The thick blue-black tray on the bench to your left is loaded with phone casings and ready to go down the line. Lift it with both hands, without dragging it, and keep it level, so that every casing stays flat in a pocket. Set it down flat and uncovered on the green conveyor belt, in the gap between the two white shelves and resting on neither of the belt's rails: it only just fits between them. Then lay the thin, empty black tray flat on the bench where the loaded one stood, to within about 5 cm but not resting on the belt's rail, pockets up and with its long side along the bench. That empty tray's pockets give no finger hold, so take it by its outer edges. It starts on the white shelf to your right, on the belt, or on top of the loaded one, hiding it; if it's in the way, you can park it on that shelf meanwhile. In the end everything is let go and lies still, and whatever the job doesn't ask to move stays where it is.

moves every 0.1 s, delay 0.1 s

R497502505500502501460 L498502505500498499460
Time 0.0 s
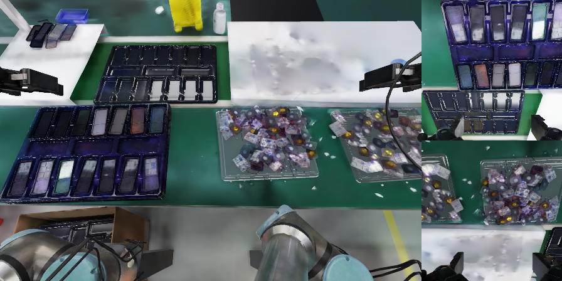C563 R592586325499587548400499500088 L409587323501588548400501500087

R494504509500504502460 L496504509500496498460
R486509522499509503460 L491509522499491496460
R479514533498513505490 L486513533498487495490
R467521550497519508473 L479520550497480492470
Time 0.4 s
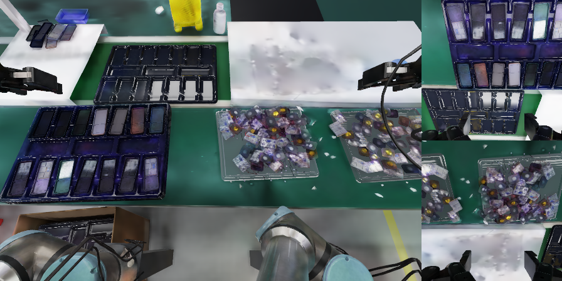C563 R590587327499588548400497503063 L409588325500588547400502497066

R458526563497524510489 L473524563497475490485
R449531575496529512500 L468529575497470488500
R443534584496532513500 L464533583497467487500
R439536589496535514500 L461535589496465486500
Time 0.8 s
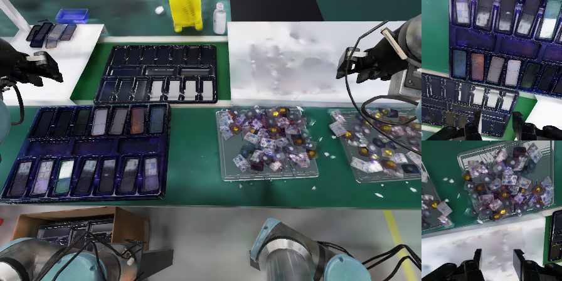C563 R581593341501589545403490522044 L403593339498589545403509477044

R437538592496536514500 L460536591496464485500
R435538593496536514500 L459537593496463485500
R435539593495536514500 L459537593496463485500
R435539593495536514500 L459538594496463485500
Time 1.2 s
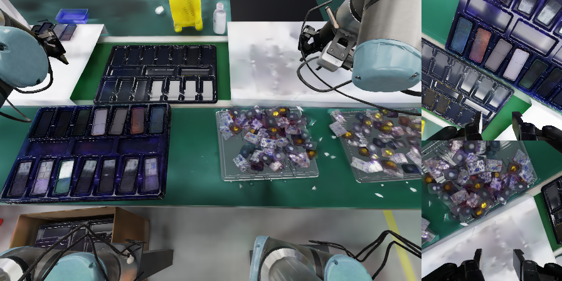C563 R567601363503591541415480550044 L394602361496591541416519449043

R435539594495537515500 L459538594496463485500
R435540594495537515500 L459538594496463485500
R435540594495537515500 L460538593496463485500
R436540593495537514500 L460538593496462485500
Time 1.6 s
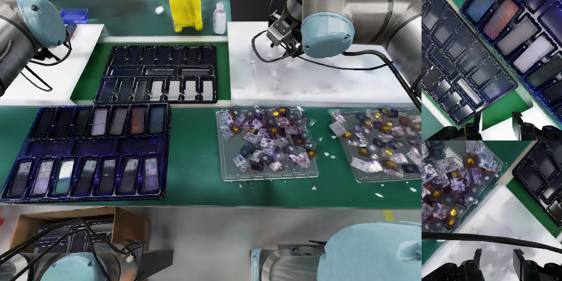C563 R552610385503593536437474573044 L384611383496593536438526426043

R436540593495537514500 L460539593496462485500
R438539590495536514500 L461538591496463486500
R439539588496535514500 L462537589496464486500
R446535579496531512500 L466534579496468487500
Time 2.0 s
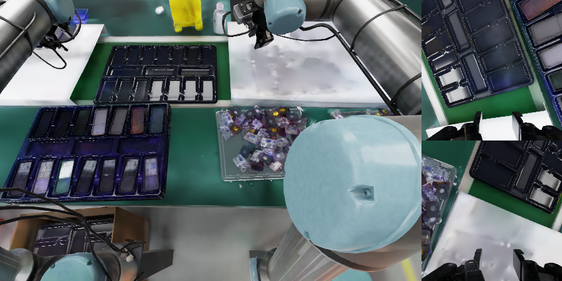C563 R536619408502595532466471590044 L375619406497595532468529410043

R452531570496527511500 L470530569496472489500
R462525554497521509500 L476524553497479491500
R471519540498516507500 L482518540498484493500
R481513526499510504500 L488512526499490496500
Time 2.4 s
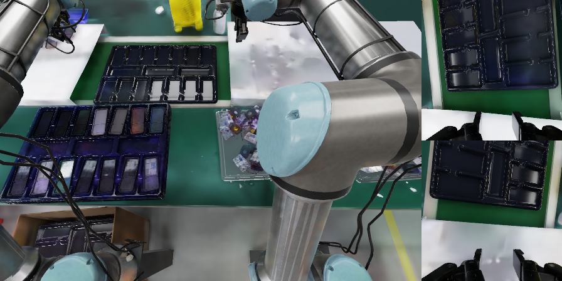C563 R525627425500596528491472595044 L368627423499596528493528404043

R488508515499506502500 L493507515499494497500
R494505508499503501500 L496504508500496499500
R497503504 L498502504
R499502502 L499502502
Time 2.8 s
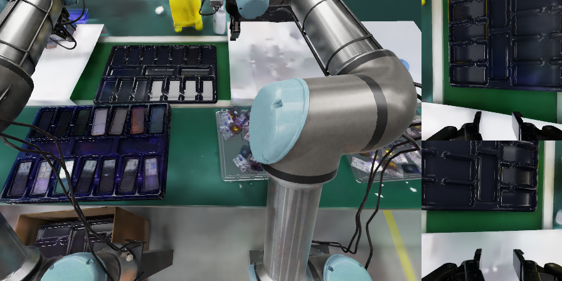C563 R521629430500596528498472596044 L366629428500596528501528404043

hold
hold
hold
hold
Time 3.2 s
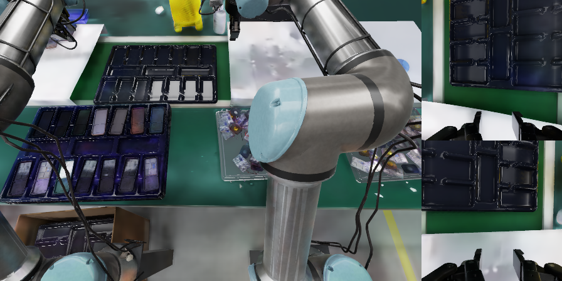C563 R521629431500596527498473596044 L365629428499596528502528404043

hold
hold
R498504501500500500460 L499505501499501500460
R497509503500500500460 L498510503499501500460
R493522509500500500460 L496522508499500500460
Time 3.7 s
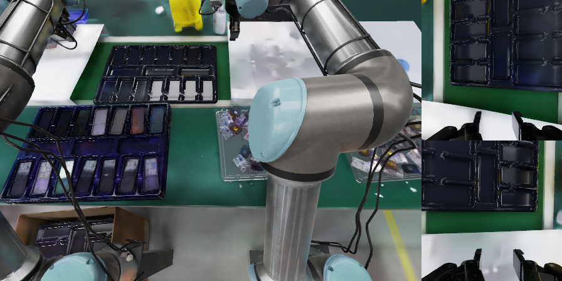C563 R521629431500596527498473596044 L365629428499596528502528404043

R490534514 L494533512
R485551521500500500473 L491550519500499499470
R482564527501500500489 L488564524500499499485
R481574529 L487575525
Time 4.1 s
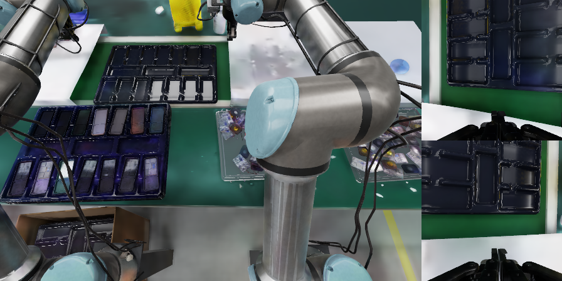C563 R519637433500596527498473596004 L364637431499596527502527404003

R480581529 L487581526
R484577524 L489577521
R487572520 L491572517
R491558513 L494558512
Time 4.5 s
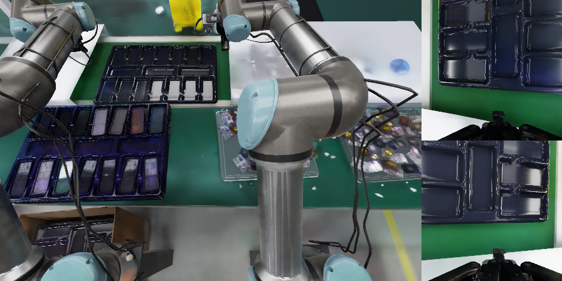C563 R514656440499596527498473596000 L361656437500596527502527404000

R494545509 L497546507
R497529505 L498530503
R499519502 L499518501
R500510501 L499510500
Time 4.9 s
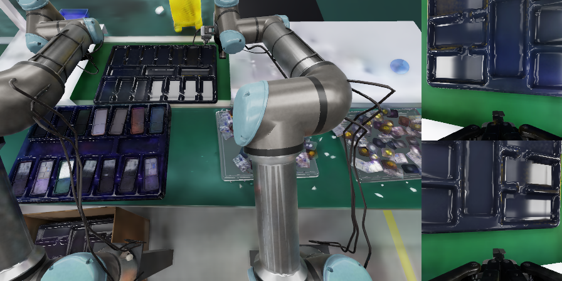C563 R512667443499596528498472596000 L360667439500596527502527404000

R500505500 L500505500
R500503500 L500503500
hold
hold
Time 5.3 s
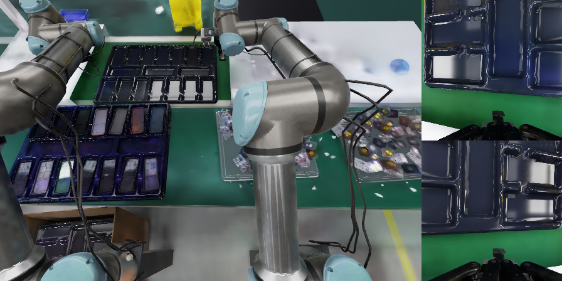C563 R512669443499596528498472596000 L360669440500596527502527404000

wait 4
R500506500 L500506500
R501514500 L500513500
R500529499 L501529500
R500542499 L501543500
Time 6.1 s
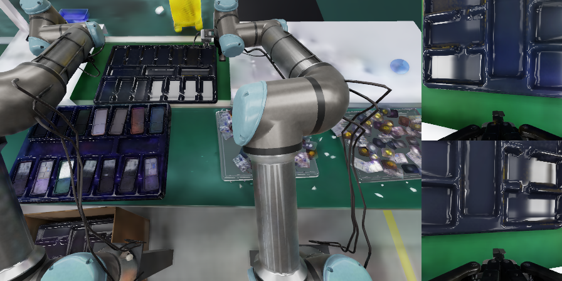C563 R512671443500596528498472596000 L360671440500596527502527404000

R498544499 L503545500
R497542499 L504543500
R496533499 L505534500
R497526499 L504526500
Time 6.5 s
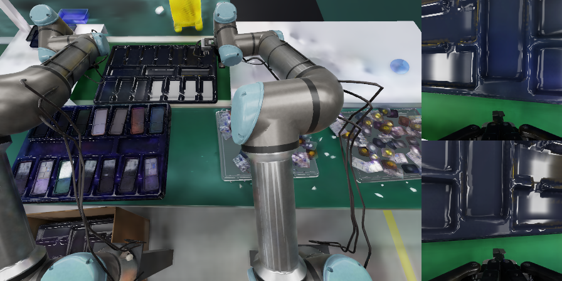C563 R512680443500596528498472596000 L360680439500596527502527404000

R498519499 L503519500
R499514499 L502514500
R499509500 L501509501
R499506500 L501506501
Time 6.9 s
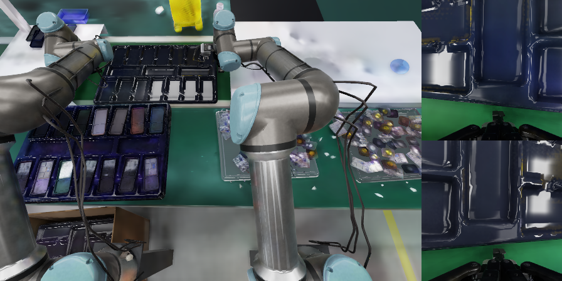C563 R511686442500596528498472596000 L361686439500596527502527404000

R500503500 L501503501
L501502500
hold
hold
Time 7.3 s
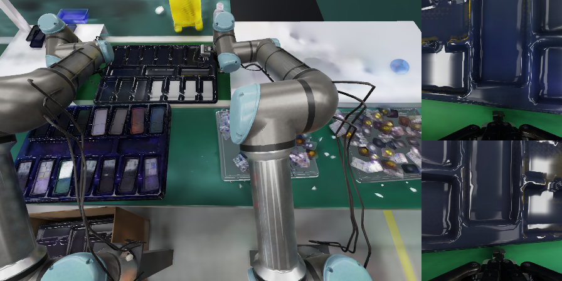C563 R511687442500596528498472596000 L361687439500596527502527404000

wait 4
R500498500 L499497501
R500496500 L499494501
R497496500 L502494501
R495496500 L505494502
R492496500 L507495502501501501500
R490496500 L509495503
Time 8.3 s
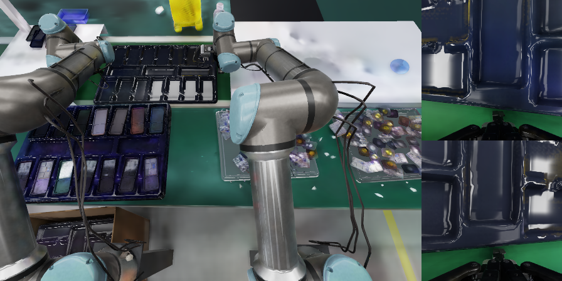C563 R511687442500596528498472596000 L362687439500596527502527404000

R492497500 L507496502
R494498500 L505497502
R494493500 L505490502
R494487500 L506484503
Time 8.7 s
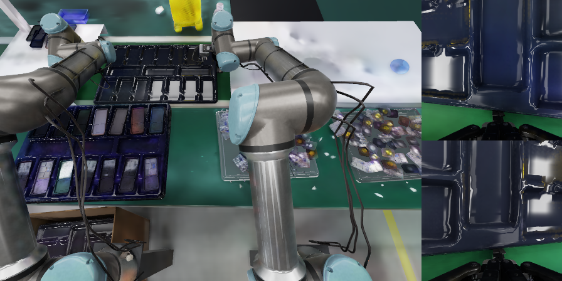C563 R510686442500596528499472596000 L363686440499596527502527404000

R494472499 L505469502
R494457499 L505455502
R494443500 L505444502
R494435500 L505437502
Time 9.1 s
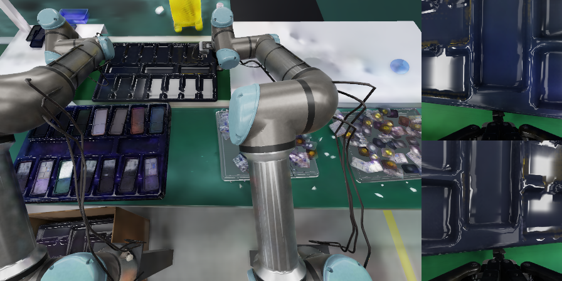C563 R510682442500596527499473596000 L363681440499596527502527404000

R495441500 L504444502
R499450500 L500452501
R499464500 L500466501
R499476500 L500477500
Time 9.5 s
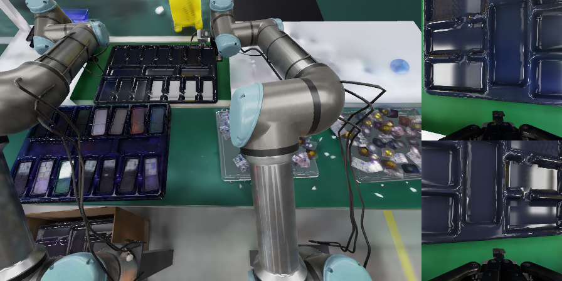C563 R509669442500596527498473596000 L364668440499596527501527404000

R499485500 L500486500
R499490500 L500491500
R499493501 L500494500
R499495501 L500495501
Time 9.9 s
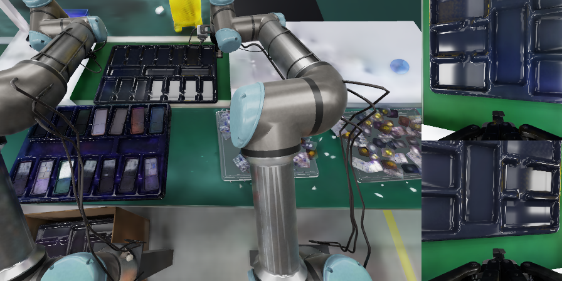C563 R509665442500596527498473596000 L364665440499596527501527404000

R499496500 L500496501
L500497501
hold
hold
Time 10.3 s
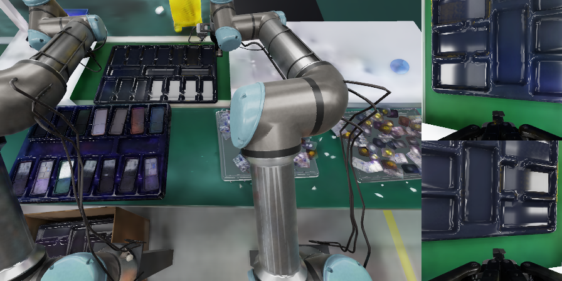C563 R508664442500596528498472596000 L364664440499596528501528404000

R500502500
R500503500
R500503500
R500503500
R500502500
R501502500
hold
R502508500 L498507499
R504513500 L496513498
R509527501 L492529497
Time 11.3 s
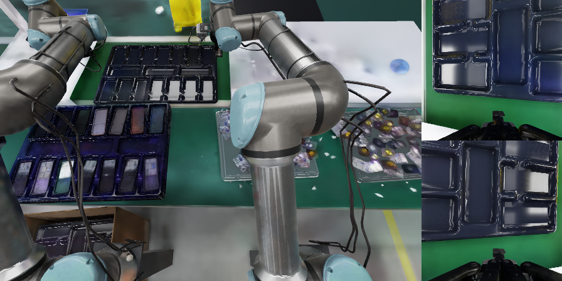C563 R508664442500596528498472596000 L364664441499596528501528404000

R513540501 L488544495
R513550501 L489555495499499499500
R511556501 L491561496
R506550500 L496555497
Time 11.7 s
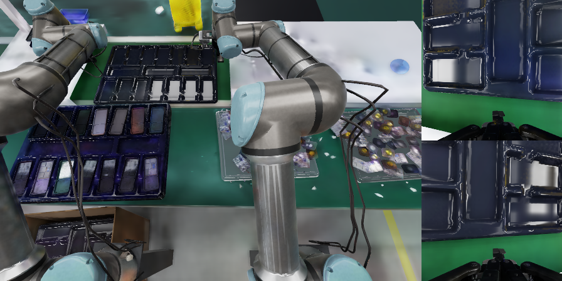C563 R510673442500596528498472596000 L362672440499596528502528404000

R502543500 L500547498
R500532500 L501536499
R499523500 L502527499
R499516500 L502520499
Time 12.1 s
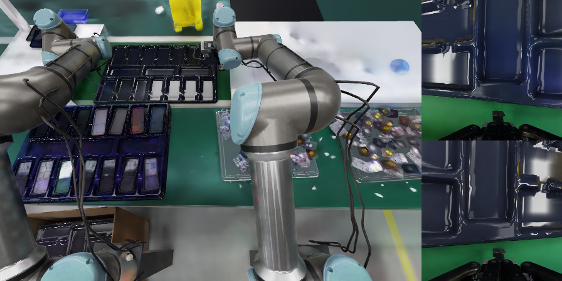C563 R511683442500596528498472596000 L361683439499596528502528404000

R499512500 L502516499
R499508500 L502511500
R500505500 L502508500
R500503500 L501506500
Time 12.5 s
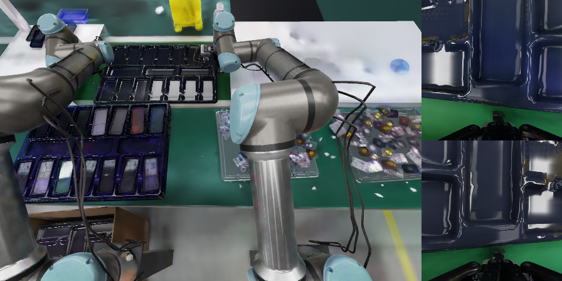C563 R511687442500596528498472596000 L361686439500596528503528404000

L501505500
L501504500
L501503500
L501502500
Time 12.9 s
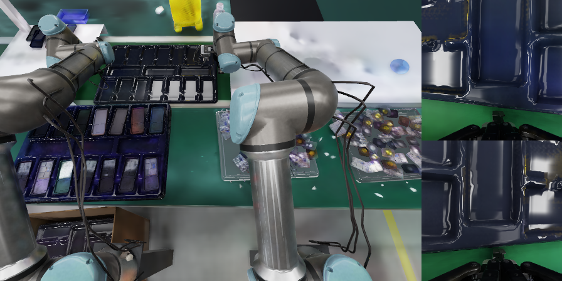C563 R511687443500596528498472596000 L361687439500596527503527404000

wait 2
R500499500 L500499499
R500498500 L500498499
R497498499 L503498500
R495498499 L506498501
R492498499 L509498501500501500500
R490498499 L511498502
R492498500 L509498501
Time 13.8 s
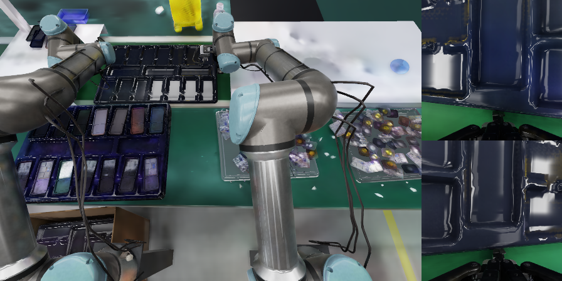C563 R510687442500596528498472596000 L362688440500596527502527404000

R494498500 L507498501
R494499500 L507498501
R493499499 L506498501
R493499499 L506498501
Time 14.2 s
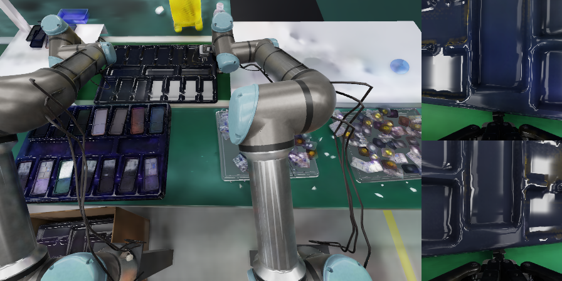C563 R510687442500596528499472596000 L363688440499596527502527404000

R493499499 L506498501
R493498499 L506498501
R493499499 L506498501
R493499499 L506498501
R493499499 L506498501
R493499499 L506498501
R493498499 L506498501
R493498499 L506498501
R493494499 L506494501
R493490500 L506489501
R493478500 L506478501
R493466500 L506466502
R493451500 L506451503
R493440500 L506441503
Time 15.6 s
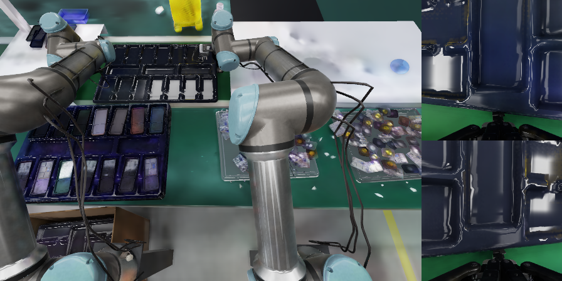C563 R510685442501596527499473596000 L363685439499596527502527404000

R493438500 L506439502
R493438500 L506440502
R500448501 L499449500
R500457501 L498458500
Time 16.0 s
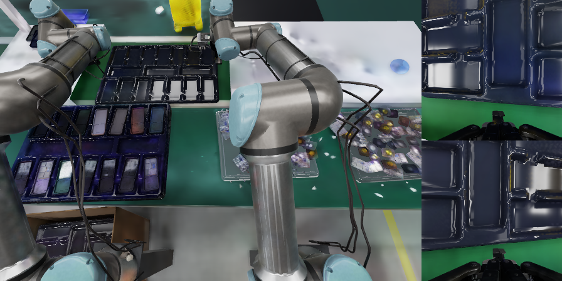C563 R508672442500596527498473596000 L365672440500596527502527404000

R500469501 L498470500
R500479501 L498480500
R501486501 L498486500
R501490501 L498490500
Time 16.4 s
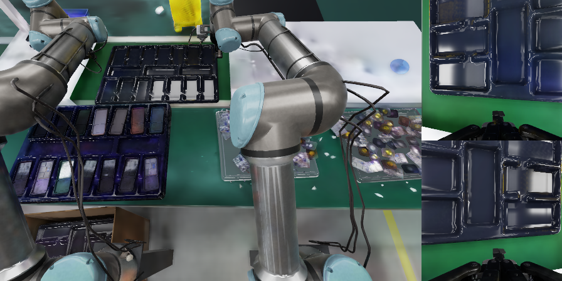C563 R508665442500596527498473596000 L365665440500596527502527404000

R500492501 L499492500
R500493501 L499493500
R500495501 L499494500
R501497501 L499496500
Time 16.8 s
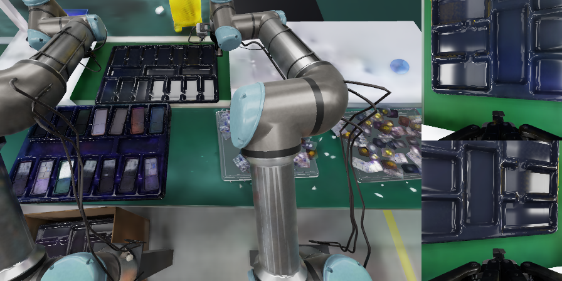C563 R508663442500596527498473596000 L364664440500596527502527404000

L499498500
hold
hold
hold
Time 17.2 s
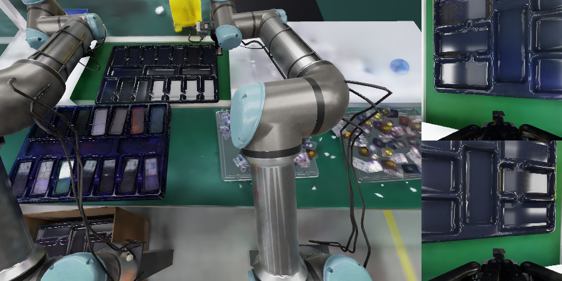C563 R509662443500596528498472596000 L364663440500596528502528404000

hold
R499502500
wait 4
R502508500 L499507499
R504514500 L498513498
R509528502 L494529496500499500500
R514543503 L491543494
R515553503 L491554494500498500500
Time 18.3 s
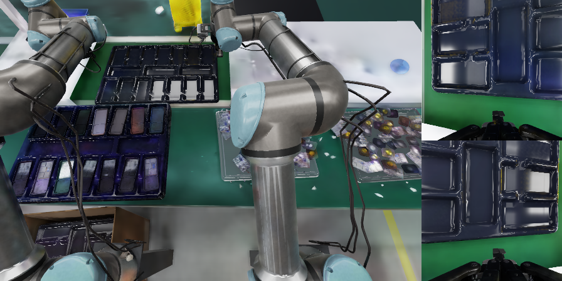C563 R509665443500596528498472596000 L364665440500596528502528404000

R513559503499499500500 L492560494
R508552502 L496554495
R504544500 L500546497
R501533500 L501534498
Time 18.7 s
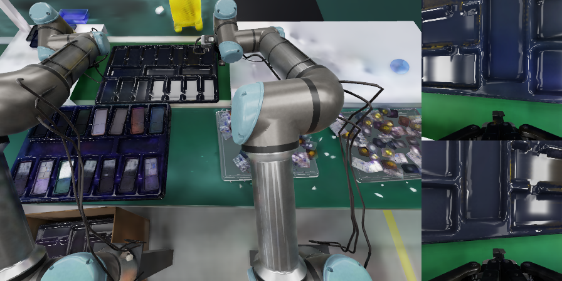C563 R512678444500596527498473596000 L362678439499596528503528404000

R500525499 L502525499
R500518499 L502519499
R500514499 L502515499
R500509499 L501510499
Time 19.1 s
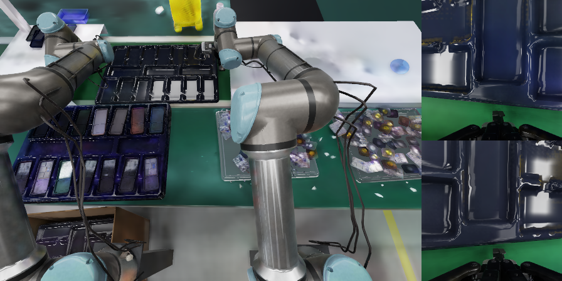C563 R512685444499596527497473596000 L362685438499596528503528404000

R500506500 L501507499
R500503500 L501505499
R500502500 L501503499
L501502499
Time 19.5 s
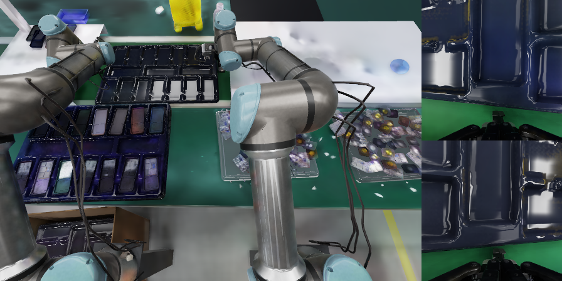C563 R512686443499596527497473596000 L362686438499596528503528404000

hold
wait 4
R497499499 L503500501
R495499499 L506499501
R492499498 L509499502
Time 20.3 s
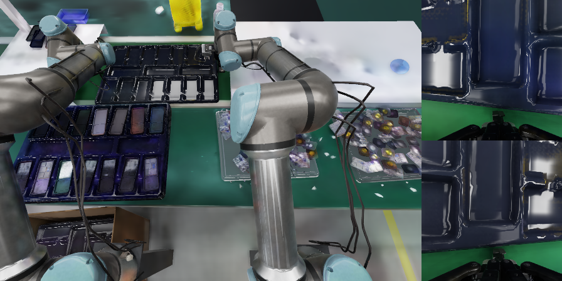C563 R512687443499596527497473596000 L362687438499596528503528404000

R490499498 L511499502
R492499498 L509498502
R493500498 L507498502
R493500498 L507498502
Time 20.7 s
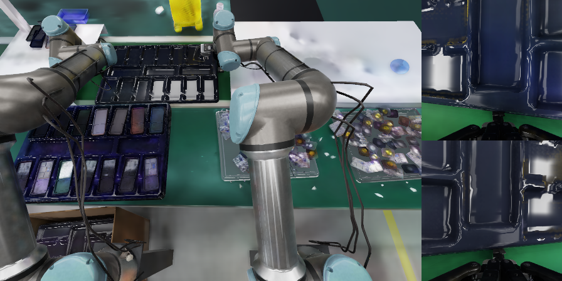C563 R511686443500596527498473596000 L363687438499596527504527404000

R493500498 L507498502
R493498498 L507496502
R493496498 L507494502
R493493498 L507491502
R493491498 L507488502
R493488499 L507485502
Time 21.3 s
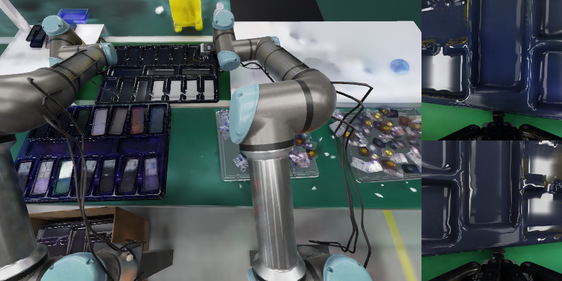C563 R511686443500596527498473596000 L363687438498596527504527404000

R493485499 L507483503
R493484499 L507484503
R493485499 L507484503
R493488499 L507487503
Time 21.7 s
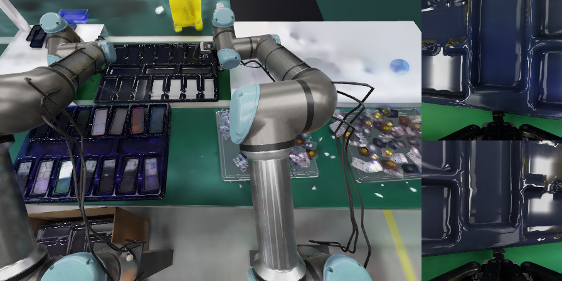C563 R511684443500596527498473596000 L364685438498596527504527404000

R493490499 L507490503
R493492499 L507492503
R493494499 L507494503
R493494499 L507494503
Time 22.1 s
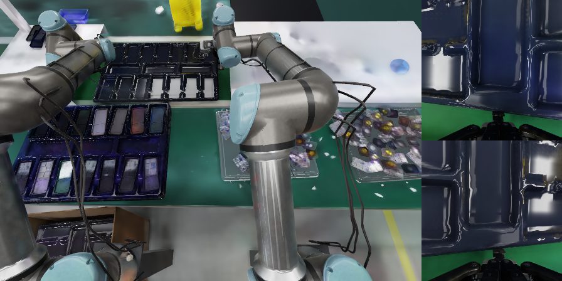C563 R511683443500596527498473596000 L364683438498596527504527404000

R493495499 L507495503
R493495499 L507495502
R493495498 L507495502
R493495498 L507495502
R493495498 L507495502
R493496498 L507496502
R493496498 L507496503
R493496498 L507496503
R493496499 L507496503
R493493499 L506493503
R493490499 L506490503
R493484499 L506484503
R493478499 L507478502
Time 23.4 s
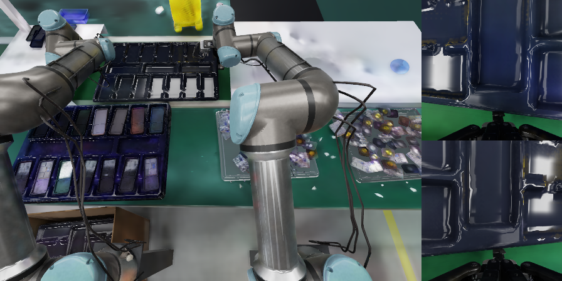C563 R511682443500596527498473596000 L364682438498596527504527404000

R493472499 L507472502
R493468498 L507468502
R493466498 L507466503
R493465498 L506464503
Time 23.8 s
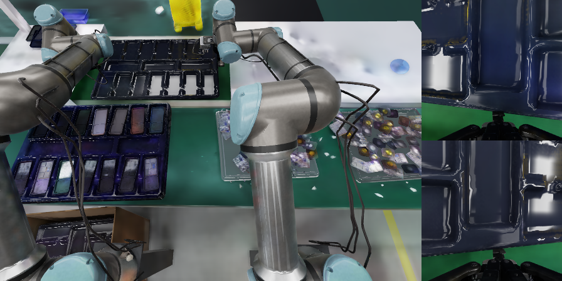C563 R511677443500596527498473596000 L364678438498596527504527404000

R493465498 L506465503
R493466499 L506466503
R493471499 L506470502
R493475499 L506474502
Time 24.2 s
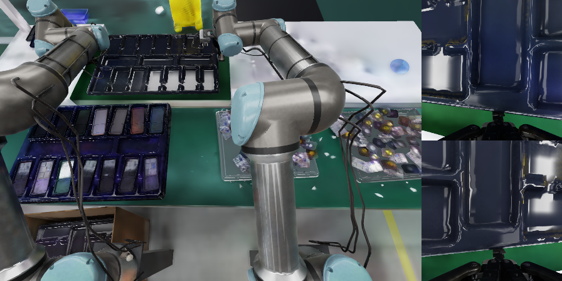C563 R511670443500596527498473596000 L364670438498596527504527404000

R493482499 L507481502
R493487498 L507486502
R493491498 L506490502
R493493498 L506493502
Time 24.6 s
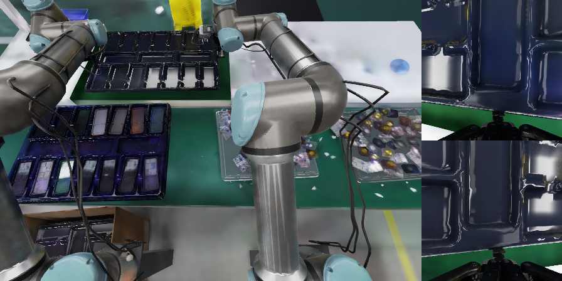C563 R511666443500596527498473596000 L364666438498596527504527404000

R493494498 L506494502
R493494498 L506495502
R493495498 L506495502
R493495498 L506495502
R493495499 L506495502
R493495499 L506495502
R493495499 L506495502
R493496498 L506495502
R493497498 L506495502
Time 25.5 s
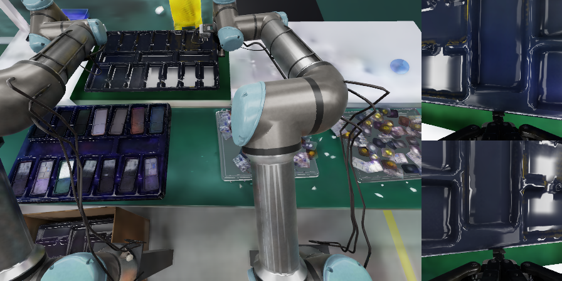C563 R511665444500596527498473596000 L364666438498596527504527404000

R493497498 L506495502
R493497498 L506495502
R493497498 L506495502
R497497498 L511495502
R501497498 L516495502
R512496497 L527495502500502499500
R523495497 L537495502
R537495497 L551495502
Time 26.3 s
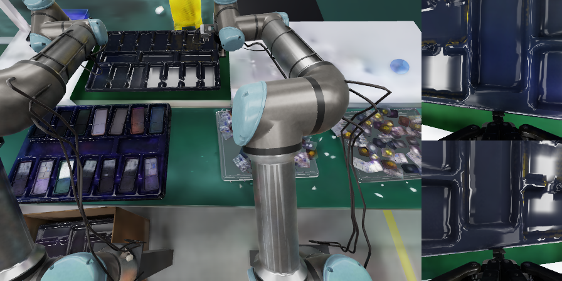C563 R513666443501596527498473596000 L365666438498596527504527404000

R548495496 L563495501
R563496496 L577495501
R574496495 L589495501
R583496495 L598495500
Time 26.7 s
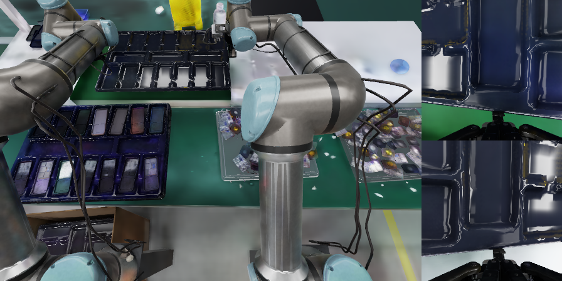C563 R528665443501596527498473596000 L380666438499596527503527404000

R588495494 L603495500501502500500
R591495494501499501500 L606495499
R593495494 L608495499
R594496494501500501500 L609494499
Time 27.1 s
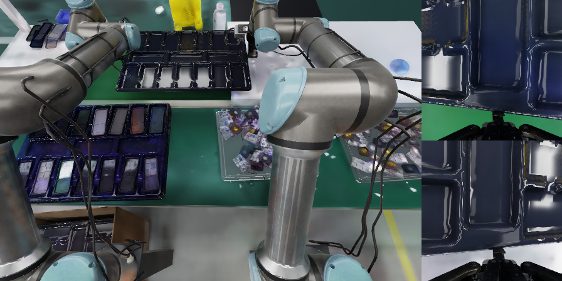C563 R551665442501596527498473596000 L403666438498596527502527404000

R595496494 L609494499
R595496494 L609494499
R595496494 L609494499502501499500
R595496494 L609495498
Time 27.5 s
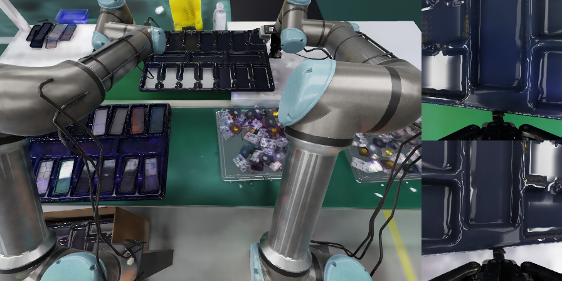C563 R572665441501596527498473596000 L424665438498596527502527404000

R595496494501500501500 L609495498
R594496495 L609495498
R594497495 L609495499
R594497495 L609497498500502499500
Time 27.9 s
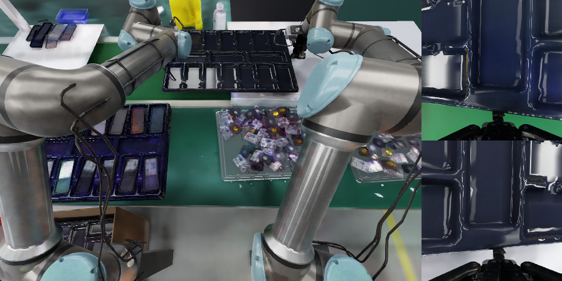C563 R597664439501596528499472596000 L449664437498596528502528404000

R595498495 L610497498
R595500495 L610497498
R595500495501500501500 L610497497
R595500495 L610497497
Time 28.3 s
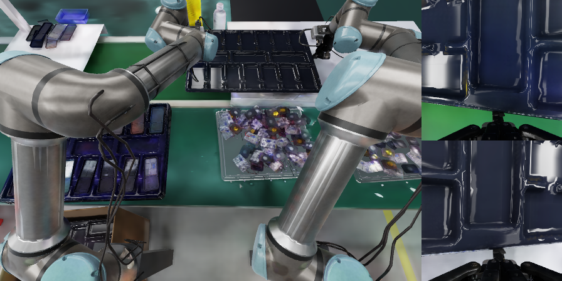C563 R621663438501596528499472596000 L473664437498596528501528404000

R595500495 L610496497501502499500
R594500495 L609496497
R593500496 L608496497
R586501496 L601497497
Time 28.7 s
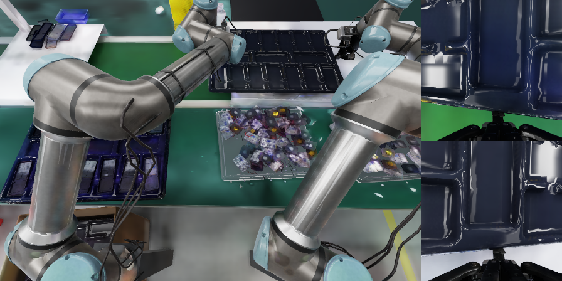C563 R646663437501596529500471596000 L498664437498596528501528404000

R579501496 L594497496
R566504497 L581500496
R555507497500500502500 L570503496
R537513498 L552509497
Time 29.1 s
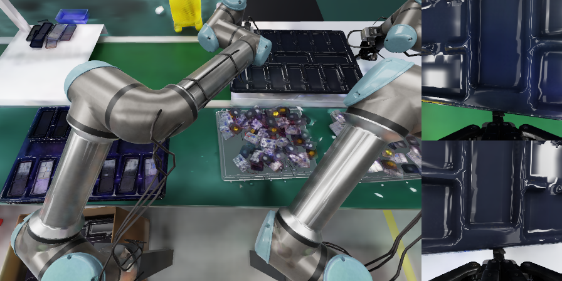C563 R666663436501596529500471596000 L519664437498596529500529404000

R523519499 L538515497
R510522500 L526518497
R502523501 L518519497
R498520502 L513516498
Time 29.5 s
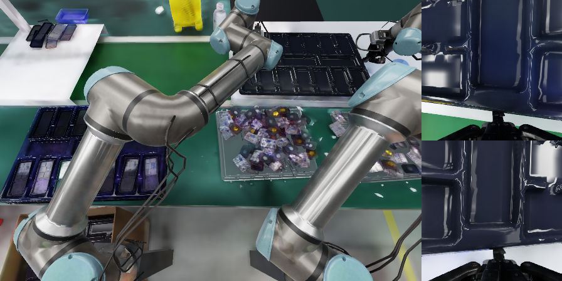C563 R675666435501596529500471596000 L527668436498596528500528404000

R495519502 L511514498
R494514501 L509510498
R493510501 L509506498
R493507501 L508502498
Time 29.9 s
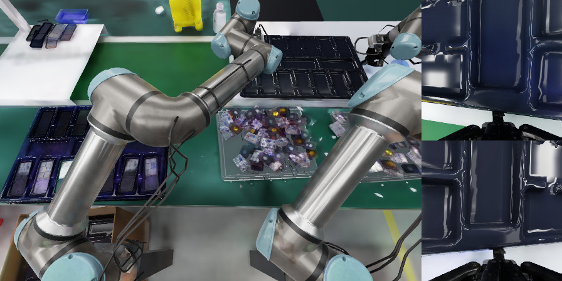C563 R676670436501596529500471596000 L528672437498596529500529404000

R493505501 L508500498
R493504501 L508499498
R493503501 L508499498
R493502501 L508499498
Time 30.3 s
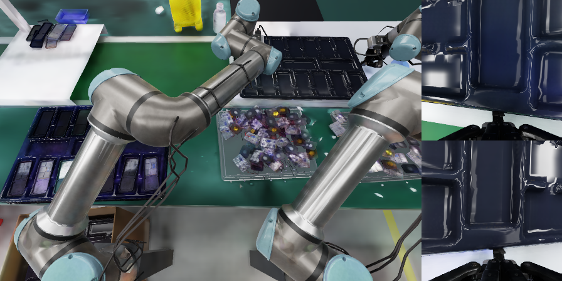C563 R676671435501596529500471596000 L528672437498596529500529404000

R493502501 L508499498
R493502502 L508498498
R493502502 L508498498
R493502502 L508498498
R493502502 L508498498
R493502501 L508498498
R496503501 L505499498
R499503501 L501499498
R504501501 L497497498
R508498501 L493493498
R510493501 L491486499
R511488500 L489482500
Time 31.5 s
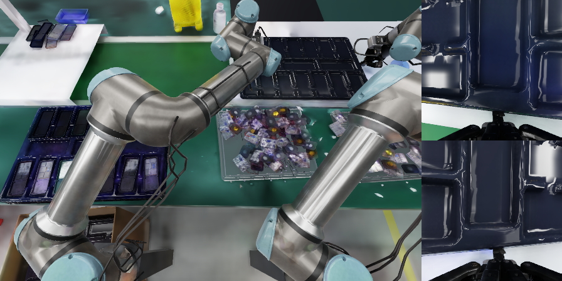C563 R676671436500596529500471596000 L528673436499596528500528404000

R509489499 L491484501
R506492499 L495487501
R504495499 L497491500
R502498499 L498493500
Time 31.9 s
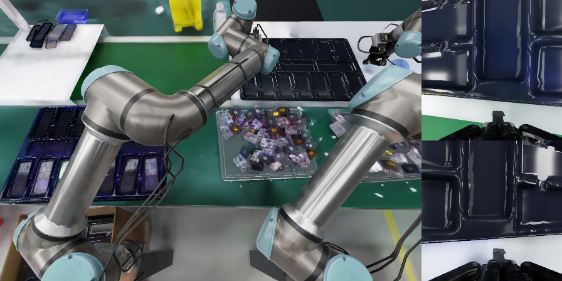C563 R678669436500596529500471596000 L526670436499596529500529404000

L499495500
L499495501
L499496501
L499497501
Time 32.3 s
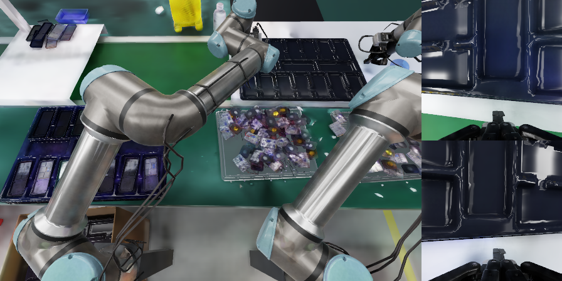C563 R679669436500596529500471596000 L526669436499596529500529404000

L500498501
hold
hold
hold
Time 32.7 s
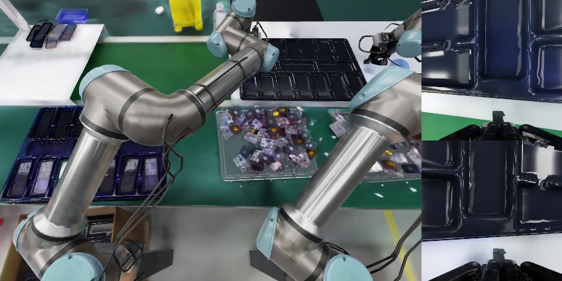C563 R679669436500596529500471596000 L525669436500596529500529404000

hold
hold
hold
R500494500500500500540 L500495499500500500540
R500487500500500500540 L500488499500500500540
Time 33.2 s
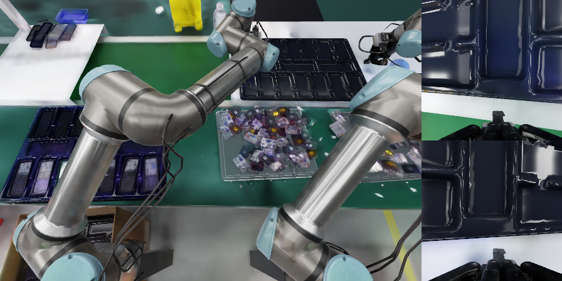C563 R679669436500596529500471596000 L526668436500596529500529404000

R494472497500499499540 L494474496500501500540
R488459495500498499540 L489459494500502500540
R470455487500494498527 L472458486500506501530
R454458480500491497511 L457462478500509502515
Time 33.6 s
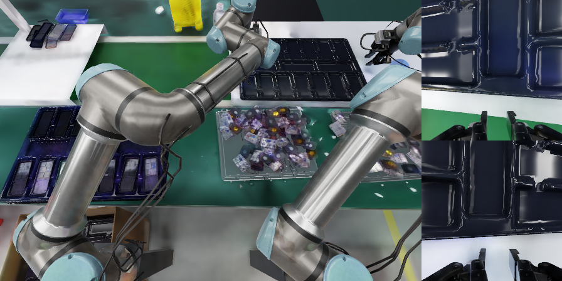C563 R678664435500596529499471596037 L525663435500596529499529404034

R431470469500486496500 L436474467500513504500
R415480462500483495500 L420483459500516505500
R402488455500480494500 L408491452500518505500
R394493451500479494500 L401496448499520506500
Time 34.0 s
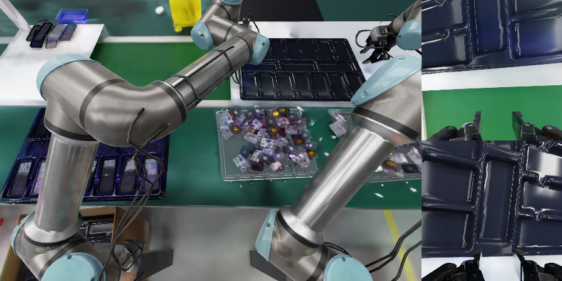C563 R663657429499596529489471595044 L511656429500596529489529405044

R390496449500478494500 L397499446499521506500
R388497448500478494500 L395501445499521506500
R387498448500478493500 L394501444499521506500
R387498447500477493500 L394501444499521506500
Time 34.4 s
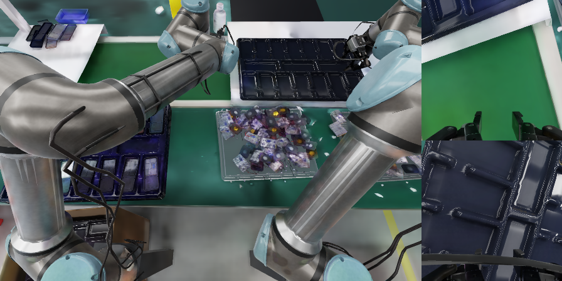C563 R637656417498596528471473592044 L487655417500596528471527408044

R387498447500477493500 L394501444499521506500
R387498447500477493500 L394502444499522506500
R387498447500477494500 L394502444499522506500
R387498447500477494500 L395502444500522506500
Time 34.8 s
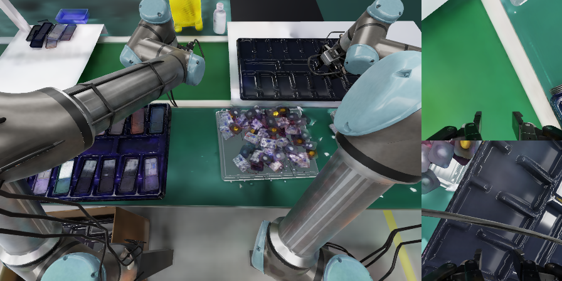C563 R610656405498596527452475584044 L461655404500596527454524414044

R387498447500477494500 L395502444500521506500
R387499447500478494500 L395502444500521506500
R387499447500478493500 L395501444499521506500
R387499447500478493500 L395501444499521506500
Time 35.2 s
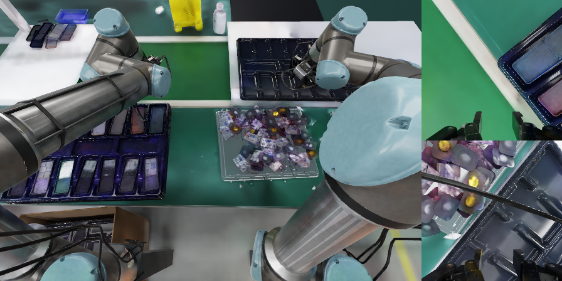C563 R582656392498596527436478574044 L435656391500596527438521424044

R388499447500477493500 L395501443499522506500
R388499447500477494500 L395502443499522506500
R388499447500477494500 L395502443499522506500
R388499447500477494500 L395502444499521506500
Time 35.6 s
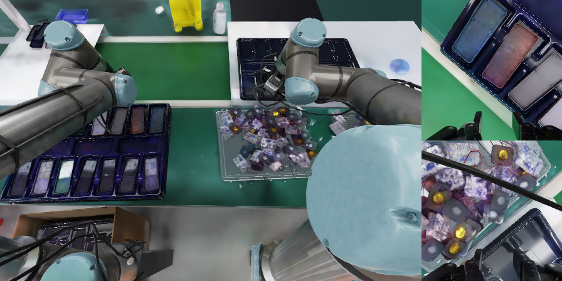C563 R555656380498597526422482560044 L410656377500597526425517437044

R388499448500477494500 L395502444499521506500
R388498448500477494500 L395501444499521506500
R388498448500478494500 L395501444499521506500
R388499447500478494500 L395502444499522506500
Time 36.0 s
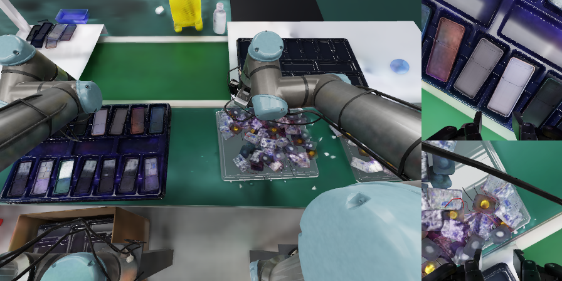C563 R528657368498597525411487544044 L384656364500597525414513451044

R388499446500478494500 L395502443499522505500
R387499447500478494500 L395502443499522505500
R387500447500477493500 L395502443499521505500
R387500447500477493500 L395502444500521506500
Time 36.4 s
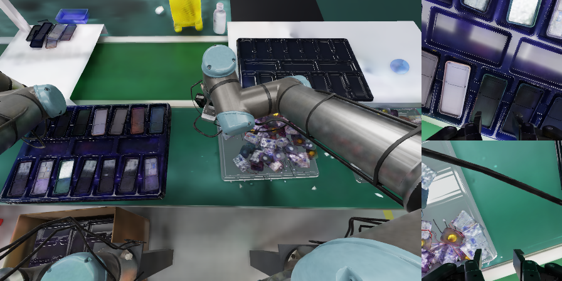C563 R501656355498597525404491527044 L358656351500597525406508467044

R389501448500478494500 L397503445500521506500
R392502449500478494500 L399505446500521506500
R406511455500481495500 L412513453499518505500
R419520461500484496500 L424522459499515504500
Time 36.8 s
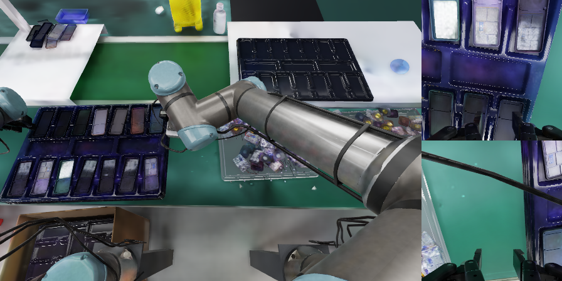C563 R474657343499597524400497508044 L333657338499597525401503485044

R443525472500489497500 L447526471499511503500
R462527482500493498500 L465529480499507502500
R478520490501496499500 L480522489500504501500
R488513495 L490515494
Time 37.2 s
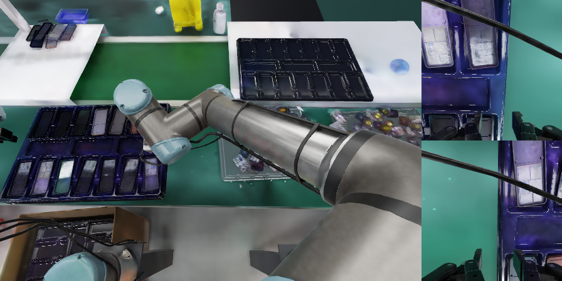C563 R458662336499597524400500498044 L318662331499597524400500495044

R494507498 L495510497
R497503499 L498506498
R499502499 L499504499
L500503499
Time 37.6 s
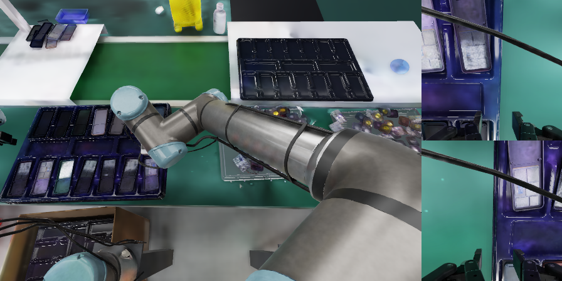C563 R456665335499597524400500496044 L317664330499597524400500496044

L500502499
hold
hold
hold
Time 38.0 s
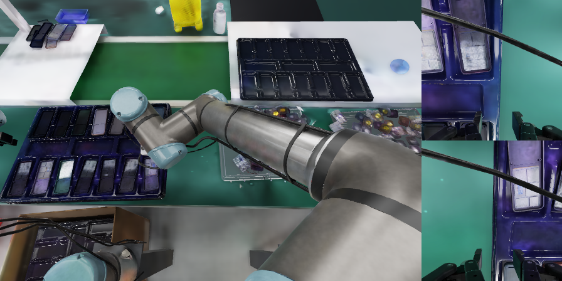C563 R456665335499597525400500496044 L316665329499597524400500496044

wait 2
R499505500 L500507501
R498511500 L500514501
R498525500 L500528501
R497538500 L499539502
R498540500 L500541501
R499539500 L500538501
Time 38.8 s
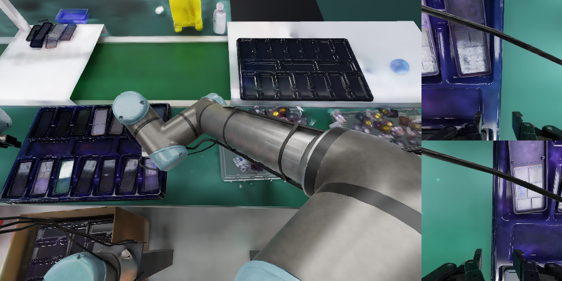C563 R456670335499597525400500496044 L316671330499597524400500496044

R499528500 L500528501
R500519500 L500518501
R500511499 L500510501
R500506499 L500505500
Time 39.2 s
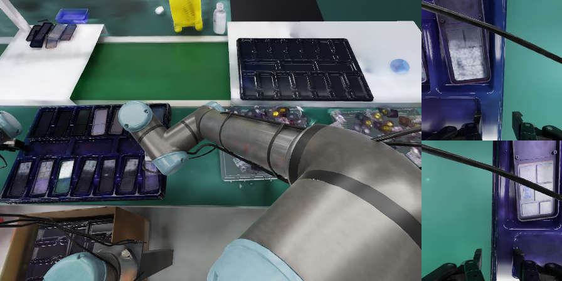C563 R455677335499597525400500496044 L316678330499597524400500496044

R500503499
R499502500
hold
hold
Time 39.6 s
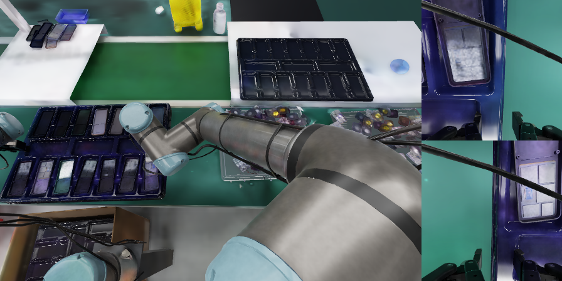C563 R455678335499597525400500496044 L316679330499597524400500496044

hold
R499500500500500500460 L500499500500501500460
R500500500500500500460 L500499501500501500460
R500500500500500500460 L500499500500501500460
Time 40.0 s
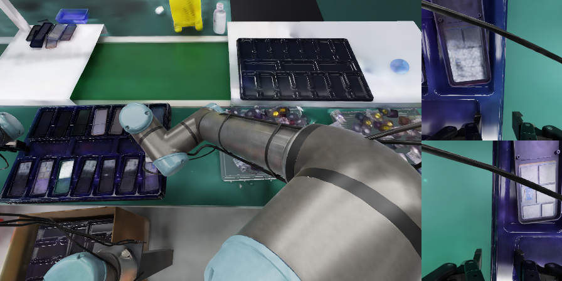C563 R455679335499597524400500496044 L316679330499597524400500496044

hold
R500500500500500500473 L500498501500500500470
R500500500500500500489 L500498501500500500485
R500494500500500500491 L500493501500500500490
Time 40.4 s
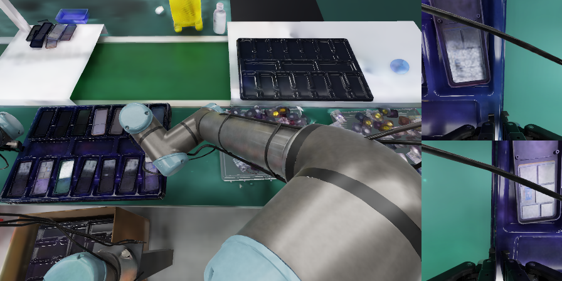C563 R455679335499597524400500496010 L316679330499597524400500497010

R500488500500500500491 L500487501500500500490
R500473500500500500491 L500472501500500500490
R500458500 L499459501
R500446501 L499448500
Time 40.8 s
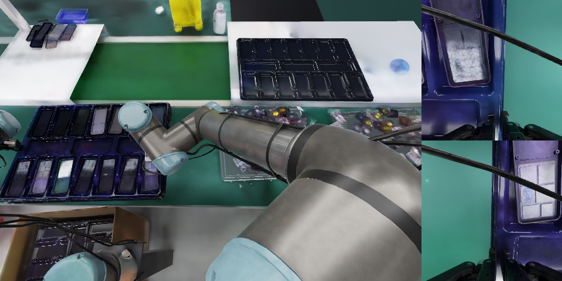C563 R455676335499597524400500496010 L316676330500597524400500497010

R500440500 L499442500
R500446500 L500448500
R500454500 L500456500
R500468500 L500470500
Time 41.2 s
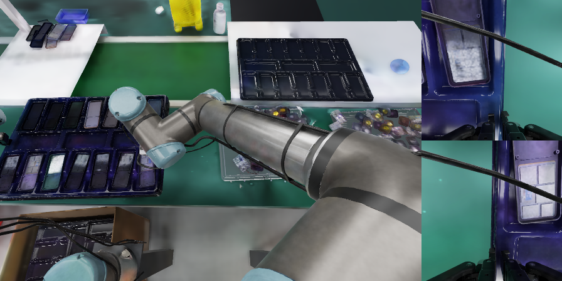C563 R455664335499597524400500496010 L316664330500597524400501497010

R500479500 L500481500
R500487500 L499490500
R500492500 L499495500
R500495500 L499498500
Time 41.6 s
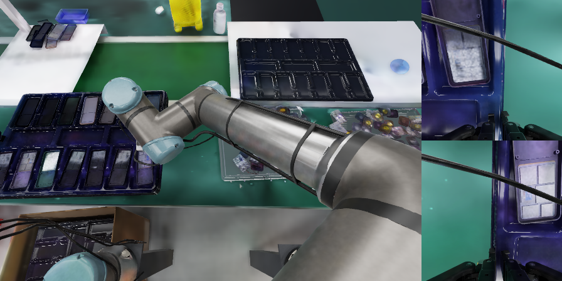C563 R455658335499597524400500496010 L316658330500597524400501497010

hold
hold
hold
R500502500
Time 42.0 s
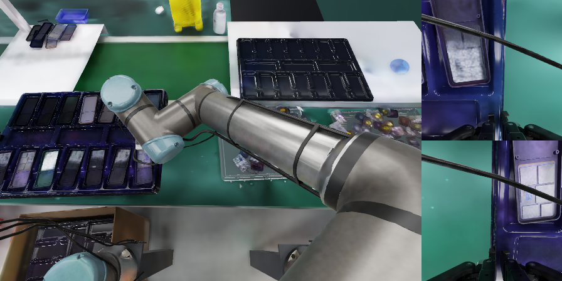C563 R455657335499597524400500496010 L316657330500597524400500497010

R500503500
R500503500
R501503500
R501503500 L500502499
R501503500 L500502499
R501503500 L500502499
R503503504 L503502504
R506503509 L506502509
R513503521 L513502522
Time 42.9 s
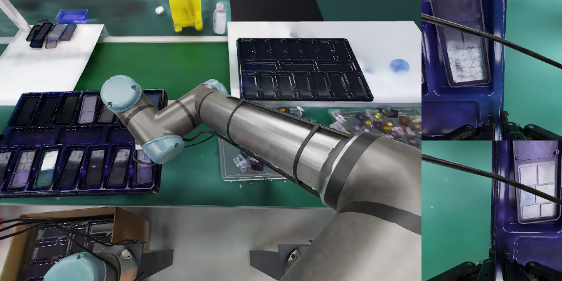C563 R455657335499597525400500496010 L316657330499597524400500497010

R519503532 L519502533
R528502548499501499491 L528501551
R536503560 L535501564
R544503573 L543501579500501500490
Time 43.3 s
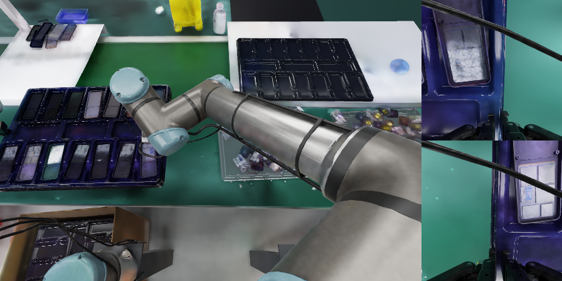C563 R459656342499597525400500496010 L320657338499597524400500497010

R550503582499502500491 L549501589
R554503589 L553501595
R557503592 L556501599500502500490
R558503594 L557501600
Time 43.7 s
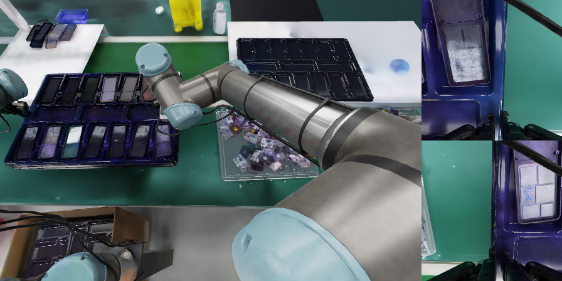C563 R470656361499597524400500498010 L331657358499597524400500498010

R558503595500502500491 L557502601
R556504596 L555502601
R554504596 L553503602500502500490
R550505597 L550504602
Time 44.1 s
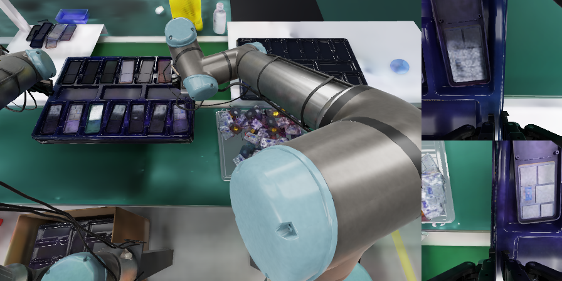C563 R484656384499597525400500499010 L345657383500597524400500499010

R547506598 L547504602
R542506599 L542505601
R538507599 L538506601
R533508600 L533507601
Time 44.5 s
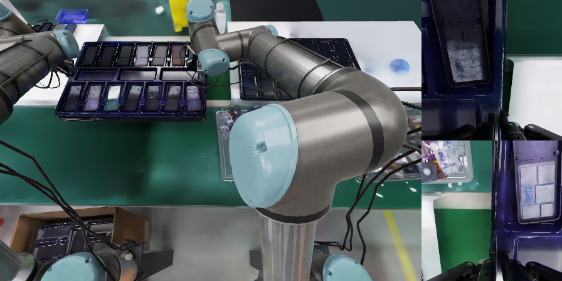C563 R495656407500597525400500499010 L356657407500597525400500500010

R530509600 L529508601
R525516593 L524514593
R522523585 L521521584
R517534566 L516532565
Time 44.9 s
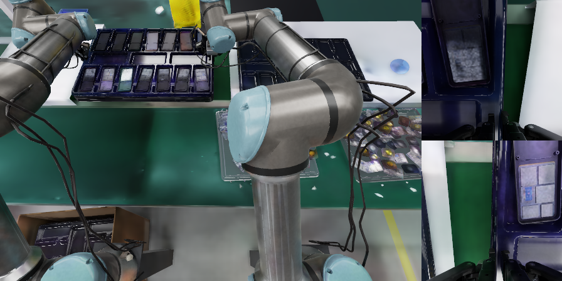C563 R502658431500597525400500500010 L363659432500597525400500500010

R513544550 L512542549
R509544532 L508542531
R506540519 L505539519
R503530510 L503528510
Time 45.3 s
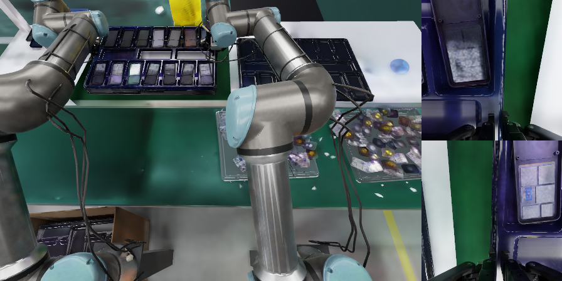C563 R505666445500597525400500499010 L366667445500597525400500500010

R502520506 L502518505
R501513503 L501511502
R501509502 L501507501
R501506501 L501504500
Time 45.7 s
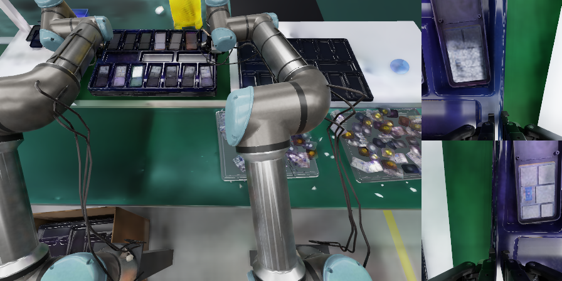C563 R505670446500597525400500499010 L366671447500597525400500500010

R501505501 L501503500
R501504501
R501503500
R501502500
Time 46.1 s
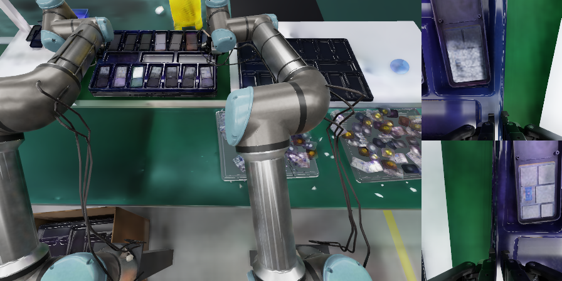C563 R505672447500597524400500500010 L366672447500597524400500500010

hold
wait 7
R500502500 L500503500
R500505499 L500506500
R500509499 L500510500
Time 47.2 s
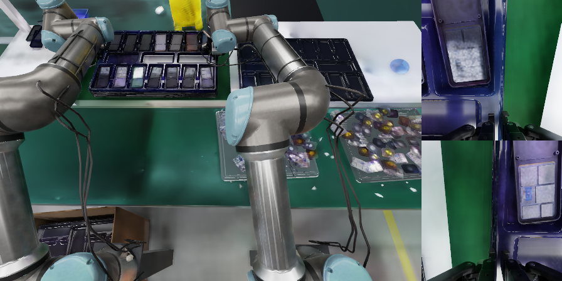C563 R506672447500597524400500500010 L366673447500597524400500500010

R500512500500501500491 L499513499
R500513500 L499516499
R500514500 L499518499
R500516500 L499518499
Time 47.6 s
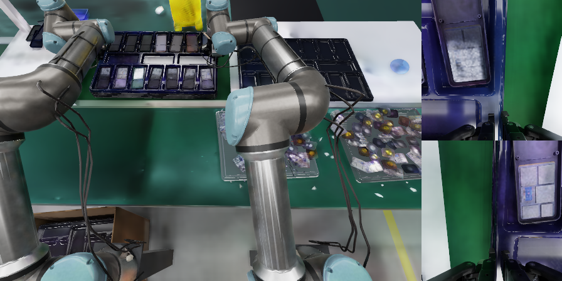C563 R506674446500597524400500500010 L367674447500597525400500500010

R500515500 L499518499
R500512500 L499514499
R500509500 L499511499
R500506500 L499508499
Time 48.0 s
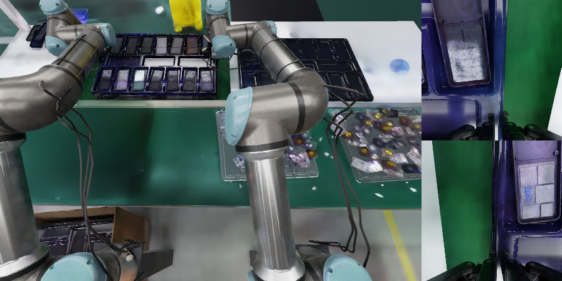C563 R506677446500597524400500500010 L367677447500597525400500500010

R500504500 L499506499
R500503500 L499504499
L499503499
hold
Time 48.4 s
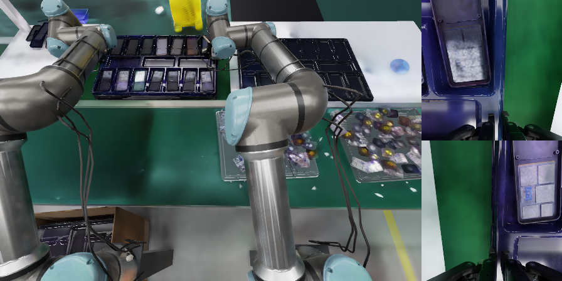C563 R506678446500597524400500500010 L367679447500597525400500500010

hold
hold
hold
hold
R500501500500500500526 L500499499499500500525
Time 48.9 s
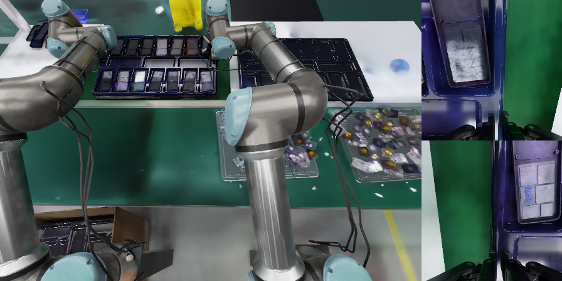C563 R506678446500597524400500500010 L366679447500597525400500500010

R500501500500500500526 L500499499499500500525
R500501500500500500526 L500499499499500500525
R500501500500500500526 L500499500500500500525
R499500500499500500513 L501499501500500500515
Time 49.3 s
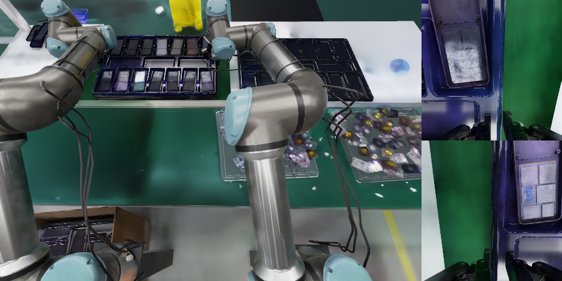C563 R506679447500597524400500500029 L366679447500597524400500500027

L502499501
L502499501
L502499501
hold
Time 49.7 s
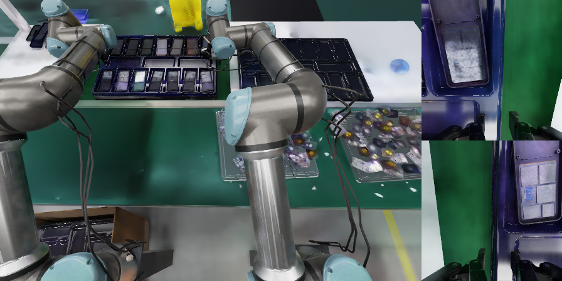C563 R506679447500597524400500500036 L366679447500597524400500500035

hold
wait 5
R500494500 L499494500
R500488500 L499488500
R501471499 L500471500
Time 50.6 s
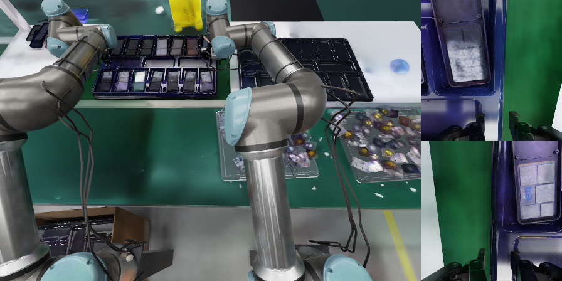C563 R505679447500597523400500500036 L366679447500597524400500500035

R502454500 L501455500
R512440500501503501500 L511441500501497499500
R522434499501506501500 L520434499501495498500
R546443498501512503500 L542444498501489497500
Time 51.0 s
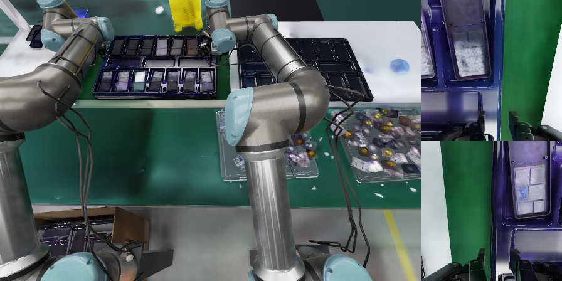C563 R506671446500597523400500501036 L367671447500597523400500499035

R566454496501517504500 L560454497501484496500
R587468495501522506500 L579469496501478494500
R602480493501525507500 L593481495501475493500
R612487493501528507500 L602488494501472492500
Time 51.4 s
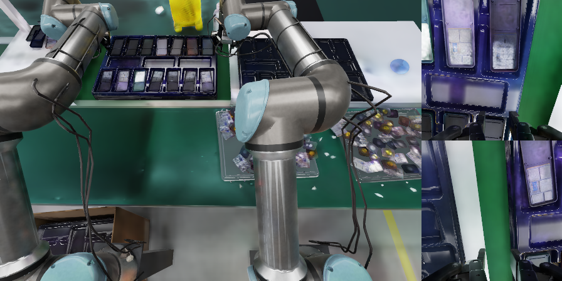C563 R520660446500597524401497514036 L380660446500597524401503487035

R618491492501529508500 L608491494501471492500
R620493492501530508500 L610493493501470492500
R622493491501531508500 L612494493501469492500
R622494491501531508500 L612495493501469492500
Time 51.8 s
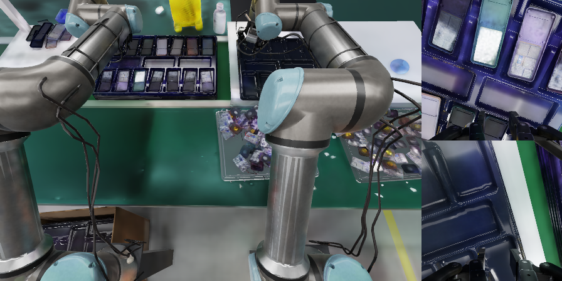C563 R547658444499597524407490537036 L405658445501597525407510464035

R622494491501531508500 L612495493501469492500
R622494491501531508500 L612495494501469492500
R623494492501531508500 L612495494501469492500
R623494492501531508500 L613495494501469492500
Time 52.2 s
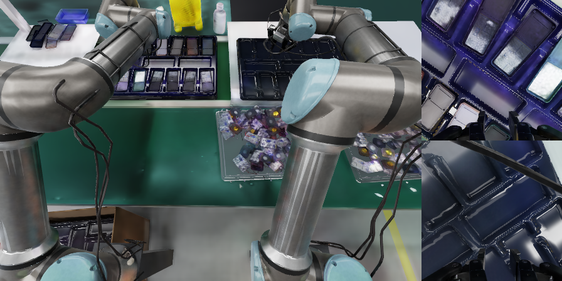C563 R577657442499597525421484559036 L432657444500597525421516441035

R623494492501531508500 L613495493501469492500
R623495491501531508500 L613495493501469492500
R623494491501531508500 L613497493501469492500
R623496491501531508500 L613498493501469492500
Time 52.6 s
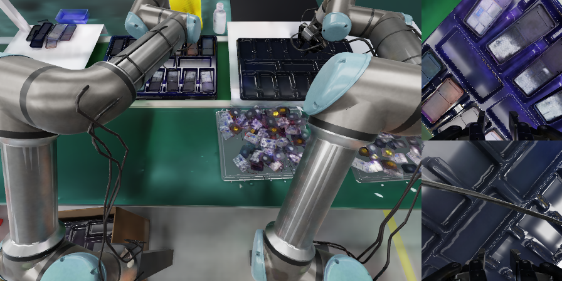C563 R606656440499597526440479577036 L460656442500597526440521423035

R623498491501531508500 L612498493501470491500
R623498491501531508500 L612498493501470491500
R623498491501531508500 L612498493501470491500
R621498491501531508500 L610498494501470492500
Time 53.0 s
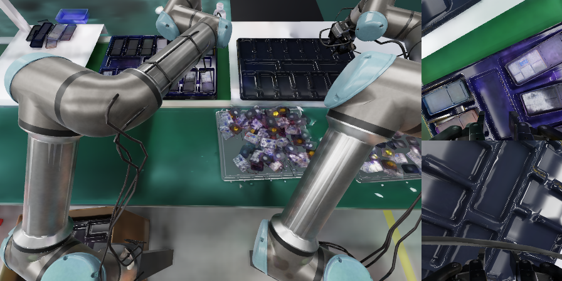C563 R635655439500596527463475590036 L487656441500596527463525410035

R618498491501530508500 L608499494500470492500
R605503491500527507500 L596503494500473493500
R593507492500523506500 L585508494500477494500
R569513494500517505500 L563513495500483496500
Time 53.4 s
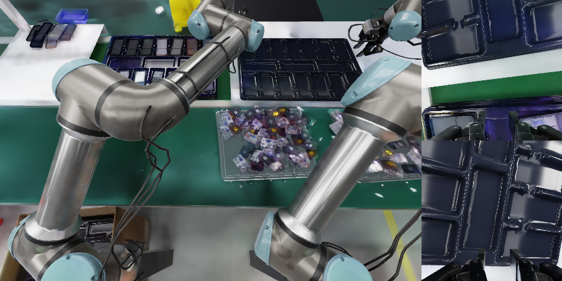C563 R663655437500596527488473595036 L512656439500596527488527404035

R549517495500512503500 L544517497500488497500
R530514497500507502500 L526514498500493498500
R517510498500504501500 L515510499500496499500
R509506499 L507506499
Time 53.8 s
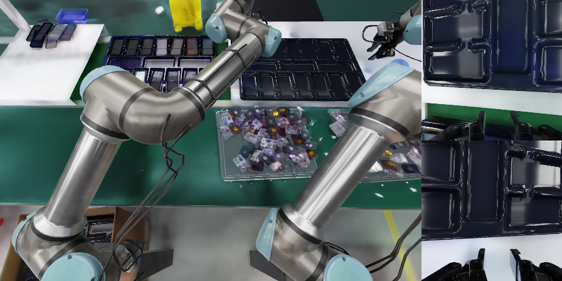C563 R677658436500596527500473596036 L524659439499596527500527404035

R505503499 L504503500
R503501499 L502501500
R502500499
hold
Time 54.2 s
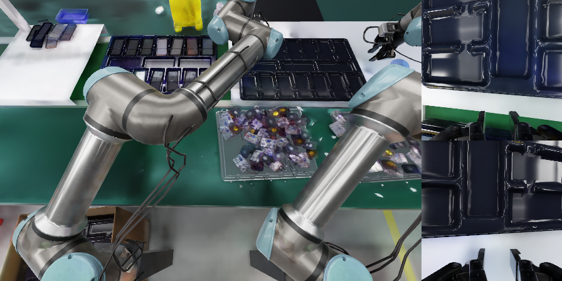C563 R678659436500596527501473596036 L526660438499596527501527404035

hold
hold
hold
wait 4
R501504501500500500465 L500506500500500500465
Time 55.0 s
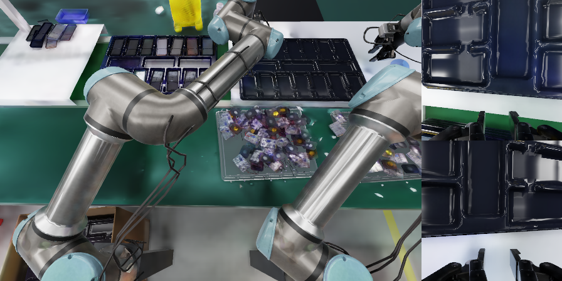C563 R678660435500596527501473596036 L526660438499596527501527404035

R501510500500500500465 L501512500500500500465
R501522501500500500465 L502524500500500500465
R500535501 L503535499
R498537501500500500481 L504536498500501500479
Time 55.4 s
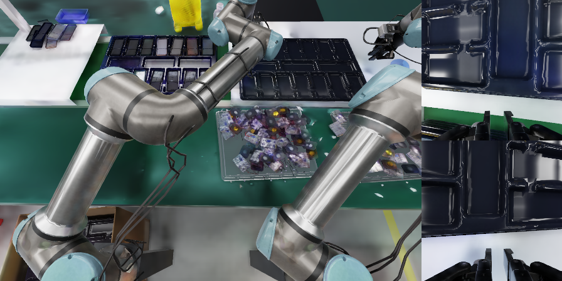C563 R678661435501596527501472596011 L526662438499596527501527404013

R497536502 L505533498500501500494
R496529502 L504527498
R496523502 L503521498
R497518501 L502516499
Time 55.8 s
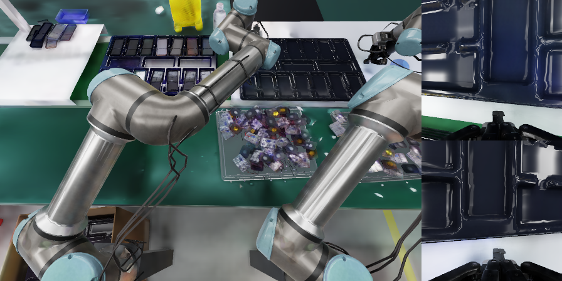C563 R678669436501596528501472596000 L527670438500596527501527404000

R498515501 L501513499
R499511500 L501509500
R499509500 L501506500
R499506500 L501504500
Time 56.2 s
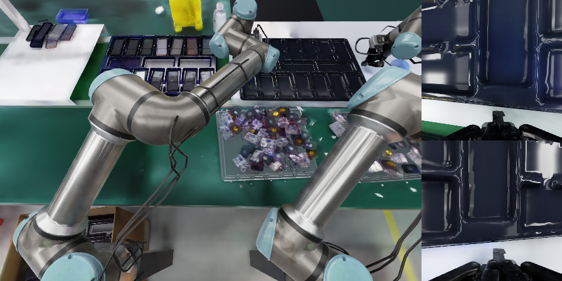C563 R678672436501596528501472596000 L527673438500596527500527404000

R499505500 L501503500
R499504500 L501502500
R499504500 L500501500
R499504500
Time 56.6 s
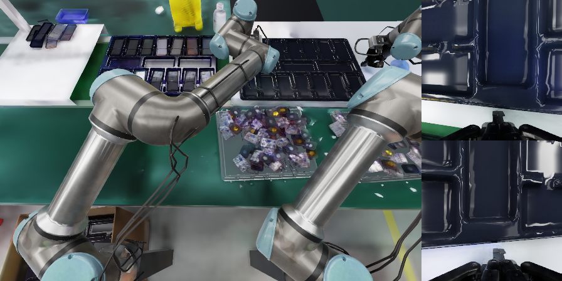C563 R678672436501596528501472596000 L527674438500596527500527404000

R499503500
hold
hold
hold
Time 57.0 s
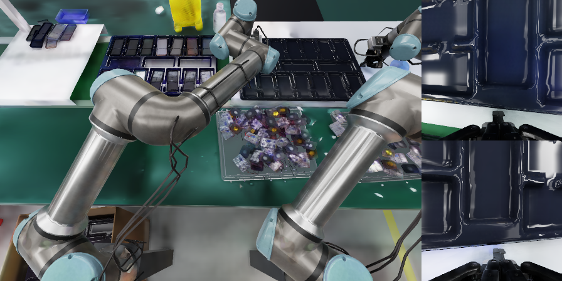C563 R677673436501596527501473596000 L527674438500596527500527404000

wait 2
R500497500 L500497500
R500495500 L500495500
R497495502500499500500 L503495499
R494496503 L505495497
R491495505 L508495496
R489496506500498500500 L510496495501501500500
R491497505 L509496496
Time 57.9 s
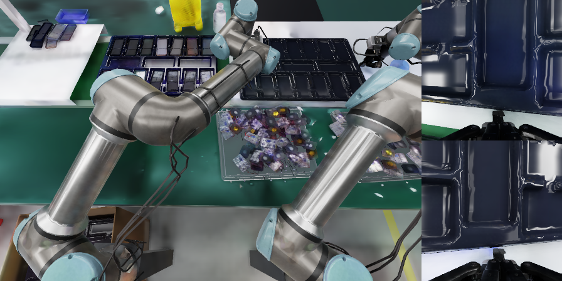C563 R676673436500596527501473596000 L528674437500596527500527404000

R494497503 L506497498
R494495503 L506494498
R494493502 L507491498
R494486502 L507484498
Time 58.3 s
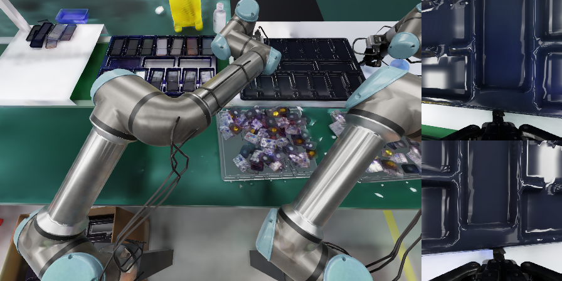C563 R676672437501596527500473596000 L528674437499596527500527404000

R494481502 L507478498
R494475502 L507472499
R494470503 L507469499
R494472503 L507471499
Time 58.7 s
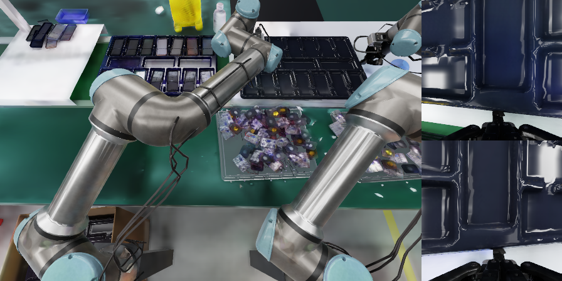C563 R676670437501596527500473596000 L528670437499596527500527404000

R494475502 L507474498
R494481502 L506481498
R494487502 L506486498
R494491502 L507490498
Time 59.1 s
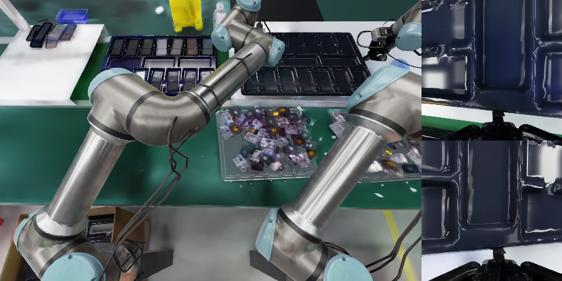C563 R676665437501596527500473596000 L528665437499596527500527404000

R494493502 L507492498
R495494502 L507494498
R495495502 L507494499
R495495502 L507495499
R495495502 L507495499
R494496502 L507495498
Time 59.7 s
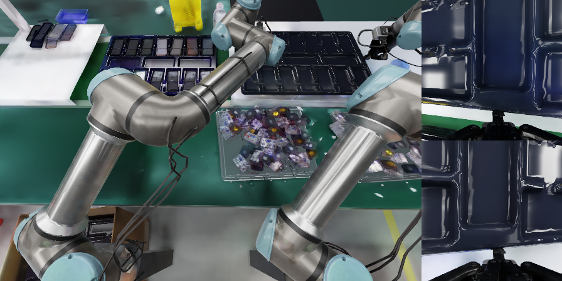C563 R676664437501596527500473596000 L528664437499596527500527404000

R494496502 L507496498
R494496502 L506496498
R494496502 L506496498
R494496502 L506496498
R494496502 L507496498
R494496502 L507496498
R494496502 L507496498
R494496502 L507496498
R490496500 L502496496
R486496498 L498496494
R475496493 L487496489
R466496489 L478496485
R451496482 L463496479
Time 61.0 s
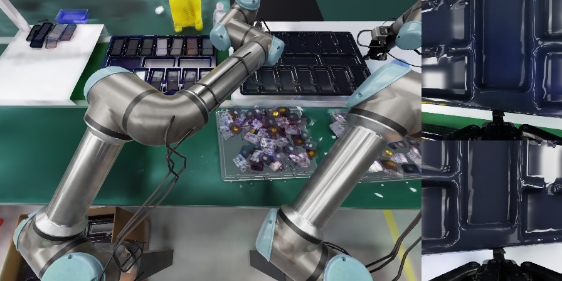C563 R674663436501596527500473596000 L527664436499596527500527404000

R440496476 L452496473
R425497468 L437496465
R414497462 L426496460
R404497457 L416497455
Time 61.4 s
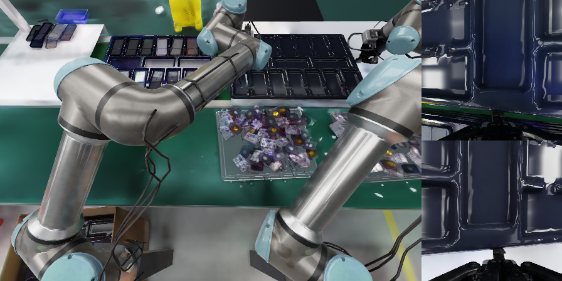C563 R662663430501596527500473596000 L514664430498596527500527404000

R398497454 L410497452
R395497452 L406497450
R393498451 L404497449
R392498450 L404497449
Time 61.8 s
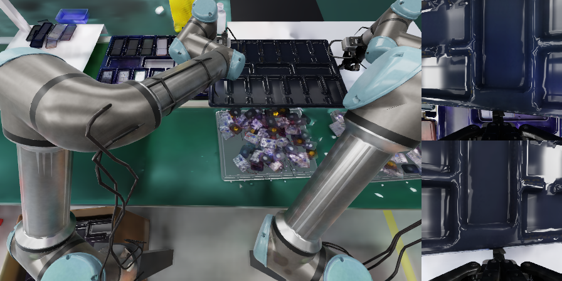C563 R639663420501596527500473596000 L492664419498596527500527404000

R392498450 L403497449
R392498449 L403497449
R393498449 L403497449
R393498449 L403497449
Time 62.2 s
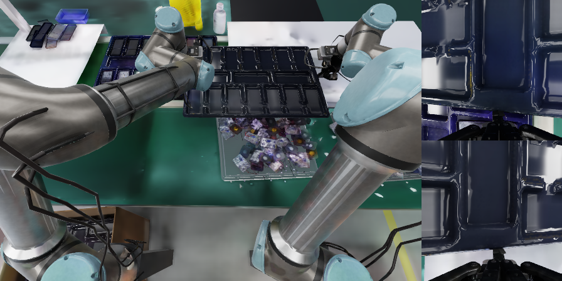C563 R614663408501596527500473596000 L467664407499596527500527404000

R393498449 L403498449
R393498449 L403498449
R393498449 L403498449
R393499449 L403498450
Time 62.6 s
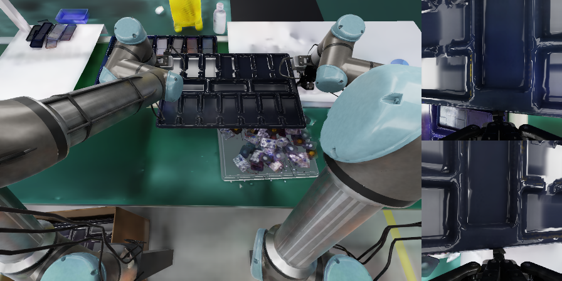C563 R589663396501596527500473596000 L442664395499596527500527404000

R393499449 L403498450
R394499449 L403498450
R394498449 L403498450
R394498449 L403498450
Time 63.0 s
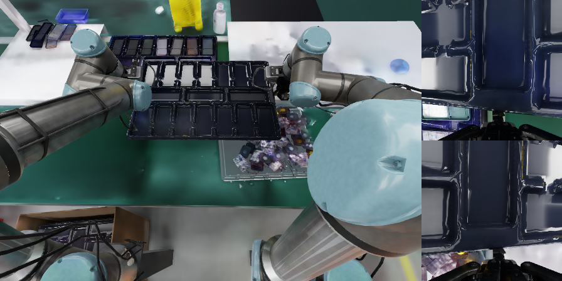C563 R564663384501596527500473596000 L417664383499596527500527404000

R394498449 L403499450
R394498449 L403499451
R394498449 L402499451
R394498449 L402499451
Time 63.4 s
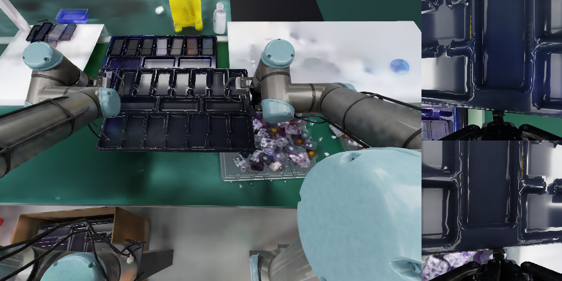C563 R539663372501596527500473596000 L392664371499596527500527404000

R394498449 L402499451
R394497449 L402499450
R394497449 L402499450
R394497448 L402499450
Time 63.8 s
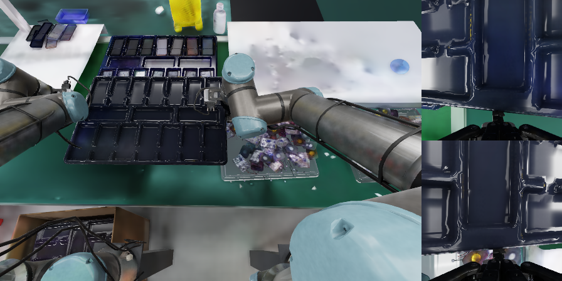C563 R515663360501596527500473596000 L367663360499596528500528404000

R394498449 L402499450
R394499449 L402500451
R395499449 L402500451
R401501452 L408503454
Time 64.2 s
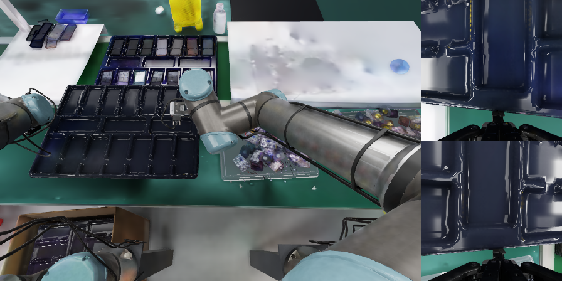C563 R490663348501596527500473596000 L343663348499596528500528404000

R407504455 L414506457
R422513462 L429516464
R435522469 L442525471
R453534478 L460538480
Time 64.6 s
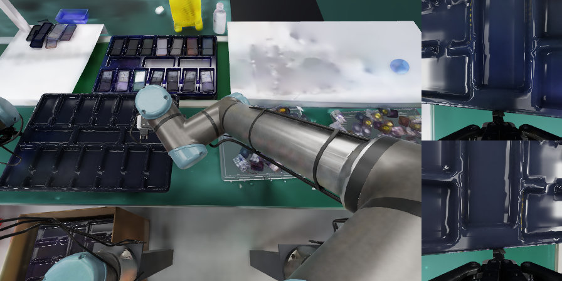C563 R468665337501596527500473596000 L321665337499596528500528404000

R468544485 L475547487
R480547492 L486551493
R488548495 L494552496
R492541497 L499545498
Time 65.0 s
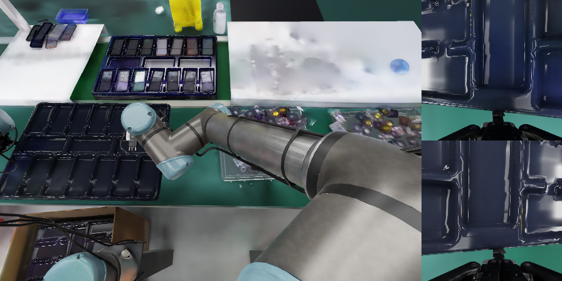C563 R460675333501596527499473596000 L313674333499596528499528404000

R495533498 L502537499
R496524499 L503528500
R496518499 L503522500
R496511500 L503515500
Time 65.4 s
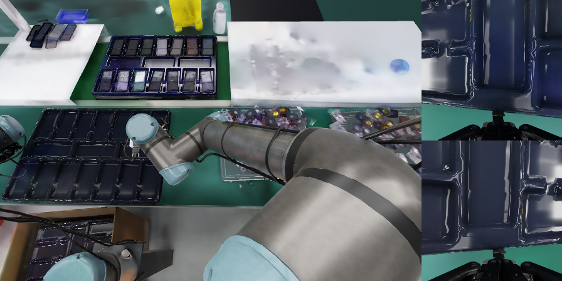C563 R459684332501596527499473596000 L312683333499596528499528404000

R496506500 L503510500
R496503500 L503506500
R496501500 L503504501
R496499500 L503503501
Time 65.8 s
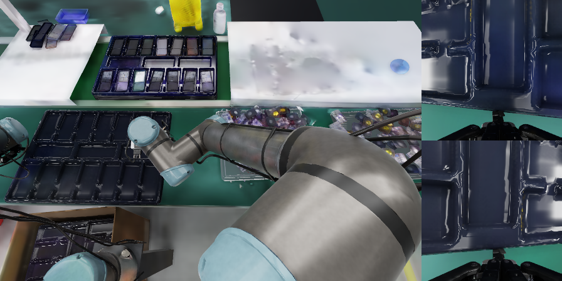C563 R459686332501596527499473596000 L312686333499596528499528404000

R497499500 L504502501
R497498500 L503502501
R497498500 L504502501
R496498500 L503502501
R496498500 L503502501
R496498500 L503502501
R496498500 L503502501
R496498500 L503501501
R496498500 L503501501
R500497500 L500500501
R503496500 L497500501
R506492500 L494495501
R510487500 L490492501
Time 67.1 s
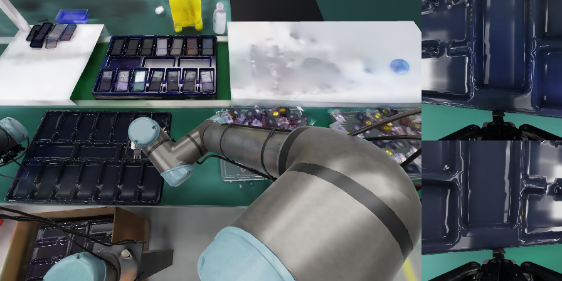C563 R459687332501596527499473596000 L312686333500596528499528404000

R511484501 L488488500
R510482501 L489485500
R507486500 L492488500
R504490500 L495490501
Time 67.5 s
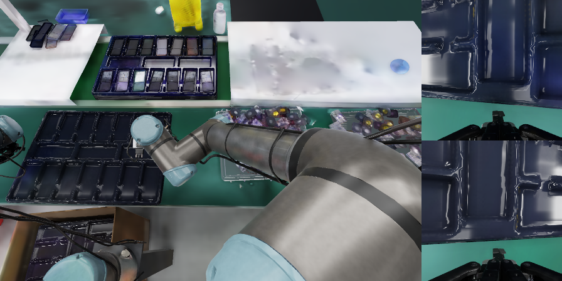C563 R461684332500596527499473596000 L310684333500596528499528404000

R502493500 L497493501
R501495500 L498495501
R501497501 L499497501
R500497501 L499497501
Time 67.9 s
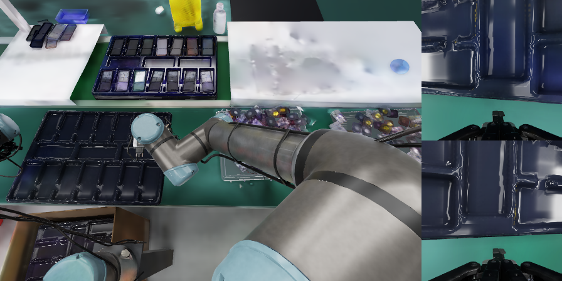C563 R462682332500596527499473596000 L309683333500596528499528404000

R500499501 L499498501
hold
hold
hold
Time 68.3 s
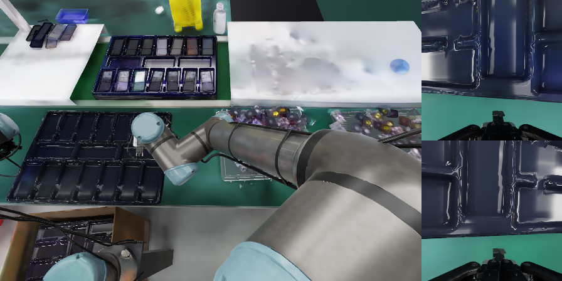C563 R462682332500596527499473596000 L309682333500596528499528404000

hold
hold
R500495499500501500540 L500495499500500499540
R500490499500501500540 L500490498500500499540
R500476497500501500540 L500476497500500500540
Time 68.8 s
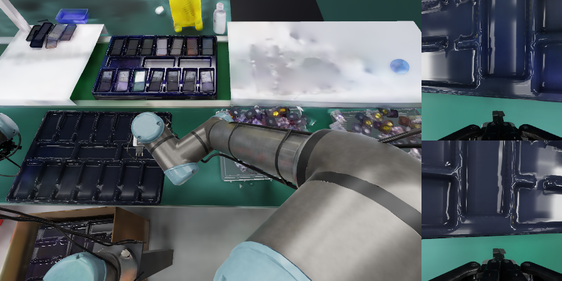C563 R462681332500596527500473596001 L309682333500596528499528404000

R500463495500501500540 L500464495500500500540
R500444493500500500540 L500445493500500500540
R500428491500500500540 L500430491500500500540
R500417489500500500540 L500418490500500500540
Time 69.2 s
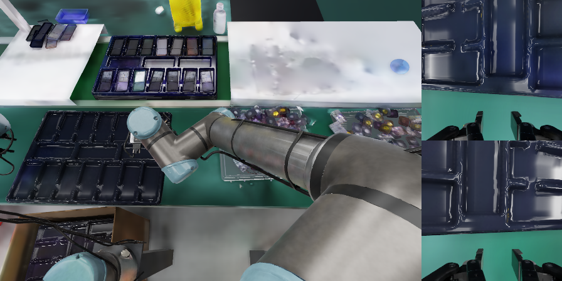C563 R462673332500596527500473596041 L309674332500596528500528404040

R500410488500500500540 L501411489500500500540
R500416489500500500531 L501416490500500500536
R501423490500500500515 L501423490500500500521
R501440491500500500508 L501440492500500500509
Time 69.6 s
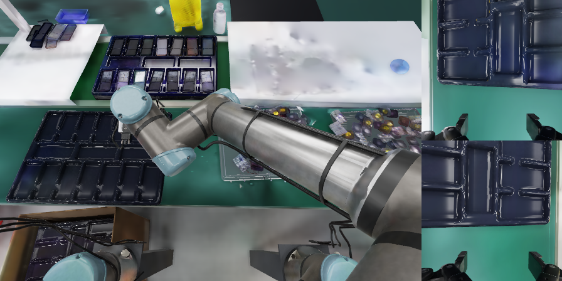C563 R462653329500596527500473596080 L309654330500596528500528404079

R501453493501500500507 L501454494500500500508
R501470495 L501471496
R500482497 L500483498
R500490498 L500491499
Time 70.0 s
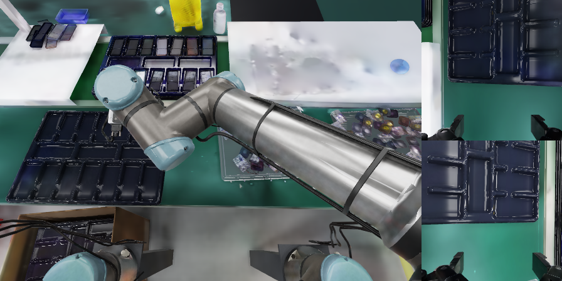C563 R462641328500596527500473596088 L309641328500596528500528404087

R500495499 L500496499
R500497499 L500498500
hold
hold
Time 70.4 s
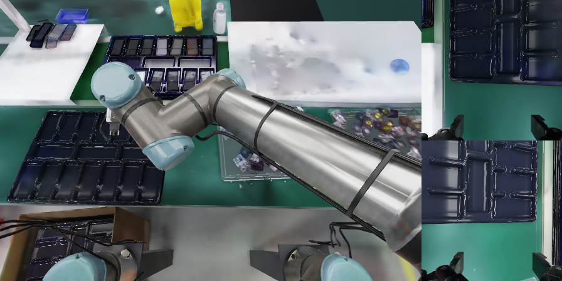C563 R462639328500596528500472596088 L309640328500596528500528404087

hold
hold
hold
hold
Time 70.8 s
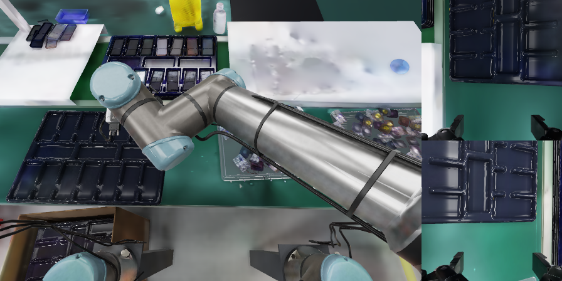C563 R462639327500596528500472596088 L309640328500596528500528404087

hold
hold
hold
hold
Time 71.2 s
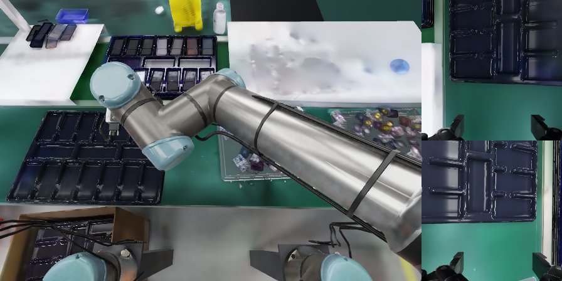C563 R462639327500596528500472596088 L309640328500596528500528404087

hold
hold
hold
hold
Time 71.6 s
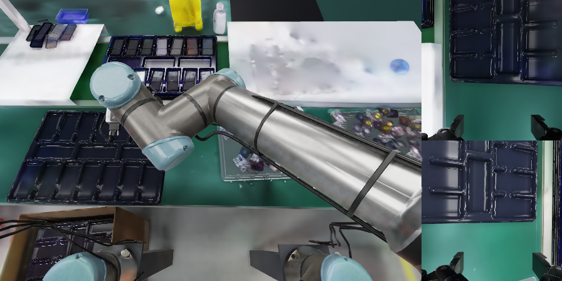C563 R462639327500596528500472596088 L309640328500596528500528404087

done
